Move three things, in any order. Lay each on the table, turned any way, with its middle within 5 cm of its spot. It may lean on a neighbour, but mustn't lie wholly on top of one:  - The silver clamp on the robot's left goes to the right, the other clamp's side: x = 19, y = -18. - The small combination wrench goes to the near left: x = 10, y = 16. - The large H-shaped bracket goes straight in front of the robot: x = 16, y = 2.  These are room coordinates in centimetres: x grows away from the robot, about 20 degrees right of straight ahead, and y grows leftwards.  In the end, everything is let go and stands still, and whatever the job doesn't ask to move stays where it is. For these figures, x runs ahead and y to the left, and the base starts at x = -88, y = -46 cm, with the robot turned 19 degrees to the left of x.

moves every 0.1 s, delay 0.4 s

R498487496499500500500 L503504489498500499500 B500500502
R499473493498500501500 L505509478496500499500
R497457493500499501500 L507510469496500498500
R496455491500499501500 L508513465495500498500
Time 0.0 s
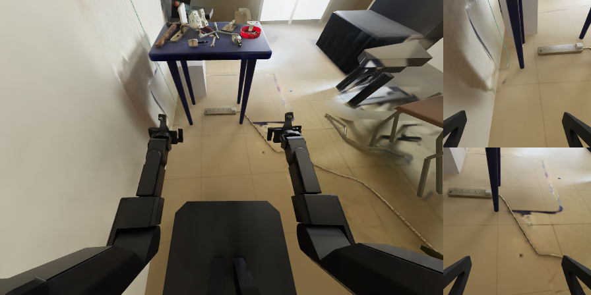C561 R573629350508553584599488498099e579607233 L432627348486551585598516507099e431606229

R498456490500499501500 L508510468496500498500
R500469494 L507502481
R503468495502500500500 L509503480498500497500
R503466492499500500500 L510506475496499497500
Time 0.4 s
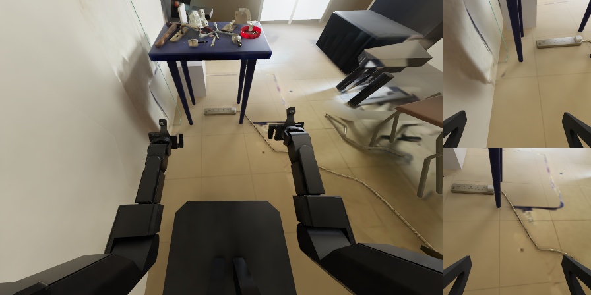C561 R571620348507559581599489500099e579607233 L433631340487556582599516505099e431606224

R502456492500500500500 L511511467495499497500
R504463496 L509509475497500497500
R503461499503500501500 L508506477497500497500
R503461495 L508506474497499497500
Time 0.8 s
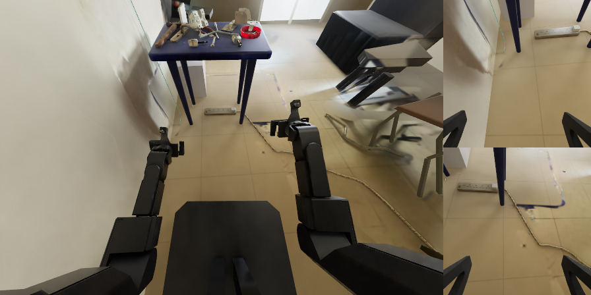C561 R568610343505563577600491502099e579607233 L435635330488561578599514504099e432606215

R503453494502500500500 L510507470497499497500
R504462497 L509509474496499497500
R504462497502501500500 L509507476496500497500
R503463493499501501500 L509506475497500497500
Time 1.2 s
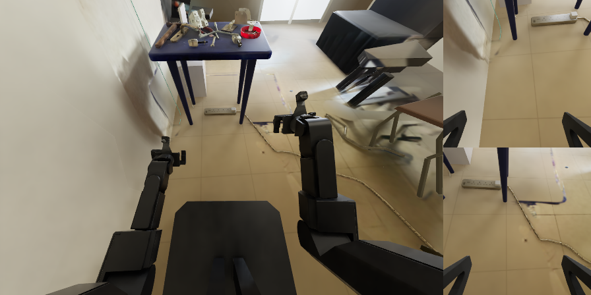C561 R567600339503566575600492503099e580606235 L438639321490565575599512503099e433605208

R501451495502500501500 L510507470496499497500
R503462497503500500500e514491521 L509509474496499497500
R503465496502500500500e612435533 L510507476497500497500
R501465492499499499500 L510507475497500498500
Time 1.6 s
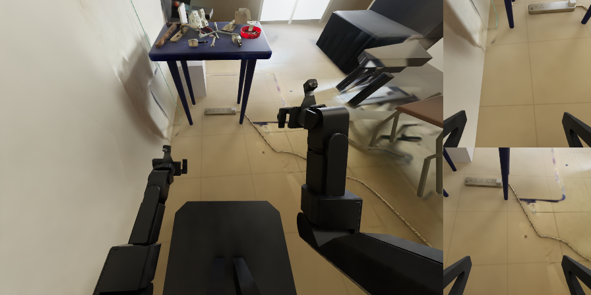C561 R566589336503569572600493503099e581605241 L440643311492570571599510502099e434604199

R504458488497497491500e645343565 L512508470496500497500
R503468487497498493500e588375549 L510509474496499497500
R503471484496498495500e556382540 L510507477497499497500
R502468484496498496500 L512506476497500497500
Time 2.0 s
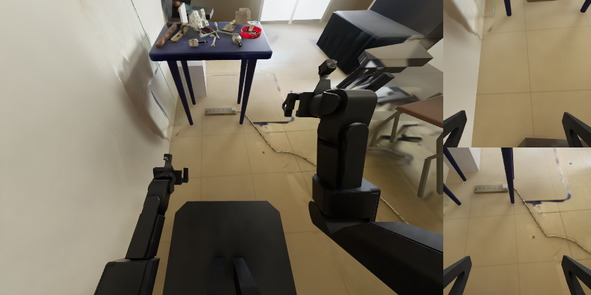C561 R565574335499568573600501501099e599589254 L442647300493574567600508502099e436602191

R501457488500498496500 L513508471496500497500
R496472491500497499500 L511508474496500497500
R497474491499498498500 L512507477496500497500
R500474489496500500500e503444505 L512506478497500497500
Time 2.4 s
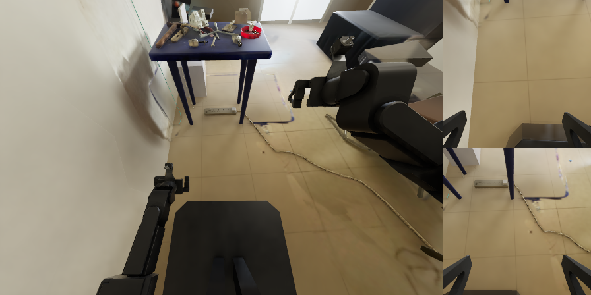C561 R565564331500572569600498502099e627553270 L444651291494578563600506502099e437599185

R500453492502499498500 L514507474496500497500
R502468493 L512507477496500497500
R501478491499499499500 L510504485498500497500
R501479491497500501500 L509502490
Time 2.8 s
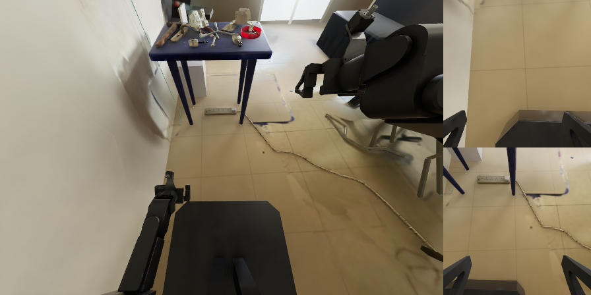C561 R563554327498576565600498505099e630530277 L446655282496581558600504501099e438596179

R502469495501501500500 L508502490499500498500
R502475495 L509503488497500498500
R502484495500500500500 L508502491
R501487495 L508500496
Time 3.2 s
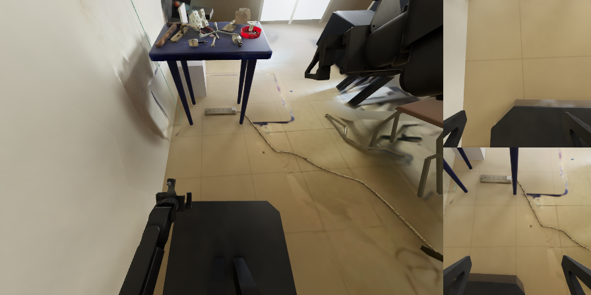C561 R562540324497577564600499507099e630511278 L448657275498583556600502501099e439594174

R501488496500500501500e501483493 L507500497
R502487497e501481492 L507499498
R503487498 L507499499
R503493497499501500500 L507500498
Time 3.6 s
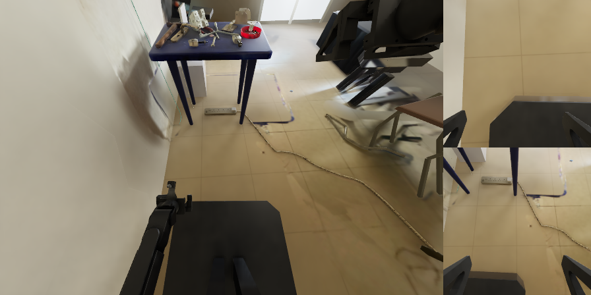C561 R562534323497577563600499507099e629502277 L448658272498585553600502501099e439593173

R503493497 L505499499
R503492499 L502499499
R502494500e500488494
R502496500e500490494
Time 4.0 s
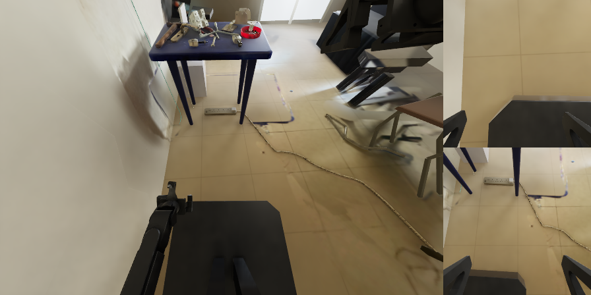C561 R561529322495577563600500507099e629498275 L449659271499585553600501501099e439593173

R504495501
R503499500
R503499500
R503499501
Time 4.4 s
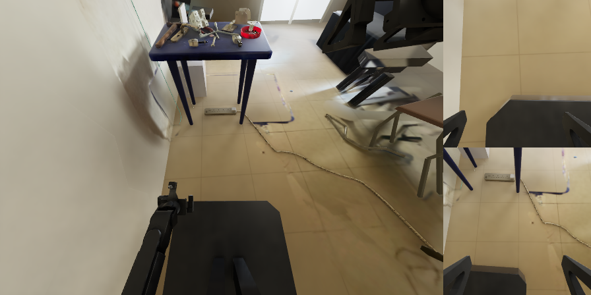C561 R561528321495579562600500508099e629495274 L450658271499585553600500501099e440593172

R503499501
R503499500
R502499500
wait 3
B505499501
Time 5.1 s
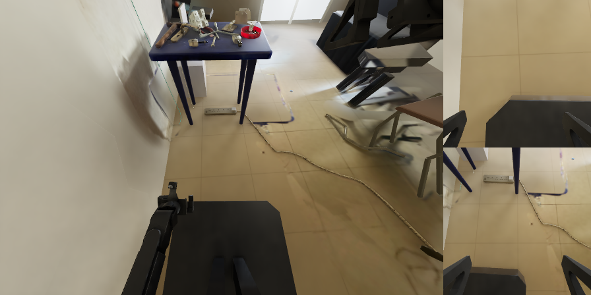C561 R561528321496578562600500507099e629494274 L450658271499585553600500501099e440593173

B510499503
B515499504
B519499504
B520499503
B521499504
B521499505
B521498505
B521498505
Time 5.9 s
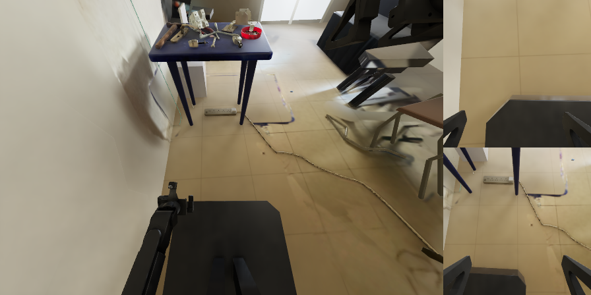C561 R561528321496578562600500507099e629495274 L450659272500585553600500500099e439594173

B521498505
B521498505
B521499505
B521499505
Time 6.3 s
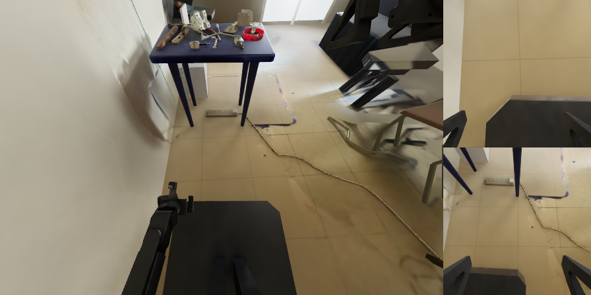C561 R560525320496578562600500507099e628492273 L449656271500585553600500501099e438591172

B521499504
B521499504
B521499505
B521498505
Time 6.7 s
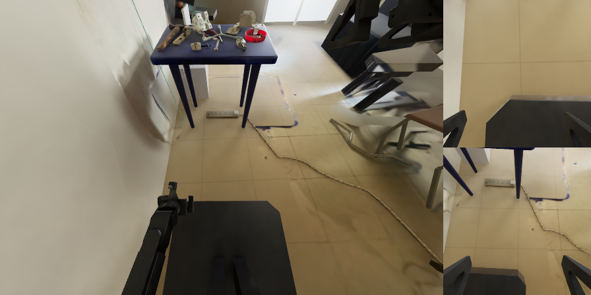C561 R566527319497578562600500506099e633493271 L454657271500585553600500499099e442592172

B521498505
B521498505
B521499505
B521499505
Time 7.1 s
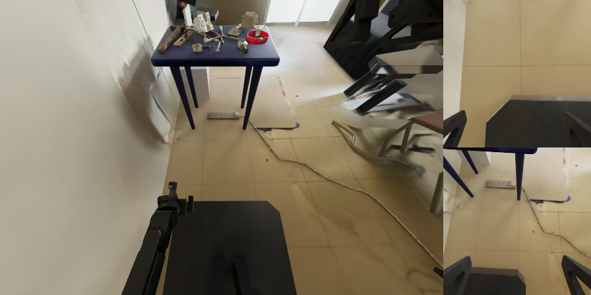C561 R562529322497578562600500505099e629495273 L450660274500585553600500499099e438594175

B521499505
B521499505
B521499505
B521499505
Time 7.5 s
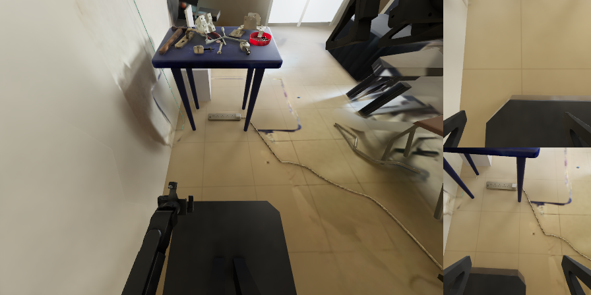C560 R562528320496578562600500507099e630495272 L451659270499585553600500501099e440593171

B521499504
B521499504
B521499505
B520499505
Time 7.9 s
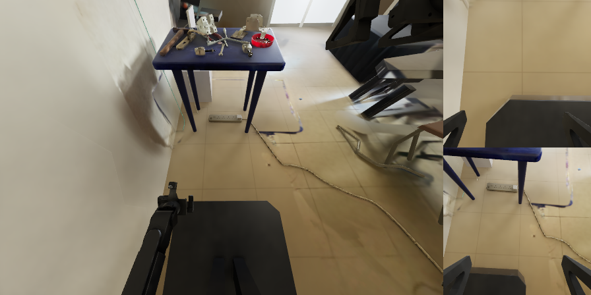C559 R562527323496578562600500506099e630494275 L451658274500585553600500500099e440593176

B520499505
B520499505
B521499505
B521500505
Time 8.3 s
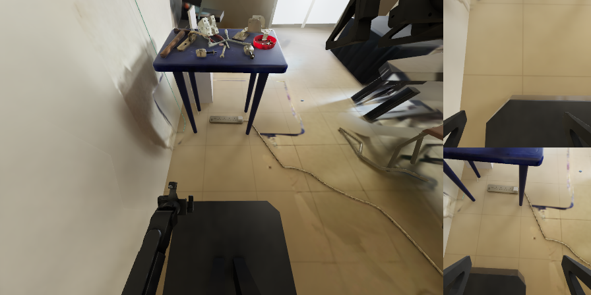C560 R561525325496578562600500507099e629491277 L450655275499585553600500501099e439590176

B521500505
B521500505
B521500505
B521500504
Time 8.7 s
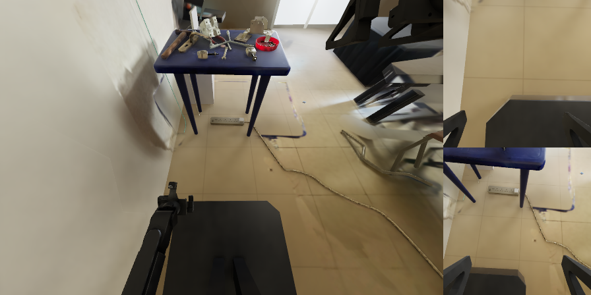C561 R561527319496578562600500507099e629494271 L449658270500585553600500500099e438593171

B521500504
B521500505
B521500505
B521500505
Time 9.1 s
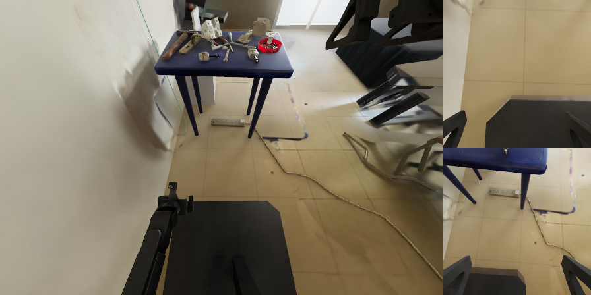C561 R563528321496578562600500507099e631494274 L452659271499585553600500501099e442593173

B521500505
B521500505
B521500505
B521500505
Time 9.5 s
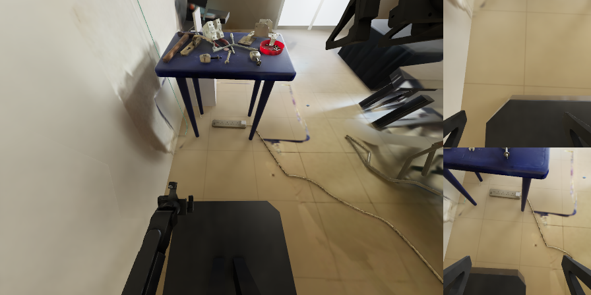C561 R562530318496578562600500506099e629496270 L450661270500585553600500500099e438595171

B521500505
B521500505
B521500505
B521500504
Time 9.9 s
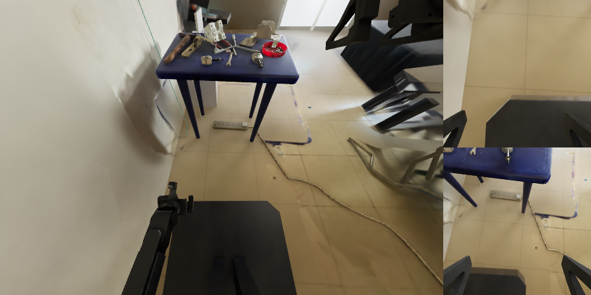C561 R566533320496578562600500507099e634499273 L454664271500585553600500500099e443598172

B521500504
B521500505
B521500505
B521500505
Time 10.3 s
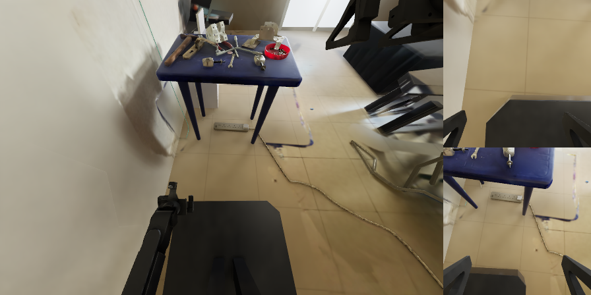C561 R563528322496578562600500506099e631494274 L452658273500585553600500500099e440593174

B521500505
B521500505
B521500505
B521500505
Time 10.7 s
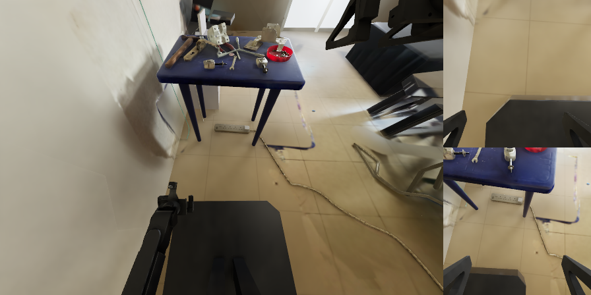C561 R563528320496578562600500506099e630494272 L451659272500585553600500500099e439593173

B521500505
B521500504
B521500504
B521500505
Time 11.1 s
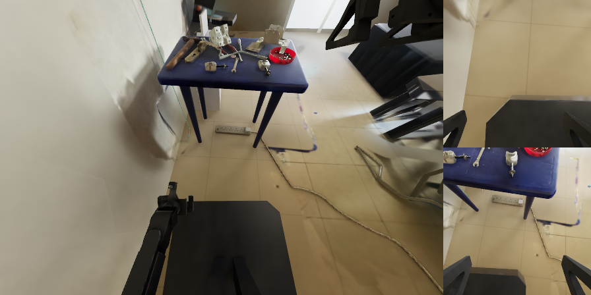C561 R562528323495578562600500508099e631495276 L451659272499585553600500502099e442594173

B521500505
B521500505
B521500505
B521500505
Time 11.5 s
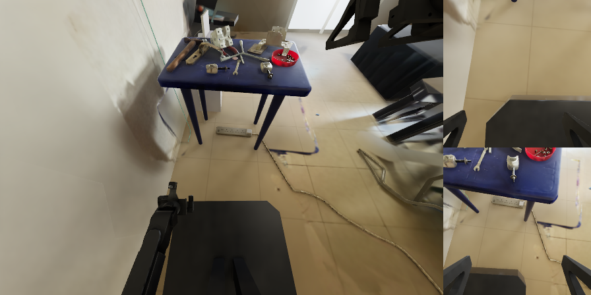C560 R560527324496578562600500506099e628494275 L448658275500585553600500500099e437593176

B521500505
B521500505
B521500505
B521500505
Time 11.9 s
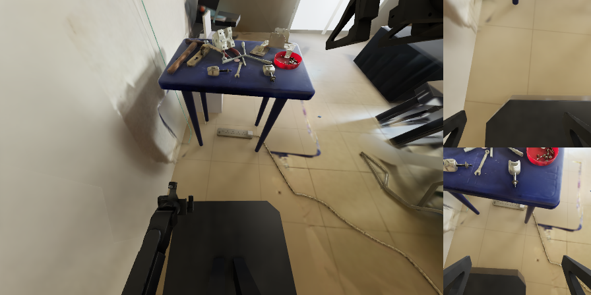C561 R562529317496578562600500506099e629496269 L450660268500585553600500500099e439594170

B521500505
B521500504
B521500505
B521500505
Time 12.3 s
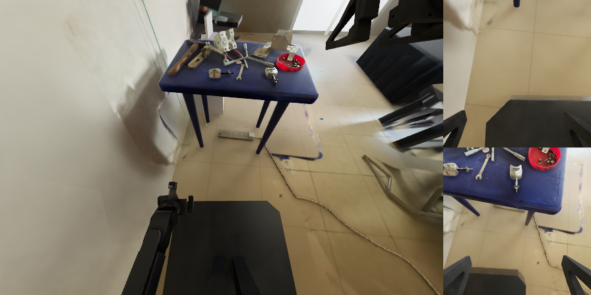C561 R562527323495578562600500507099e630493275 L451658273499585553600500501099e441592174

B521500505
B521500505
B521500505
B521500505
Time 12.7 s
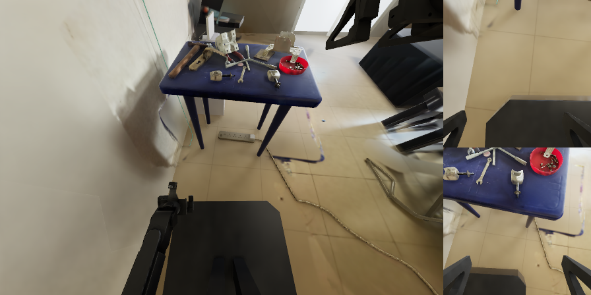C561 R565527322496578562600500506099e633493274 L454658273500585553600500500099e442592174

B521500505
B521500504
B521500504
B521500505
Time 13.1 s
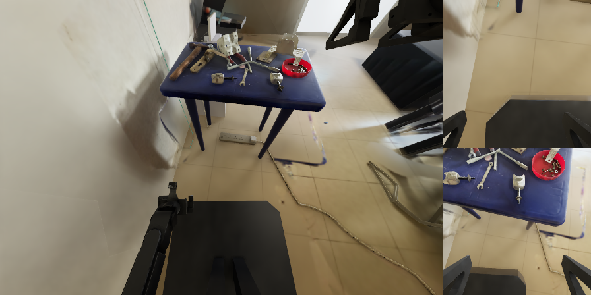C561 R563525319497578562600500505099e630491270 L451656270500585553600500499099e439590172

B521500505
B521500505
B521500505
B521500505
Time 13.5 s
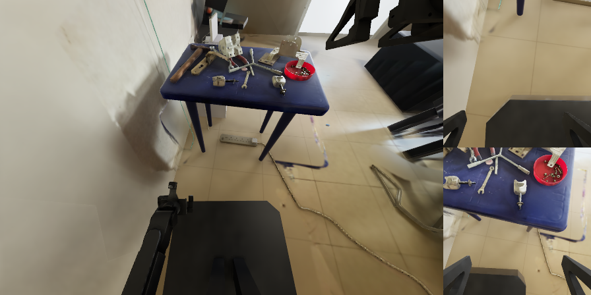C561 R561529322496578562600500506099e629495274 L450659273500585553600500500099e438594174

B521500505
B521500505
B521500505
B521499504
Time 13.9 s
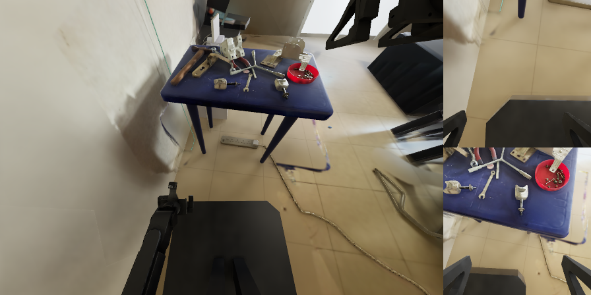C560 R564528321498578562600500503099e630494271 L451659276502585553600500497099e436593178

B521499505
B521500505
B521500505
B521500505
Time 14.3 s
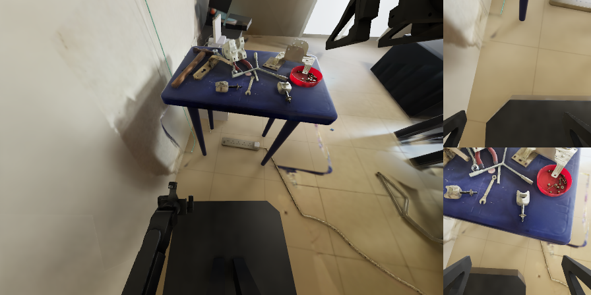C561 R558528319496578562600500506099e626495271 L447659271500585553600500500099e435594172

B521500505
B521500505
B521500504
B521500504
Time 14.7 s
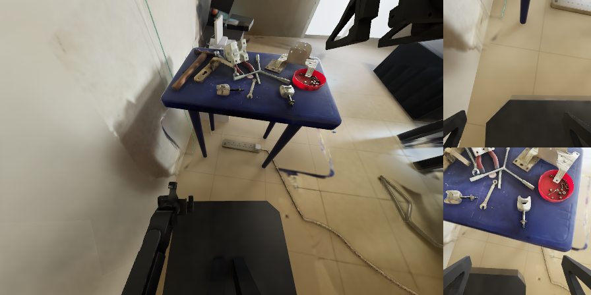C561 R565531324496578562600500507099e633497277 L454662275500585553600500501099e443596176

B521500505
B521500505
B521500505
B521500505
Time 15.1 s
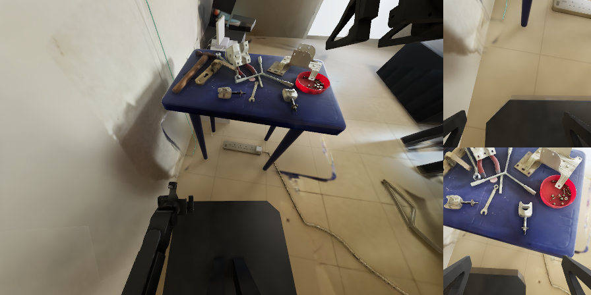C560 R564528321497578562600500506099e631495272 L452659273500585553600500499099e440594174

B521500505
B521499505
B522499505
B521499505
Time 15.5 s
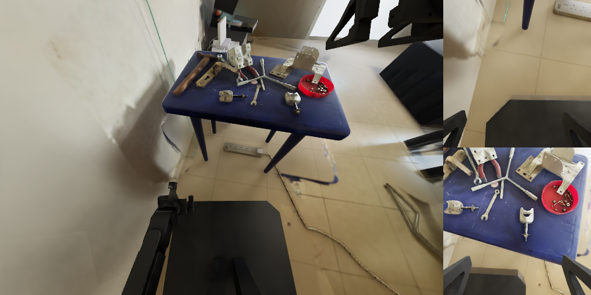C561 R563526323496578562600500507099e631493275 L451657273500585553600500500099e440592175

B522500505
B521500504
B521500504
B521500505
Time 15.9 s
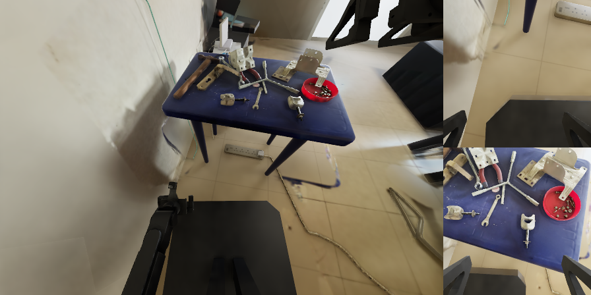C561 R563529325496578562600500507099e631496277 L452660275500585553600500500099e441595177

B521500505
B521500505
B521500505
B521500505
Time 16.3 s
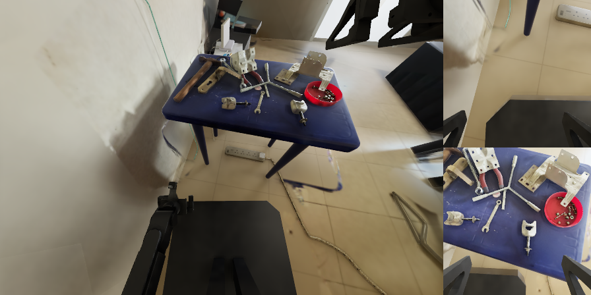C560 R561527323496578562600500506099e629493275 L450657274500585553600500500099e438592175

B521500505
B521500505
B521500505
B521500505
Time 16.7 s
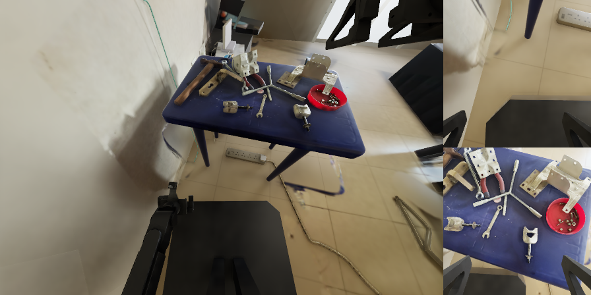C561 R561527322496578562600500507099e629494274 L450658273500585553600500500099e439593174

B521499505
B521499505
B521499504
B521500504
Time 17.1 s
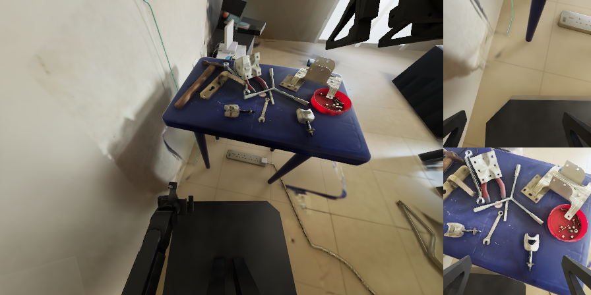C561 R563531322496578562600500507099e631498275 L452662273500585553600500500099e441597174

B521500505
B521500505
B521500505
B521500505
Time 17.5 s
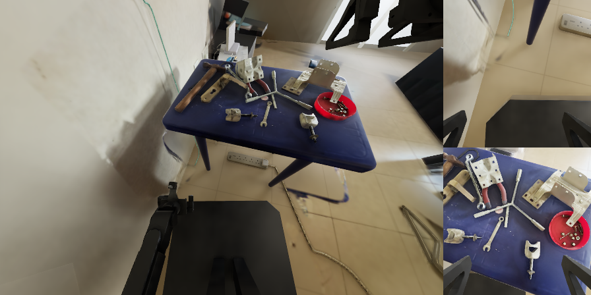C561 R560526319496578562600500506099e627492270 L448657271500585553600500499099e436591172

B521500505
B521500505
B521500505
B516500503
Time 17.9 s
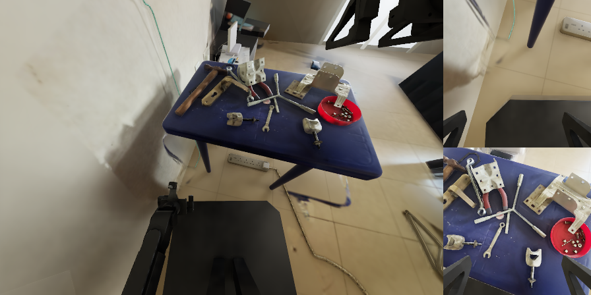C561 R564527322496578562600500506099e631494274 L452658273500585553600500500099e441593174

B511500502
B507500501
hold
hold
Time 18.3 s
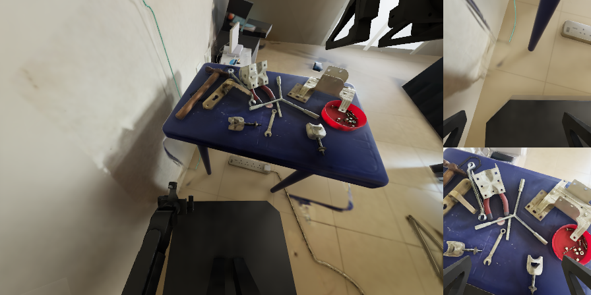C561 R561529323496578562600500507099e630496275 L450660273499585553600500501099e440594174

hold
hold
R496503500498496498500
R491506499497492497500
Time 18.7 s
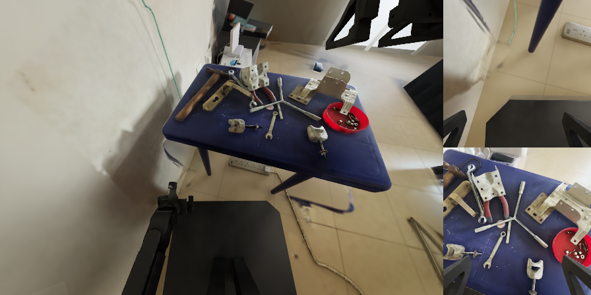C559 R564528324496578562600500506099e631495276 L452659276500585553600500500099e440593177

R485510499495489496500
R481514499493486495500e495497505
R479515500493484495495e494494506
R478511502494484494495
R477511501493484494494
R475513501493483494500
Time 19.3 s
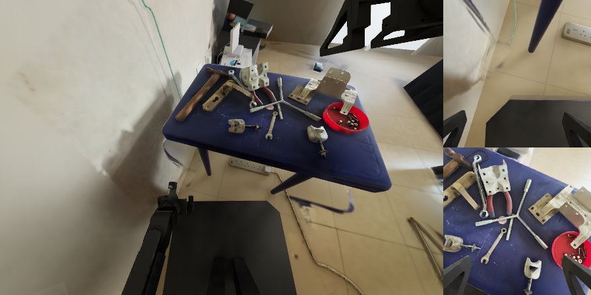C559 R560532323492582557598495521099e631495277 L452659276500585553600500500099e440593177

R477516500492484494495e486489513
R477518500491484493500e484487514
R479514501494484492495
R477510503495484494500
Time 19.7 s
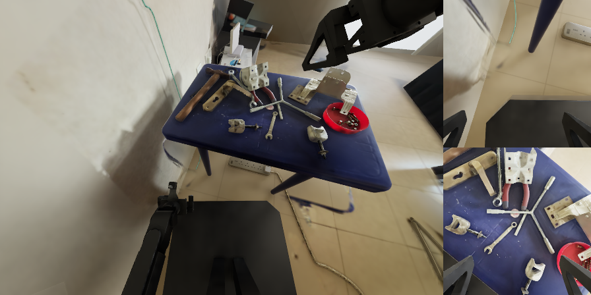C559 R553534323487585550590489542093e629494278 L452659276500585553600500500099e440593177

R477514501493484493500
R477516501492484493500e477488519
R476517500492484493495e475486519
R479515501493485492495
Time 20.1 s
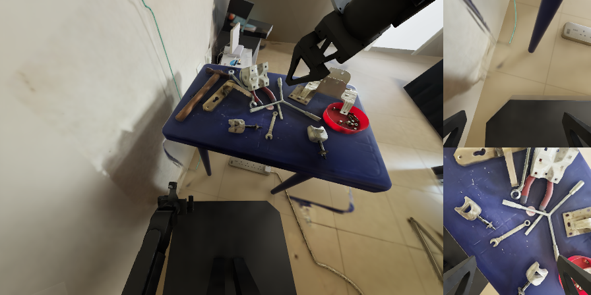C559 R545540322484591538577487563088e625491283 L452659276500585553600500500099e440593177

R477510502494484493494
R477513501493484493500
R477516501493484494500e469489519
R477518500492484494500e466488519
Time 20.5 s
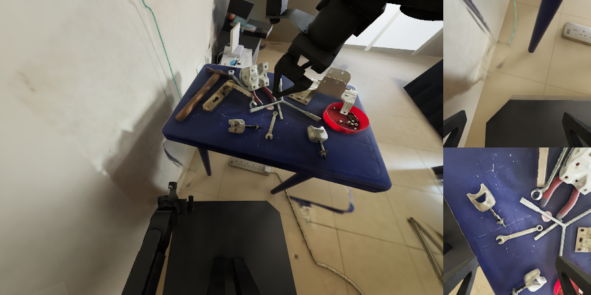C559 R536546322486596524556487582082e617488290 L452659276500585553600500500099e440593177

R481517501493484491495
R479511502494484493495
R480514502494485493494
R481516501493485493500e463492516
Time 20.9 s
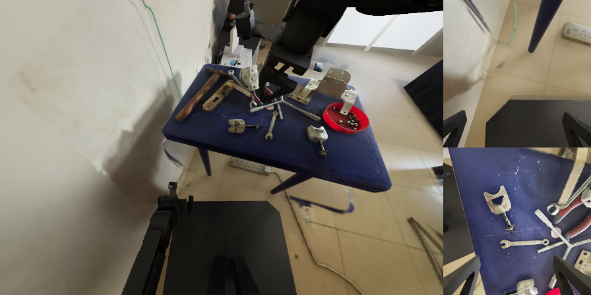C559 R528552321490599512533492594080e608486296 L452659276500585553600500500099e440593177

R482523500494490495500e464492514
R485522501497495496500
R487514501499497498500
R488513500499498499500
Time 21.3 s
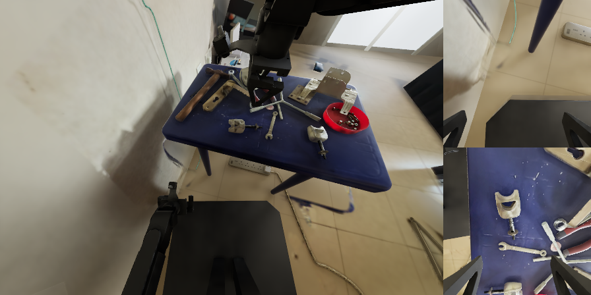C559 R521555321496600503509497600073e597484302 L452659276500585553600500500099e440593177

R490514499e480496506
R492516497e482497505
R496514498499498497500
R493508499
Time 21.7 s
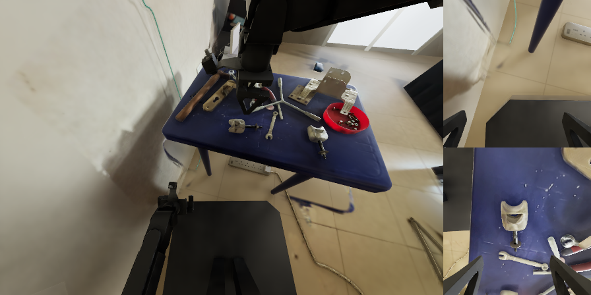C559 R518560321499600501505499600073e590483305 L452659276500585553600500500099e440593177

R494509499
R494511498
R494509498
R495508497
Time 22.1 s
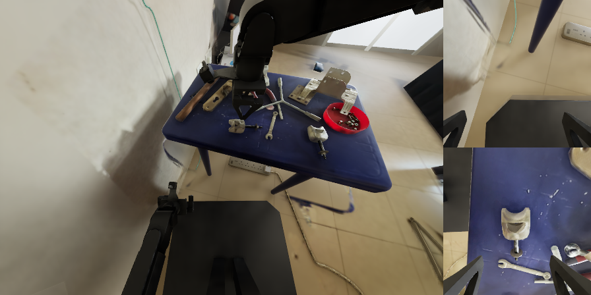C559 R516565321500600499504501600073e586483306 L452659276500585553600500500099e440593177

R496507497
R497507498
R496507498
R497505498
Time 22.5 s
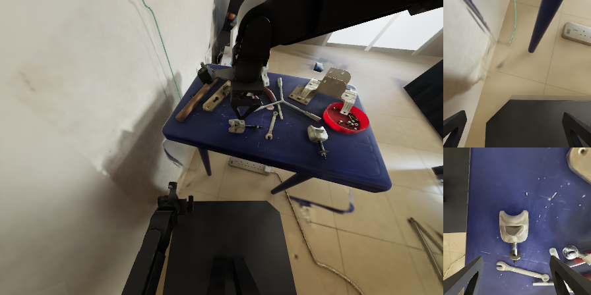C559 R515565321500600500504500600073e585483307 L452659276500585553600500500099e440593177

R498502499
hold
hold
hold
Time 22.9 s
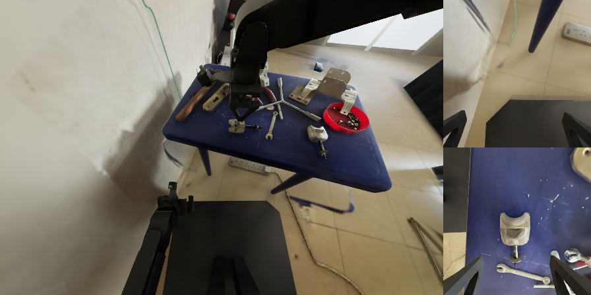C559 R515567321500600500503500600073e584484308 L452659276500585553600500500099e440593177

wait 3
R500512499501501500500
R500523498
R501532493
R500533494499500499500
R500527495e501528509
R500521495e505528507
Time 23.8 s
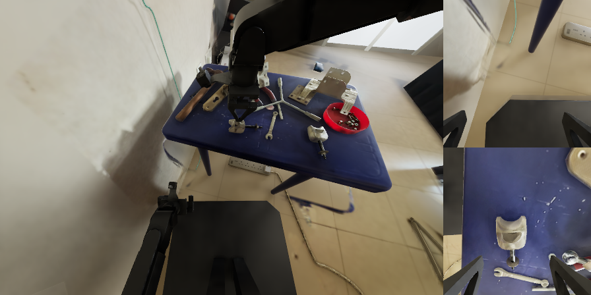C559 R514571323500600502505498600073e583487309 L452659276500585553600500500099e440593177

R499515496
R498507501
R499500503500501501460
R500499501499501501460
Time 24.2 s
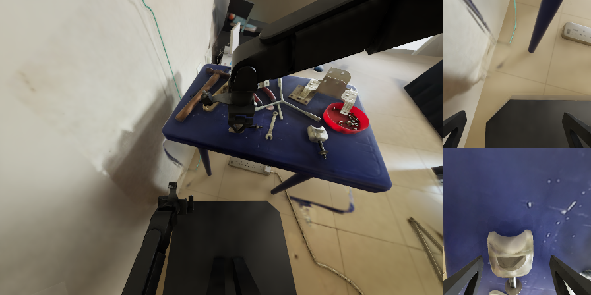C559 R515583321502600501505499600073e581494312 L452659276500585553600500500099e440593177

R500497503500502501460
R500498502500501501460
R501497502500501501460
R501497502500501501460
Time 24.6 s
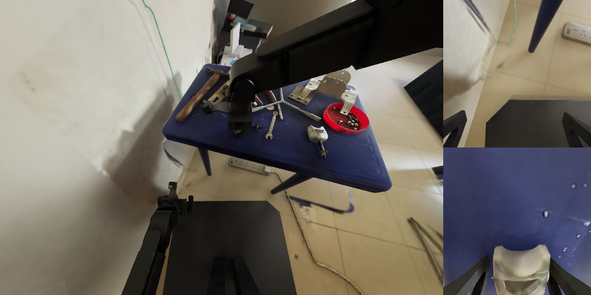C559 R515587320502600500504500600047e581499313 L452659276500585553600500500099e440593177

R500489502
R499481501
R499469502e509486494
R500462503e510479491
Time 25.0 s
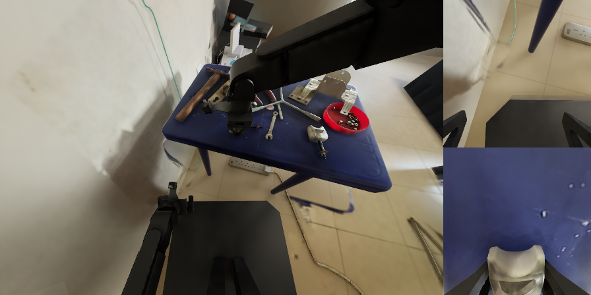C559 R515587320502600500504500600047e581499313 L452659276500585553600500500099e440593177

R500457505503501502490
R501460504503500501490
R501474501
R502486501
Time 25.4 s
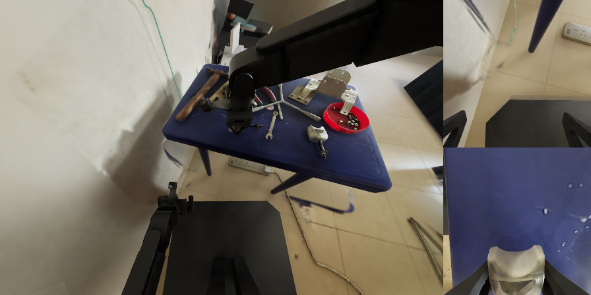C559 R514581320502600498505502600047e582496312 L452659276500585553600500500099e440593177

R503493500
R502493500
R502493500
R502493500
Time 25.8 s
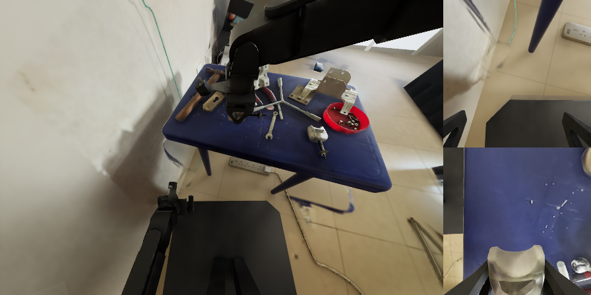C559 R514572321502600499505501600047e584491310 L452659276500585553600500500099e440593177

R502493501
R501495501
R500497500
hold
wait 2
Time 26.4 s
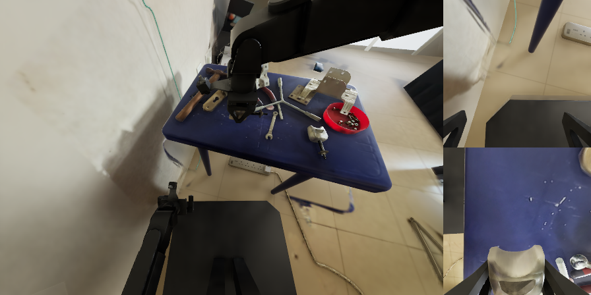C559 R514571321501600500505500600047e584490310 L452659276500585553600500500099e440593177

hold
hold
R508500497500496500490
R515500494500491500490
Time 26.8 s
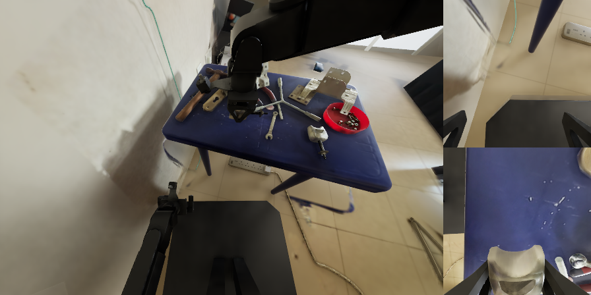C559 R514571321501600500505500600047e585490310 L452659276500585553600500500099e440593177

R526500491500486500490
R532501490501483500490e525493487
R535503488500482499490e527494486
R537503487500482498490
R536505486500483499490
R537505485499482499490
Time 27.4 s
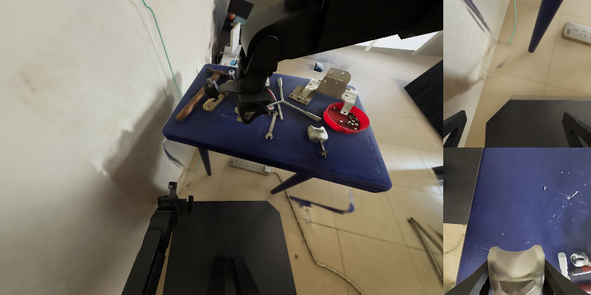C559 R520569317500600500488500599047e591490307 L452659276500585553600500500099e440593177

R536504485499482498490
R535504487500482499490
R534503486500482499490
R534503486499483499490
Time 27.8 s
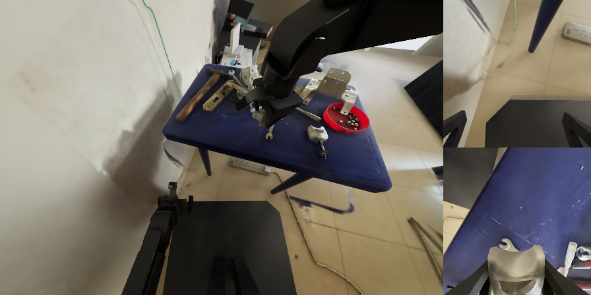C559 R533569313499600501461499592047e602489301 L452659276500585553600500500099e440593177

R532502485499482500490
R530502486500482501490e530519480
R531503485500482501490e530523479
R530506482498481501490
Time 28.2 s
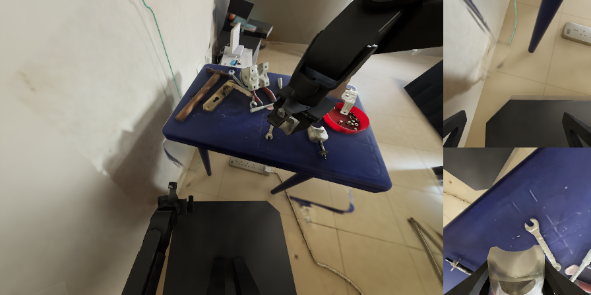C559 R550570306502600500434501575047e615491293 L452659276500585553600500500099e440593177

R530504483498481500490
R529504485498482501490
R529504485499482501490
R530499479499480500490
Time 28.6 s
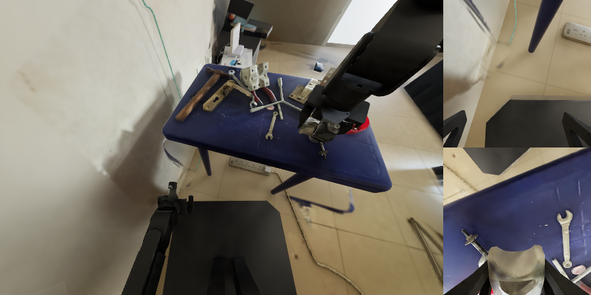C559 R561568303502600502418500557047e624495285 L452659276500585553600500500099e440593177

R532497478500477500490
R535502469496475499490e518471445
R538508466495478496490e517482448
R532515471495481497490
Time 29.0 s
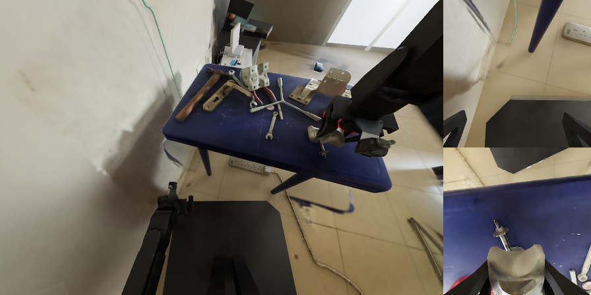C559 R573570300500600501407500536047e633499274 L452659276500585553600500500099e440593177

R520526478494492498490
R510528489496499499490
R505526493496500499490e504520507
R504521494497500499490e504521505
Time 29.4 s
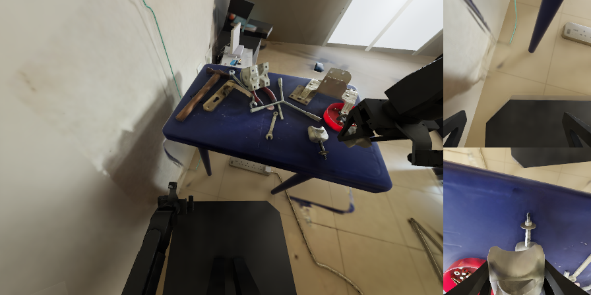C559 R584568295499600505400499505047e640492258 L452659276500585553600500500099e440593177

R501517495
R501514499
R501512501
R501513498497500499490e501515506
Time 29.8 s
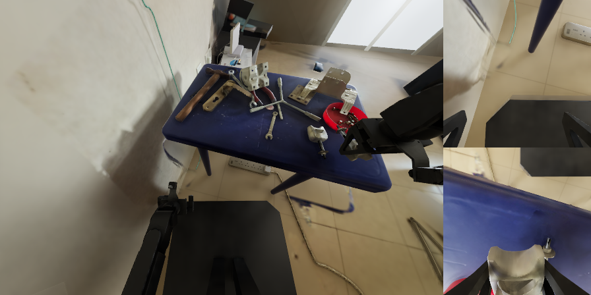C559 R588577291500600501400500500047e642496254 L452659276500585553600500500099e441593177

R501512499e502517505
R500513498
R503511498
R503510500
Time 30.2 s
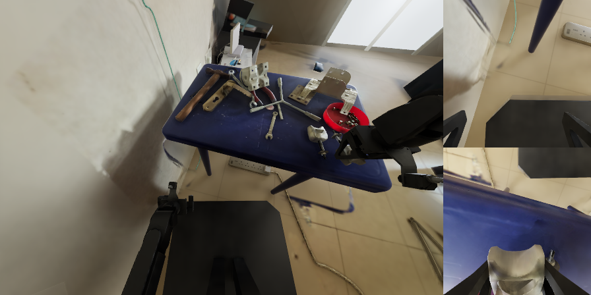C559 R588581290500600502400500501047e643500254 L452659276500585553600500500099e441593177

R503508499499501499514
R503506499499501499510e501508501
R502505499499500499509e501507501
R501506496
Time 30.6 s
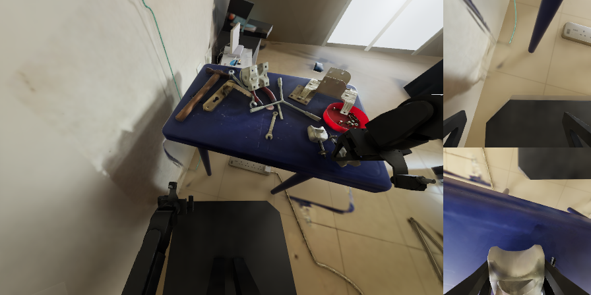C559 R587584290499600501400499500047e644504255 L452659276500585553600500500099e441593177

R502505497
R502505497
R502504497
R502503498
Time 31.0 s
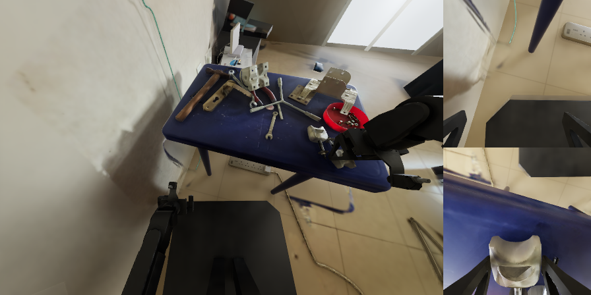C559 R587584291500600502400500500054e644505256 L452659276500585553600500500099e441593177

R501502499
hold
hold
hold
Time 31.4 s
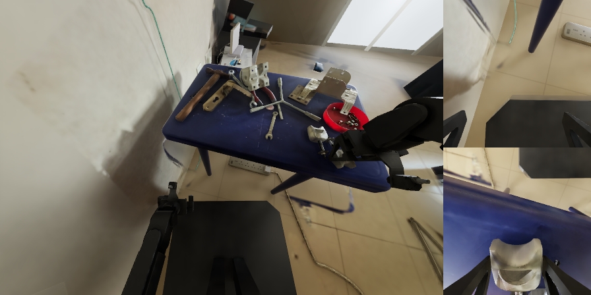C559 R588585290500600501400500500054e644506256 L452659276500585553600500500099e441593177

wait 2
R500487500
R500474500
R496457507
R491447510503500501500
R476452521504503501496
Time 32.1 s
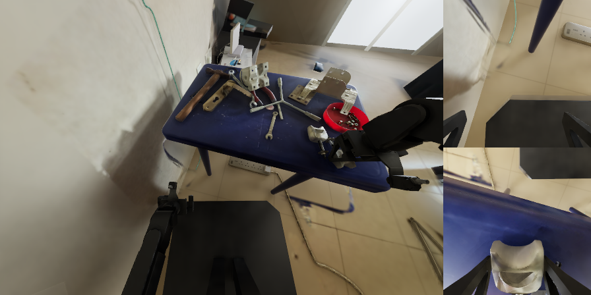C559 R588585289500600498400500501055e644505255 L452659276500585553600500500099e441593177

R464461530504507500500
R458475536504503499491
R462489533503503500494
R467498525500506501500
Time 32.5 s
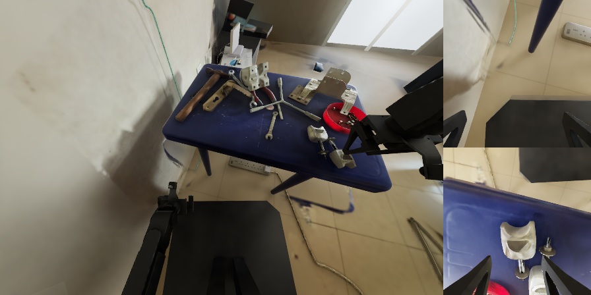C559 R588571290500600497400500508054e643501254 L452659276500585553600500500099e441593177

R466497525500506501494
R463496526500504501494
R468489536504506499500
R469491534502509500494
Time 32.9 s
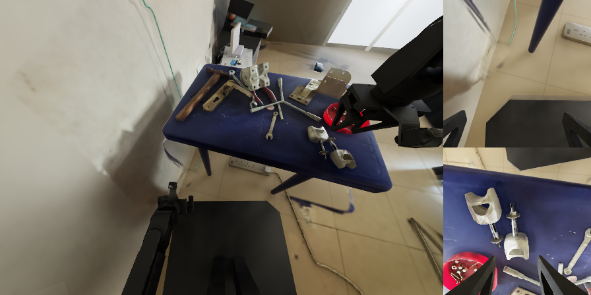C559 R575563301501600500402501518046e635497272 L452659276500585553600500500099e440593177

R470496532502508499494
R470496531501508499500e463480526
R480497519500505499500e472478515
R487502516501503497500
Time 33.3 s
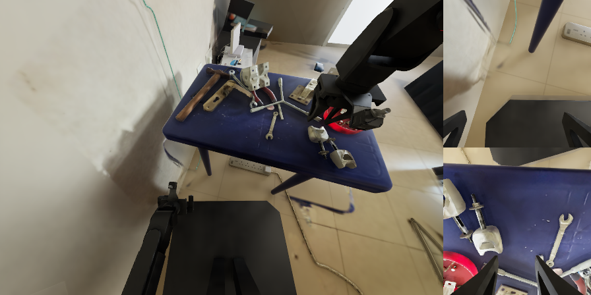C559 R561564311499600499404500528038e622493287 L452659276500585553600500500099e440593177

R486506514501502499500
R483509512500502499500e472483513
R484507509e472479510
R494504507500500496500
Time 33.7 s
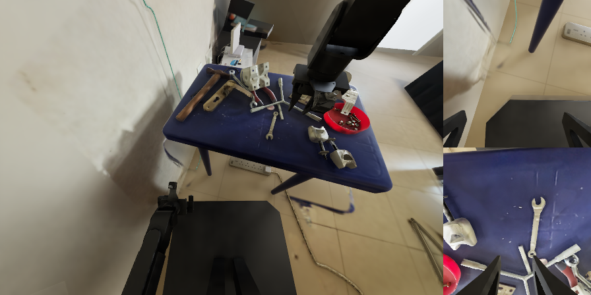C559 R553564319499600500407499536034e612489295 L452659276500585553600500500099e440593177

R493501506
R494504504e484487503
R495506501e484487503
R498504501501499497500
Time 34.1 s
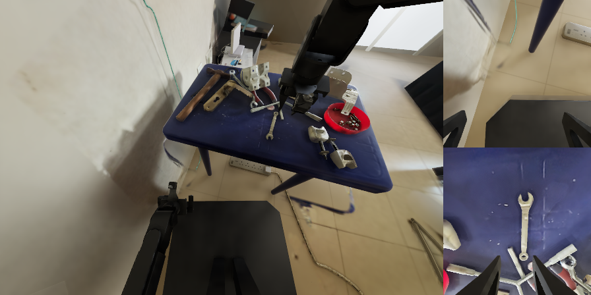C559 R549568322499600499408500538034e606486298 L452659276500585553600500500099e440593177

R495502502
R495504501
R495503500
R496501499
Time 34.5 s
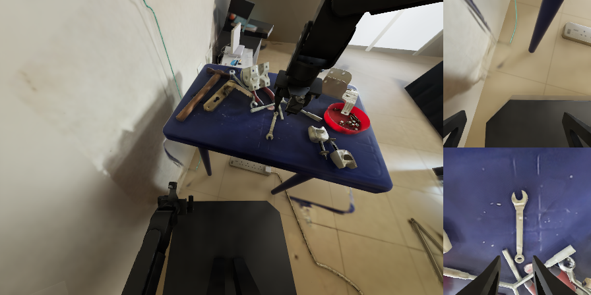C559 R547571324499600499408499539034e602483299 L452659276500585553600500500099e440593177

R497500499
R497500499
R497500499
R497500498
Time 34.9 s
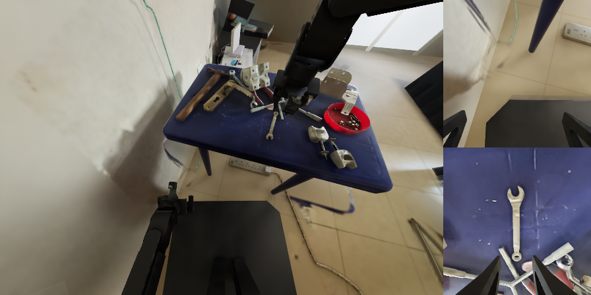C559 R547571325499600501408499540034e601483299 L452659276500585553600500500099e440593177

R497500499
R498499499
hold
hold
hold
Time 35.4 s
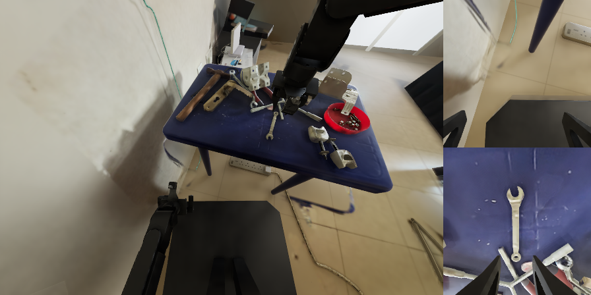C559 R546572325500600501408500539034e600483300 L452659276500585553600500500099e440593177

R500511499
R500521498
R501519496
R502520495
R500517498
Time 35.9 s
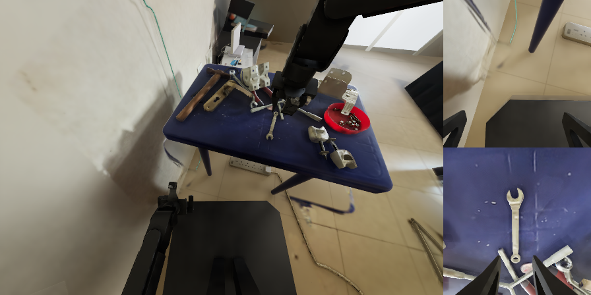C559 R546572325500600501408499539034e600483300 L452659276500585553600500500099e440593177

R501519497
R501515497
R500511499
R500510500
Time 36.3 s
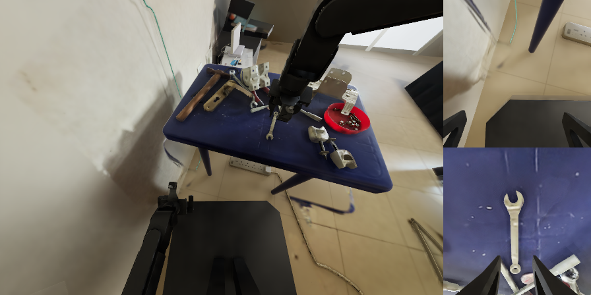C559 R546579325499600501408499539034e600487302 L452659276500585553600500500099e440593177

R501511499e502515504
R501508499e503513503
R499508500
R499504504
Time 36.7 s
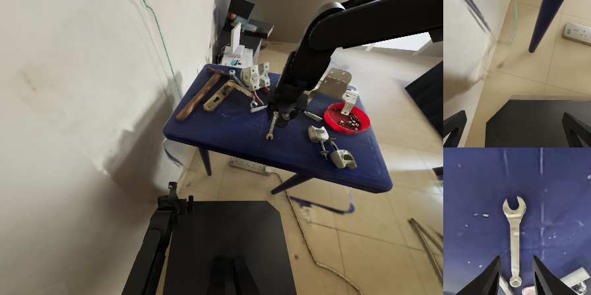C559 R546582324499600500408499539034e599490303 L452659276500585553600500500099e440593177

R499506504
R499505502
R500504502
R500504502
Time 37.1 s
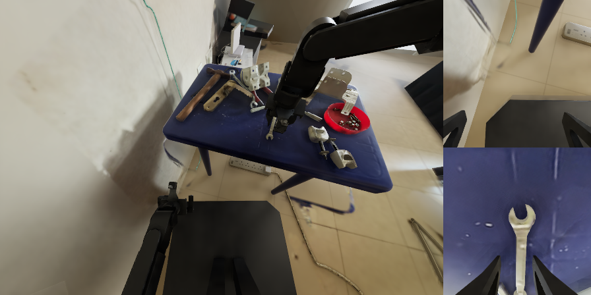C559 R547587323502600499408502538034e599493305 L452659276500585553600500500099e440593177

R500504502
R500504502
R500504501
R500504502
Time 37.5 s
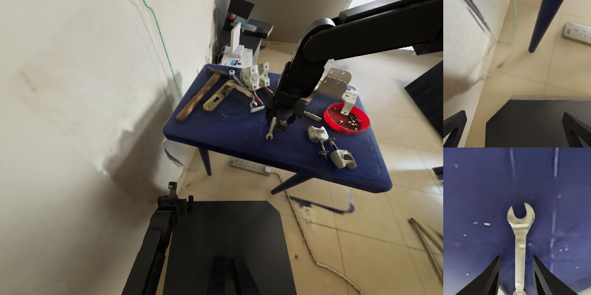C559 R547587323502600499408502538034e599493305 L452659276500585553600500500099e440593177

R500504502
R500504502
R500504502
R500504502
R500504501
R500504502
R500504502
R500504501500501500465
R500504502500501500465
R501504501499500500479
R500503499499500501491
R501503499500500500491
R500503498499501500491
R500491498
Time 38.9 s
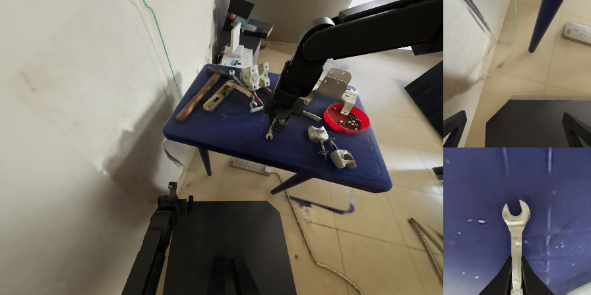C559 R546587324501600501408500539009e599494305 L452659276500585553600500500099e440593177

R501479499
R500465501
R499455504
R498465506504499502491
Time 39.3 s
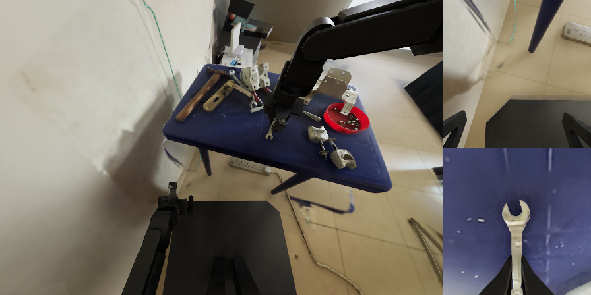C559 R546587324501600501408501539009e599493305 L452659276500585553600500500099e440593177

R497481505503499502491
R500493500
R500494501
R500494501
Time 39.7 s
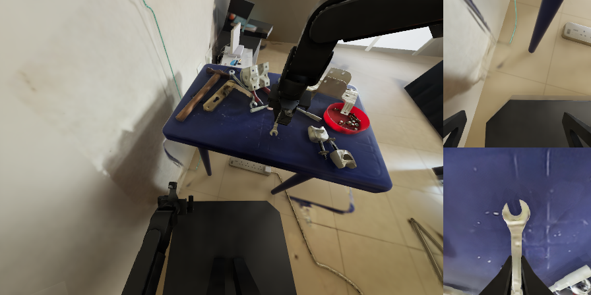C559 R547578324502600498408503539009e600489303 L452659276500585553600500500099e440593177

R500494501
R500495500
R500496501
R501496501
R501497502
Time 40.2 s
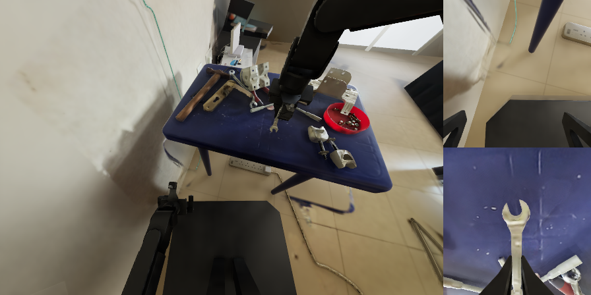C559 R546576324501600498408502539009e600487302 L452659276500585553600500500099e440593177

R501497501
hold
hold
hold
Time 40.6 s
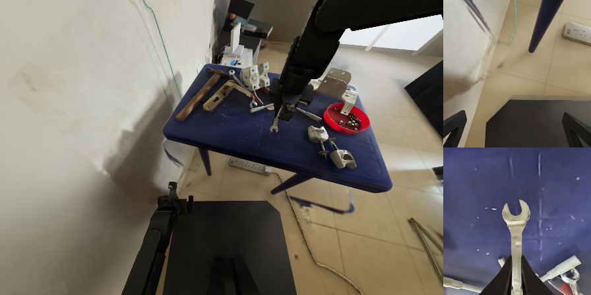C559 R546575324501600499408501539009e600487302 L452659276500585553600500500099e440593177

hold
R488500502500501500491
R475500503500502500491
R464501506500502499491
R459502509501502498491
R464503509
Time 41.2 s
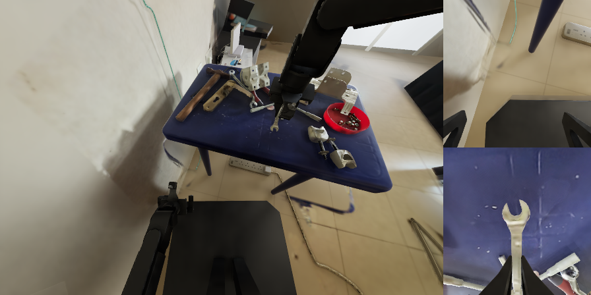C559 R546575324501600499408501539009e599486302 L452659276500585553600500500099e440593177

R468504508500502498491
R465504508500504499491
R463503509501503498491
R463503509501502497491e460504510
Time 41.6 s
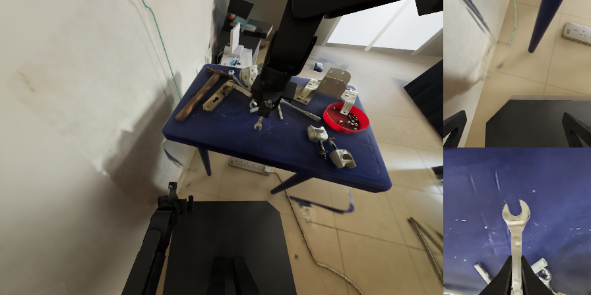C559 R531574325499600500409499542009e587484306 L452659276500585553600500500099e440593177

R463504509501503498491e461507509
R460506508500504500491
R458508504499503500491
R459509504499502499491
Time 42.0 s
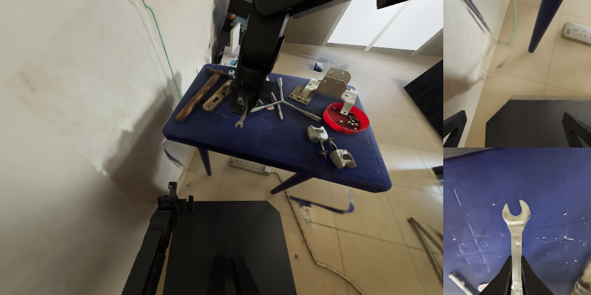C559 R518574327501600500411501546009e573482309 L452659276500585553600500500099e440593177

R463509505500502499491e464515506
R474518504500502498491e475523509
R481525500498502500491
R484523497
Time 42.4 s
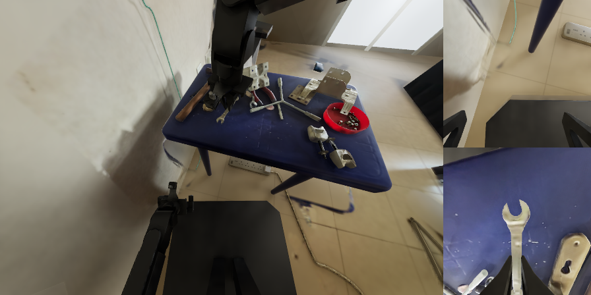C559 R505573330499600501413499550009e562483311 L452659276500585553600500500099e440593177

R488516496
R492515497
R495517497e497520506
R495518497e498521506
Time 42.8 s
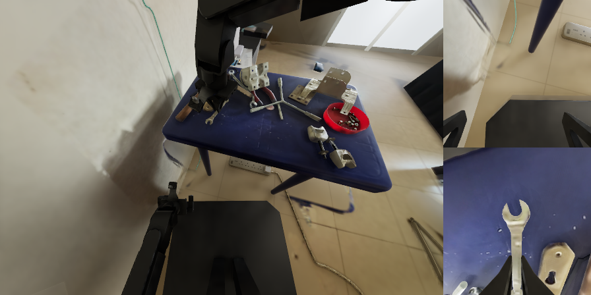C559 R498577332501600502415500552009e554488313 L452659276500585553600500500099e440593177

R493515494
R497511498
R497511500
R497514498
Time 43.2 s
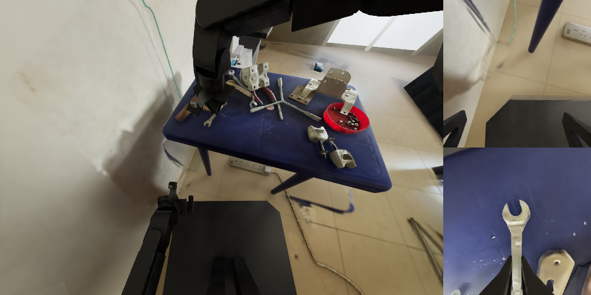C559 R496581332501600502415500552009e553491314 L452659276500585553600500500099e440593177

R496513497
R497509497498500500515
R497507499499500500515e498510502
R497507499499500500513
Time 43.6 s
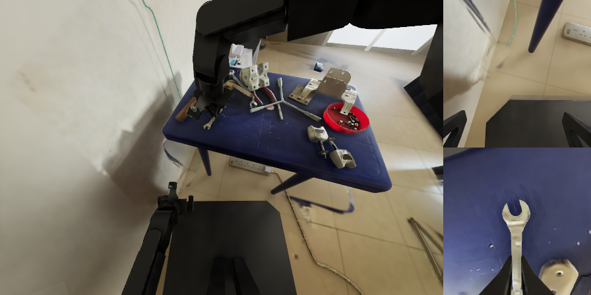C559 R496584332501600502415500552009e553494315 L452659276500585553600500500099e440593177

R496507497
R497507498
R499505499
R499504498
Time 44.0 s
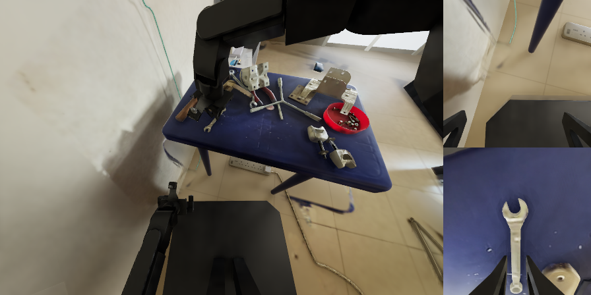C559 R496585331501600501415500552021e553496315 L452659276500585553600500500099e440593177

R499502498
R498501499
R498501499
hold
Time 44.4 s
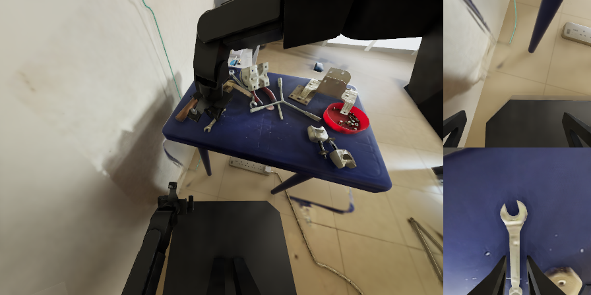C559 R495586331500600500415500552022e553497316 L452659276500585553600500500099e440593177

hold
hold
hold
R500486500
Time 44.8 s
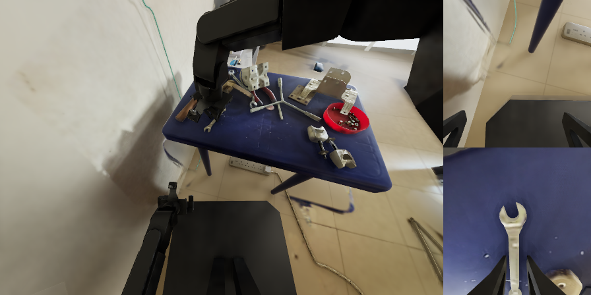C559 R495586331501600500415500552022e553498316 L452659276500585553600500500099e440593177

R500472500
R501453501
R503437506503500500500
R511434509504501501500
R519437510503501501500
R527449509501507502500
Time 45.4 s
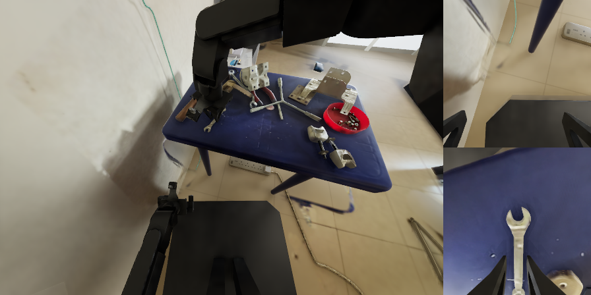C559 R496580330501600497415503552022e553493314 L452659276500585553600500500099e440593177

R531459511501514503500
R536470512502518501500
R540479511501520499500
R544484510500521499505
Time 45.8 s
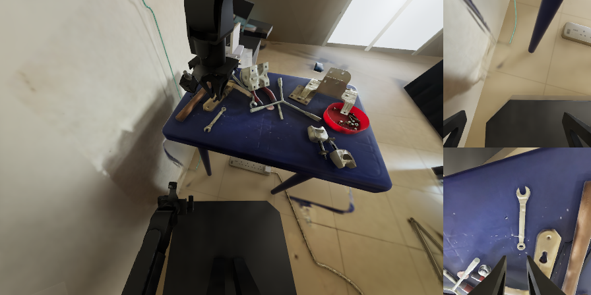C559 R498561331502600499415502552022e555479309 L452659276500585553600500500099e440593177

R546486511500521500505e534487487
R534491508501513500500e533498495
R532495506500512502500
R533496505499515502500
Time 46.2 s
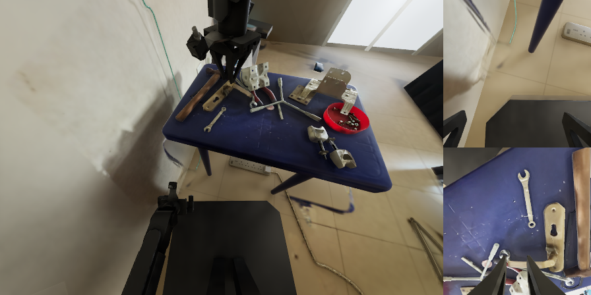C559 R508550334498600498429500570023e562468303 L452659276500585553600500500099e440593177

R532497503498513500500e532504495
R539493508500514500500e540507494
R536494507500516504500
R531499503499513503500
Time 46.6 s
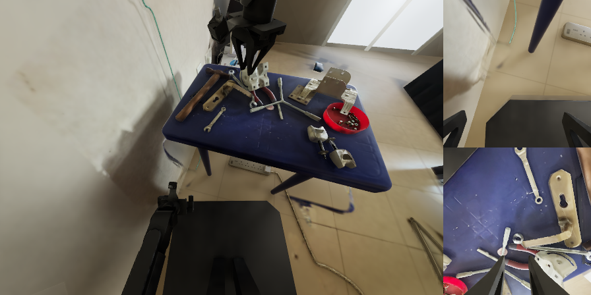C559 R520549337497600498446500584026e573466300 L452659276500585553600500500099e440593177

R533499503498513502500e535510493
R538499505498516501500e540514492
R533499505499514504500
R532499504499514504506
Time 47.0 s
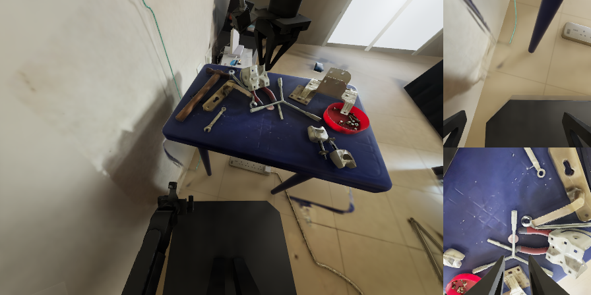C559 R532547340496600500461499592026e583467298 L452659276500585553600500500099e440593177

R533497504499515502505
R532497504499513501500e535517490
R538497505499515501500e541522489
R532497506499517507500
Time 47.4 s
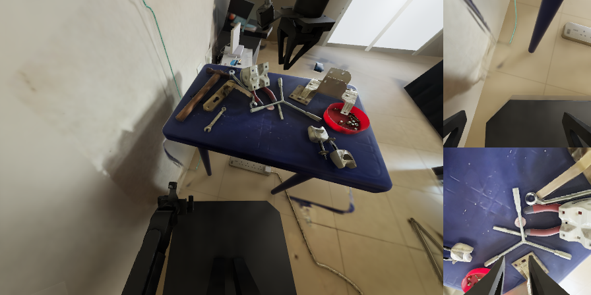C559 R544547343496600499479500598026e595471296 L452659276500585553600500500099e440593177

R531498505500514503500
R534497506500514503500
R538497507499516502500e527513485
R538498507499516502500e526514487
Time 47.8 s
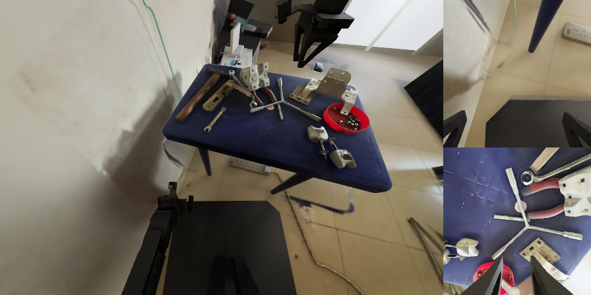C559 R555547344495600499497501600030e604476293 L452659276500585553600500500099e440593177

R535498507500516505505
R535497506500516503505
R532496506500514502500
R536495506500516502500
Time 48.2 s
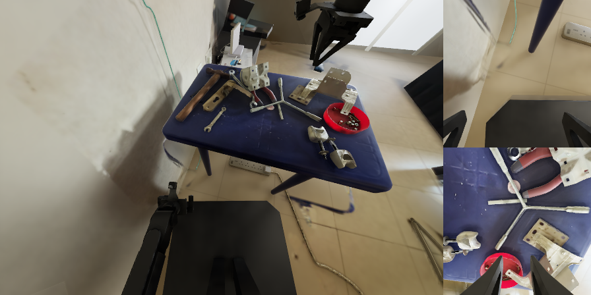C559 R567547347495600499515502599030e611478289 L452659276500585553600500500099e440593177

R540497507499518502500e518509486
R538499505500515502500e518510487
R538500506500517504500
R536501505500518503500
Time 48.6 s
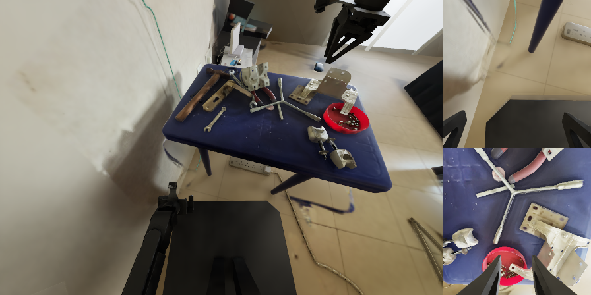C559 R577546350491600500532503595033e617482286 L452659276500585553600500500099e440593177

R529501504500514502500
R527506502500509502500
R524510502499507502500
R525513501499508501500
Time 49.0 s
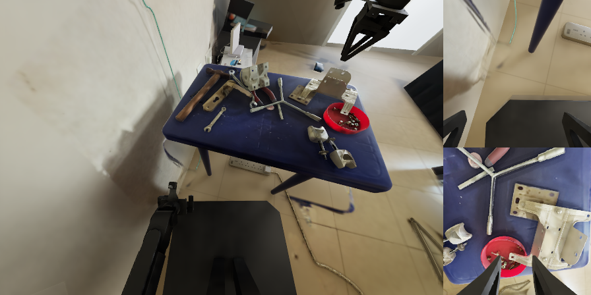C559 R589546352491600501551503586033e622484283 L452659276500585553600500500099e440593177

R524512500499508501500e510513495
R519511498499505501500e510512495
R513511499500503502500
R510505500
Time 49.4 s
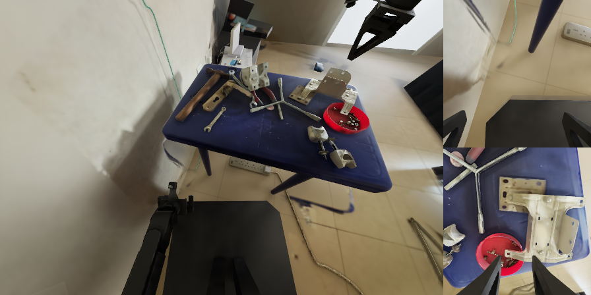C559 R596548355489599503560504580033e623486282 L452659276500585553600500500099e440593177

R509504500
R510506499
R510507498
R510505498
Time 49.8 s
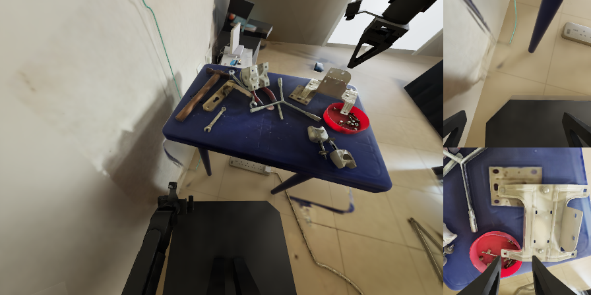C559 R600553355490600501562506578033e625489282 L452659276500585553600500500099e440593177

R509502498
R509500498
R508499498
R508499498
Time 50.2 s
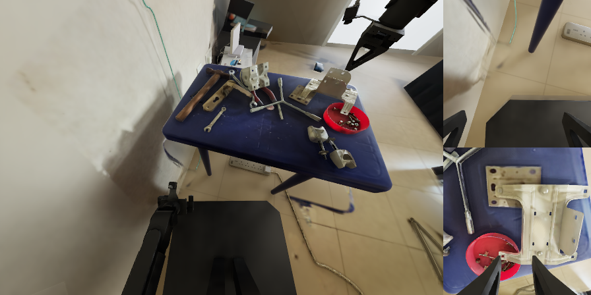C559 R601555355490599501562505578033e625490283 L452659276500585553600500500099e440593177

R508499498
R508499498
R506499499
R502499500
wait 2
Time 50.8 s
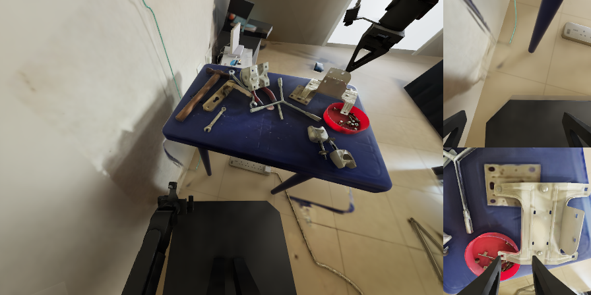C559 R603556354489599501563506577033e625491282 L452659276500585553600500500099e440593177

hold
R500511503
R501522505
R500532504
R497534504498500500500
R495528502e499518508
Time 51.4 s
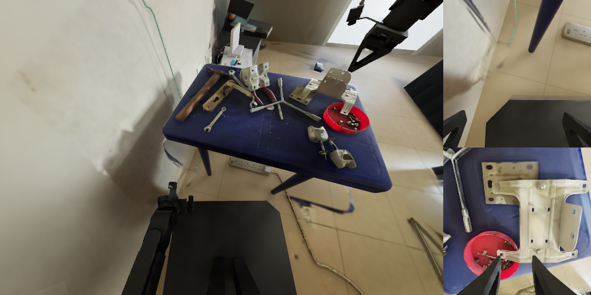C559 R603556355489599503564505577033e626492282 L452659276500585553600500500099e440593177

R493523502e499516507
R489516502
R493512502
R493507502500499500466
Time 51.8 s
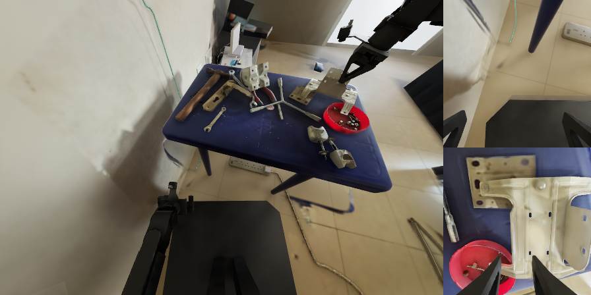C559 R605569356489599502565506576033e626497284 L452659276500585553600500500099e440593177

R493503502500499500466
R493500502500498500479
R493500502
R494500502
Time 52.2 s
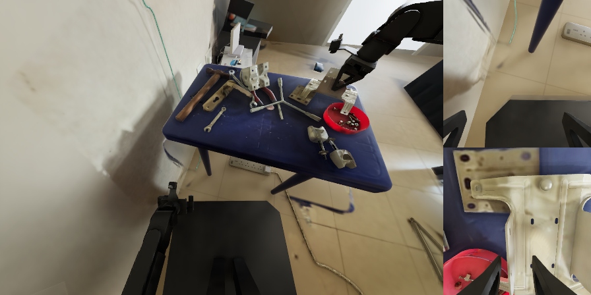C559 R604574356488599502565506576021e626500285 L452659276500585553600500500099e440593177

R494500501
R494487501
R494474501
R495460502
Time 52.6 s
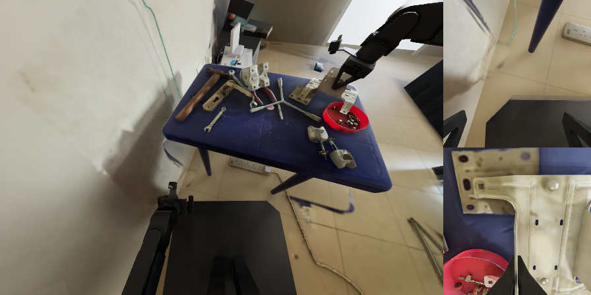C559 R604574356488599502565506575002e626501285 L452659276500585553600500500099e440593177

R497448505
R497458507504500501498
R497476506504500501498
R496490503
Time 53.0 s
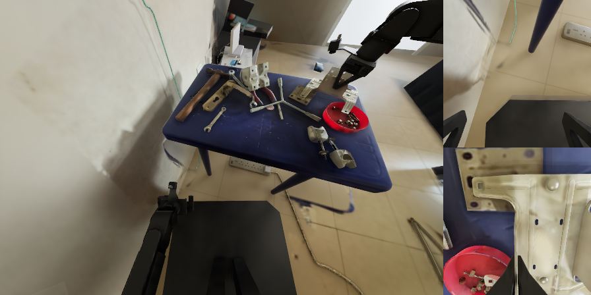C559 R604572355489599499565508576002e626500285 L452659276500585553600500500099e440593177

R497491502
R497491502
R497491502
R498491503
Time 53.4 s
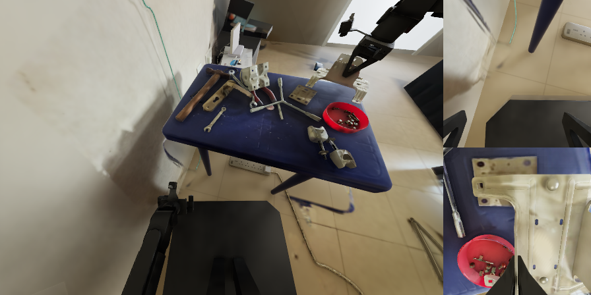C559 R604562356489599500565507576002e626496284 L452659276500585553600500500099e440593177

R499492503
R499494502
R499497501
R499498501
hold
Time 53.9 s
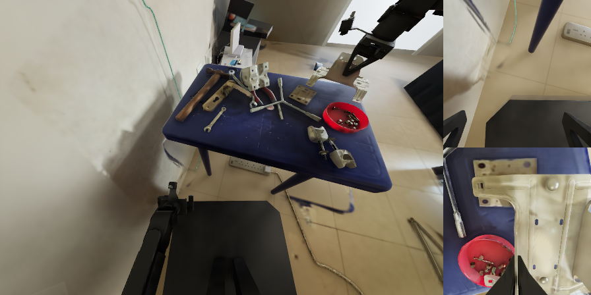C559 R604561356489599501565507576002e626495284 L452659276500585553600500500099e440593177

hold
hold
R488499494501498500498
R478499488501496500498
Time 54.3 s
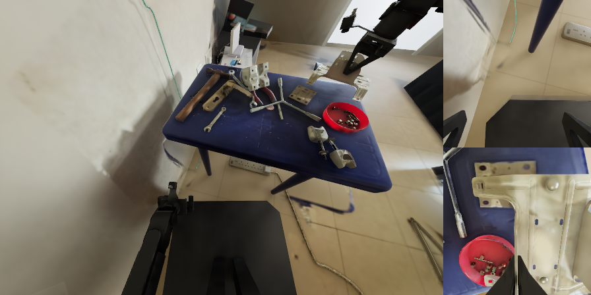C559 R603560356489599501565506576002e626495284 L452659276500585553600500500099e440593177

R468500480501493500498
R469503478500494499498
R473503477500494500498
R475503477501495500498
R475502477501495500498
R473502476501494500498
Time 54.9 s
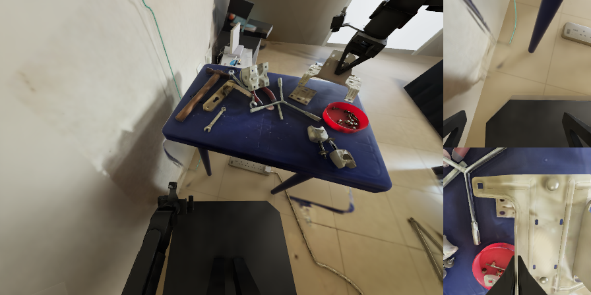C559 R593559353488599502561506579002e626493283 L452659276500585553600500500099e440593177

R471502478501494500498
R471501478501494499498
R470501478501494499498
R468501478501493499498
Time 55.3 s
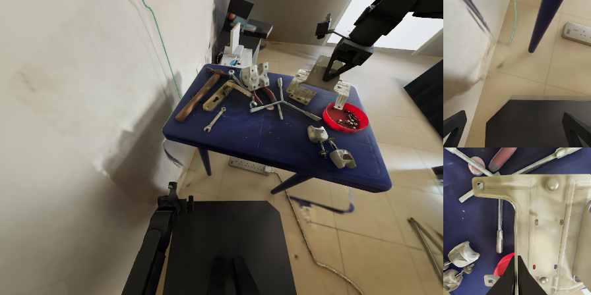C559 R581560345488599502555505583002e627492281 L452659276500585553600500500099e440593177

R465501479501492499498
R464501480501492499498
R466501479502493500498
R467501479502493500498
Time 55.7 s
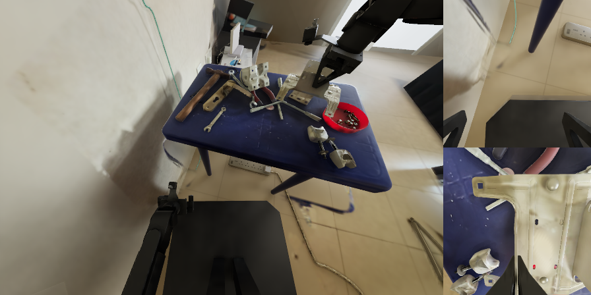C559 R568560337488599502551504586002e626491282 L452659276500585553600500500099e440593177

R467502478501492499498
R466501479501493499498
R465501479501493499498
R467501479501493499498
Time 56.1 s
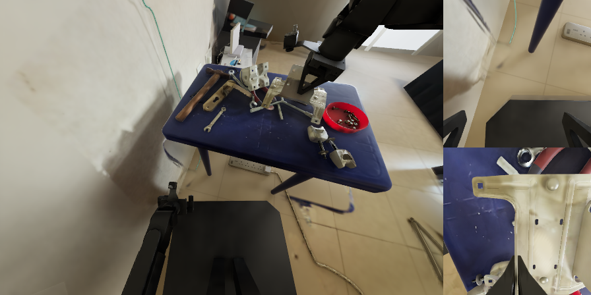C559 R557560331488599503545503589002e623489285 L452659276500585553600500500099e440593177

R466501478501493500498
R466501478501493500498
R467501478501493500498
R470510480500493500498
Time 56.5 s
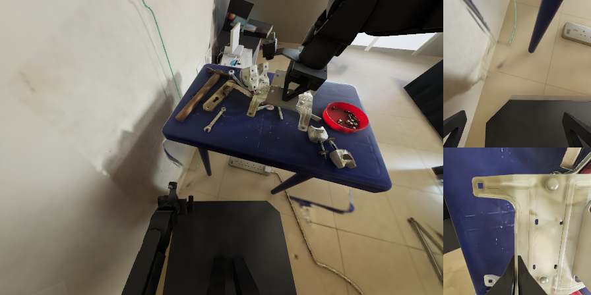C559 R544560324489599504538501592002e616487290 L452659276500585553600500500099e440593177

R473518482500494500498
R485518487499496499498
R495524491498497499498
R502527496
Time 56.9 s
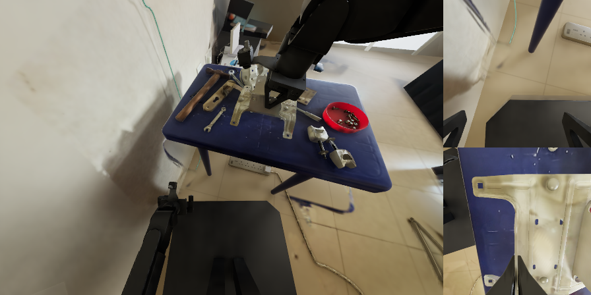C559 R531560317488599505531499595002e608485296 L452659276500585553600500500099e440593177

R504530496
R504525496
R503522497
R503520498
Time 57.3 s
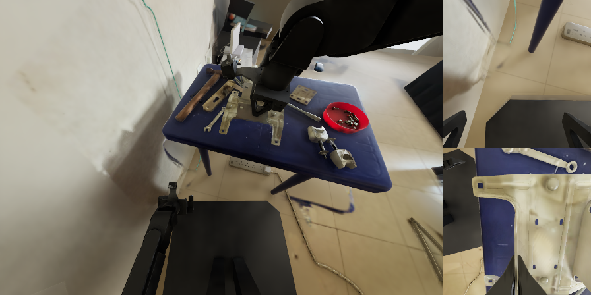C559 R524563313487599507526497597002e602486300 L452659276500585553600500500099e440593177

R503519497
R504518496
R504518496
R503518497
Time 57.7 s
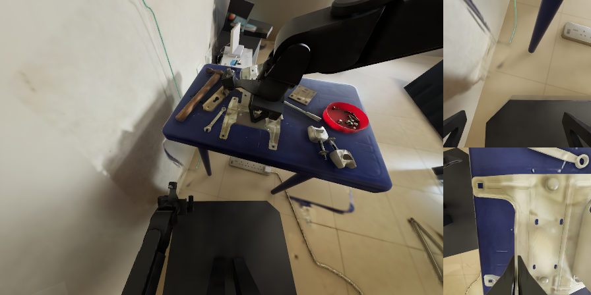C559 R524569313487599506526498596002e601489302 L452659276500585553600500500099e440593177

R503518497
R503516497e501516505
R504513497499501499532e502514503
R502510497498501500532
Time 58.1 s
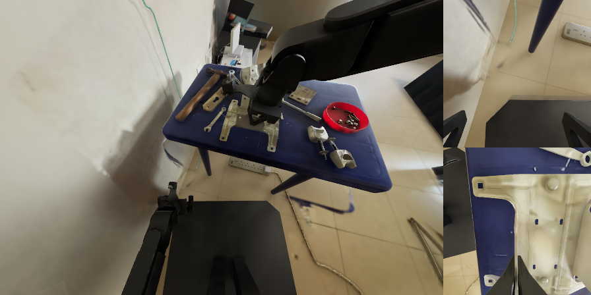C559 R524572313487599506526498596002e601491303 L452659276500585553600500500099e440593177

R503507498499500500525
R504508498498501499506
R504508498
R503508497
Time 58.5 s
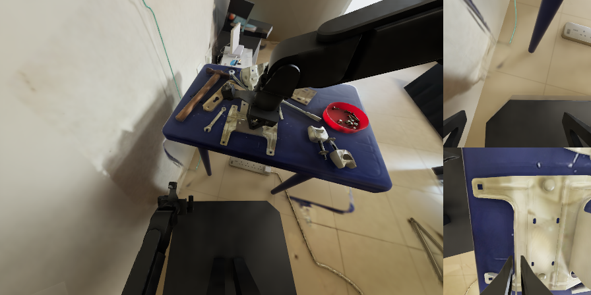C559 R524575313488599506526498596018e600493304 L452659276500585553600500500099e440593177

R503507497
R502504499
R502502500
hold
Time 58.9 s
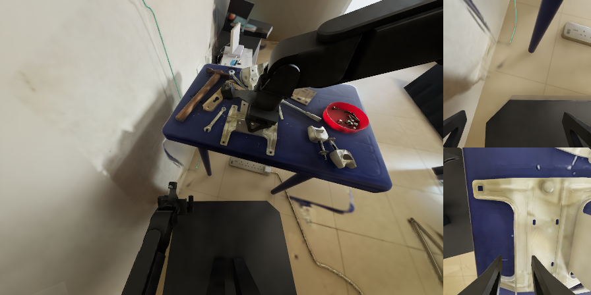C559 R524575312488599505526498597032e600494304 L452659276500585553600500500099e440593177

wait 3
R500487500
R500473500
R503455502
R505438508504500502500
R521442516504501502500
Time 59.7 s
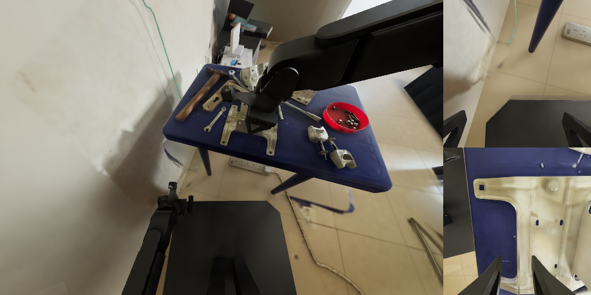C559 R524576312489599504526499597032e601493304 L452659276500585553600500500099e440593177

R535452521503501502500
R538466523502504502500
R529473519502504502500
R519480512
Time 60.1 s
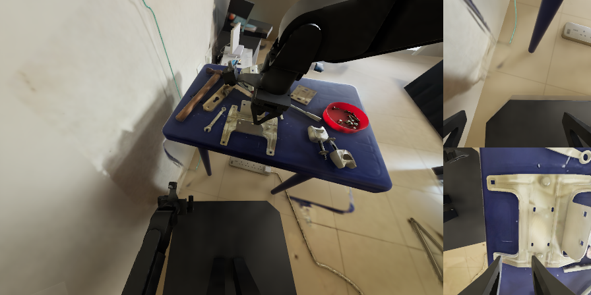C559 R526562311490599502524500597032e604487299 L452659276500585553600500500099e440593177

R515482510e508485484
R513483509502502502500e506483484
R514487508502503500500
R512493505
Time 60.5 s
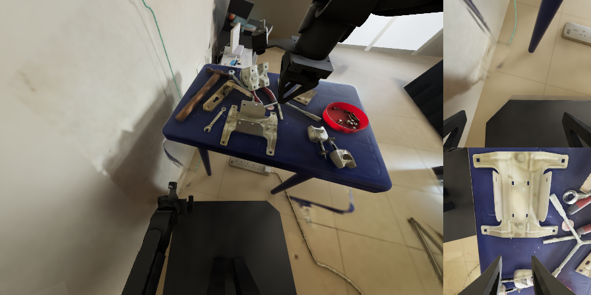C559 R539552318490599502524500597032e615484290 L452659276500585553600500500099e440593177

R511493504
R510492504e501487490
R510491503e500485489
R511491504
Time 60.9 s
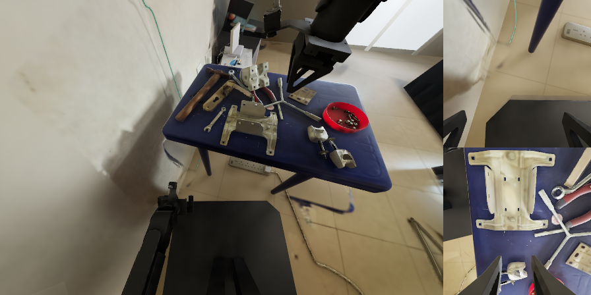C559 R542547321488599504524499597032e617480285 L452659276500585553600500500099e440593177

R507493503
R506495502
R504495501
R503496500
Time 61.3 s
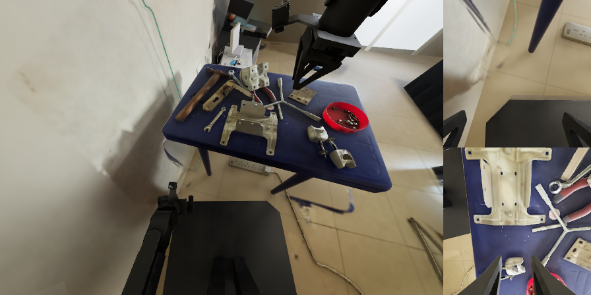C559 R545545322489599504524499597032e617478283 L452659276500585553600500500099e440593177

R503496500
R503497501
R502498500
hold
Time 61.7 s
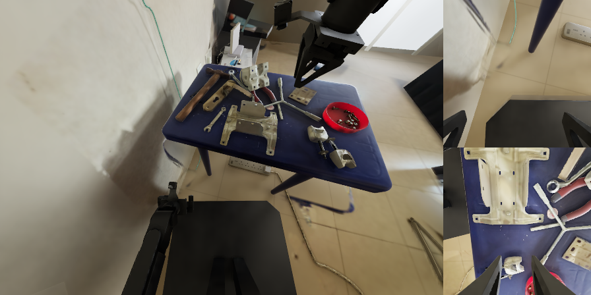C559 R546545322488599504525499597032e618478283 L452659276500585553600500500099e440593177

hold
hold
hold
hold
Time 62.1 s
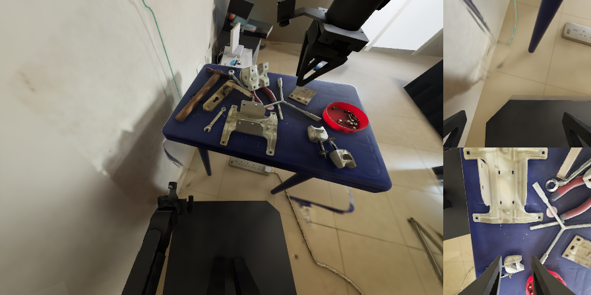C559 R546544322488599505526499597032e618477282 L452659276500585553600500500099e440593177

hold
hold
hold
hold
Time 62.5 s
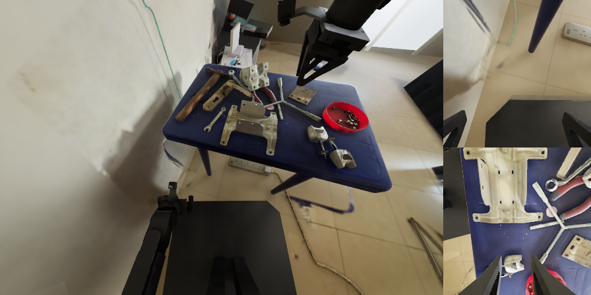C559 R547544322488599505526499597032e618477282 L452659276500585553600500500099e440593177

hold
hold
hold
hold
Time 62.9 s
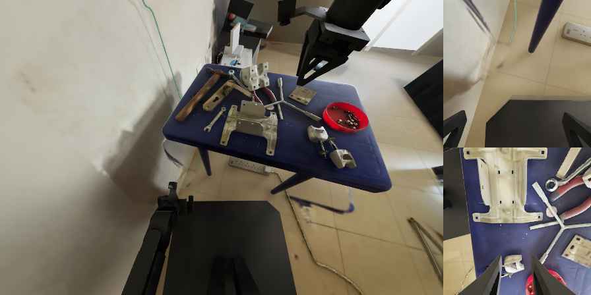C559 R547544322488599505526499597032e618477282 L452659276500585553600500500099e440593177

hold
hold
hold
hold
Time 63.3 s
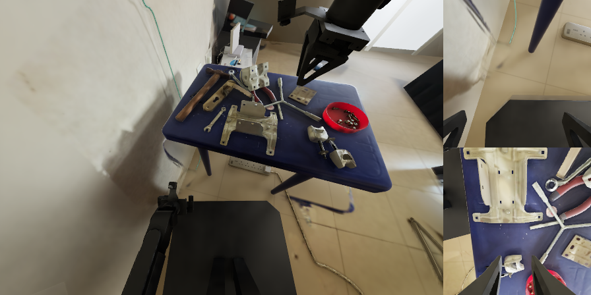C559 R547544322488599505526499597032e618477282 L452659276500585553600500500099e440593177

done
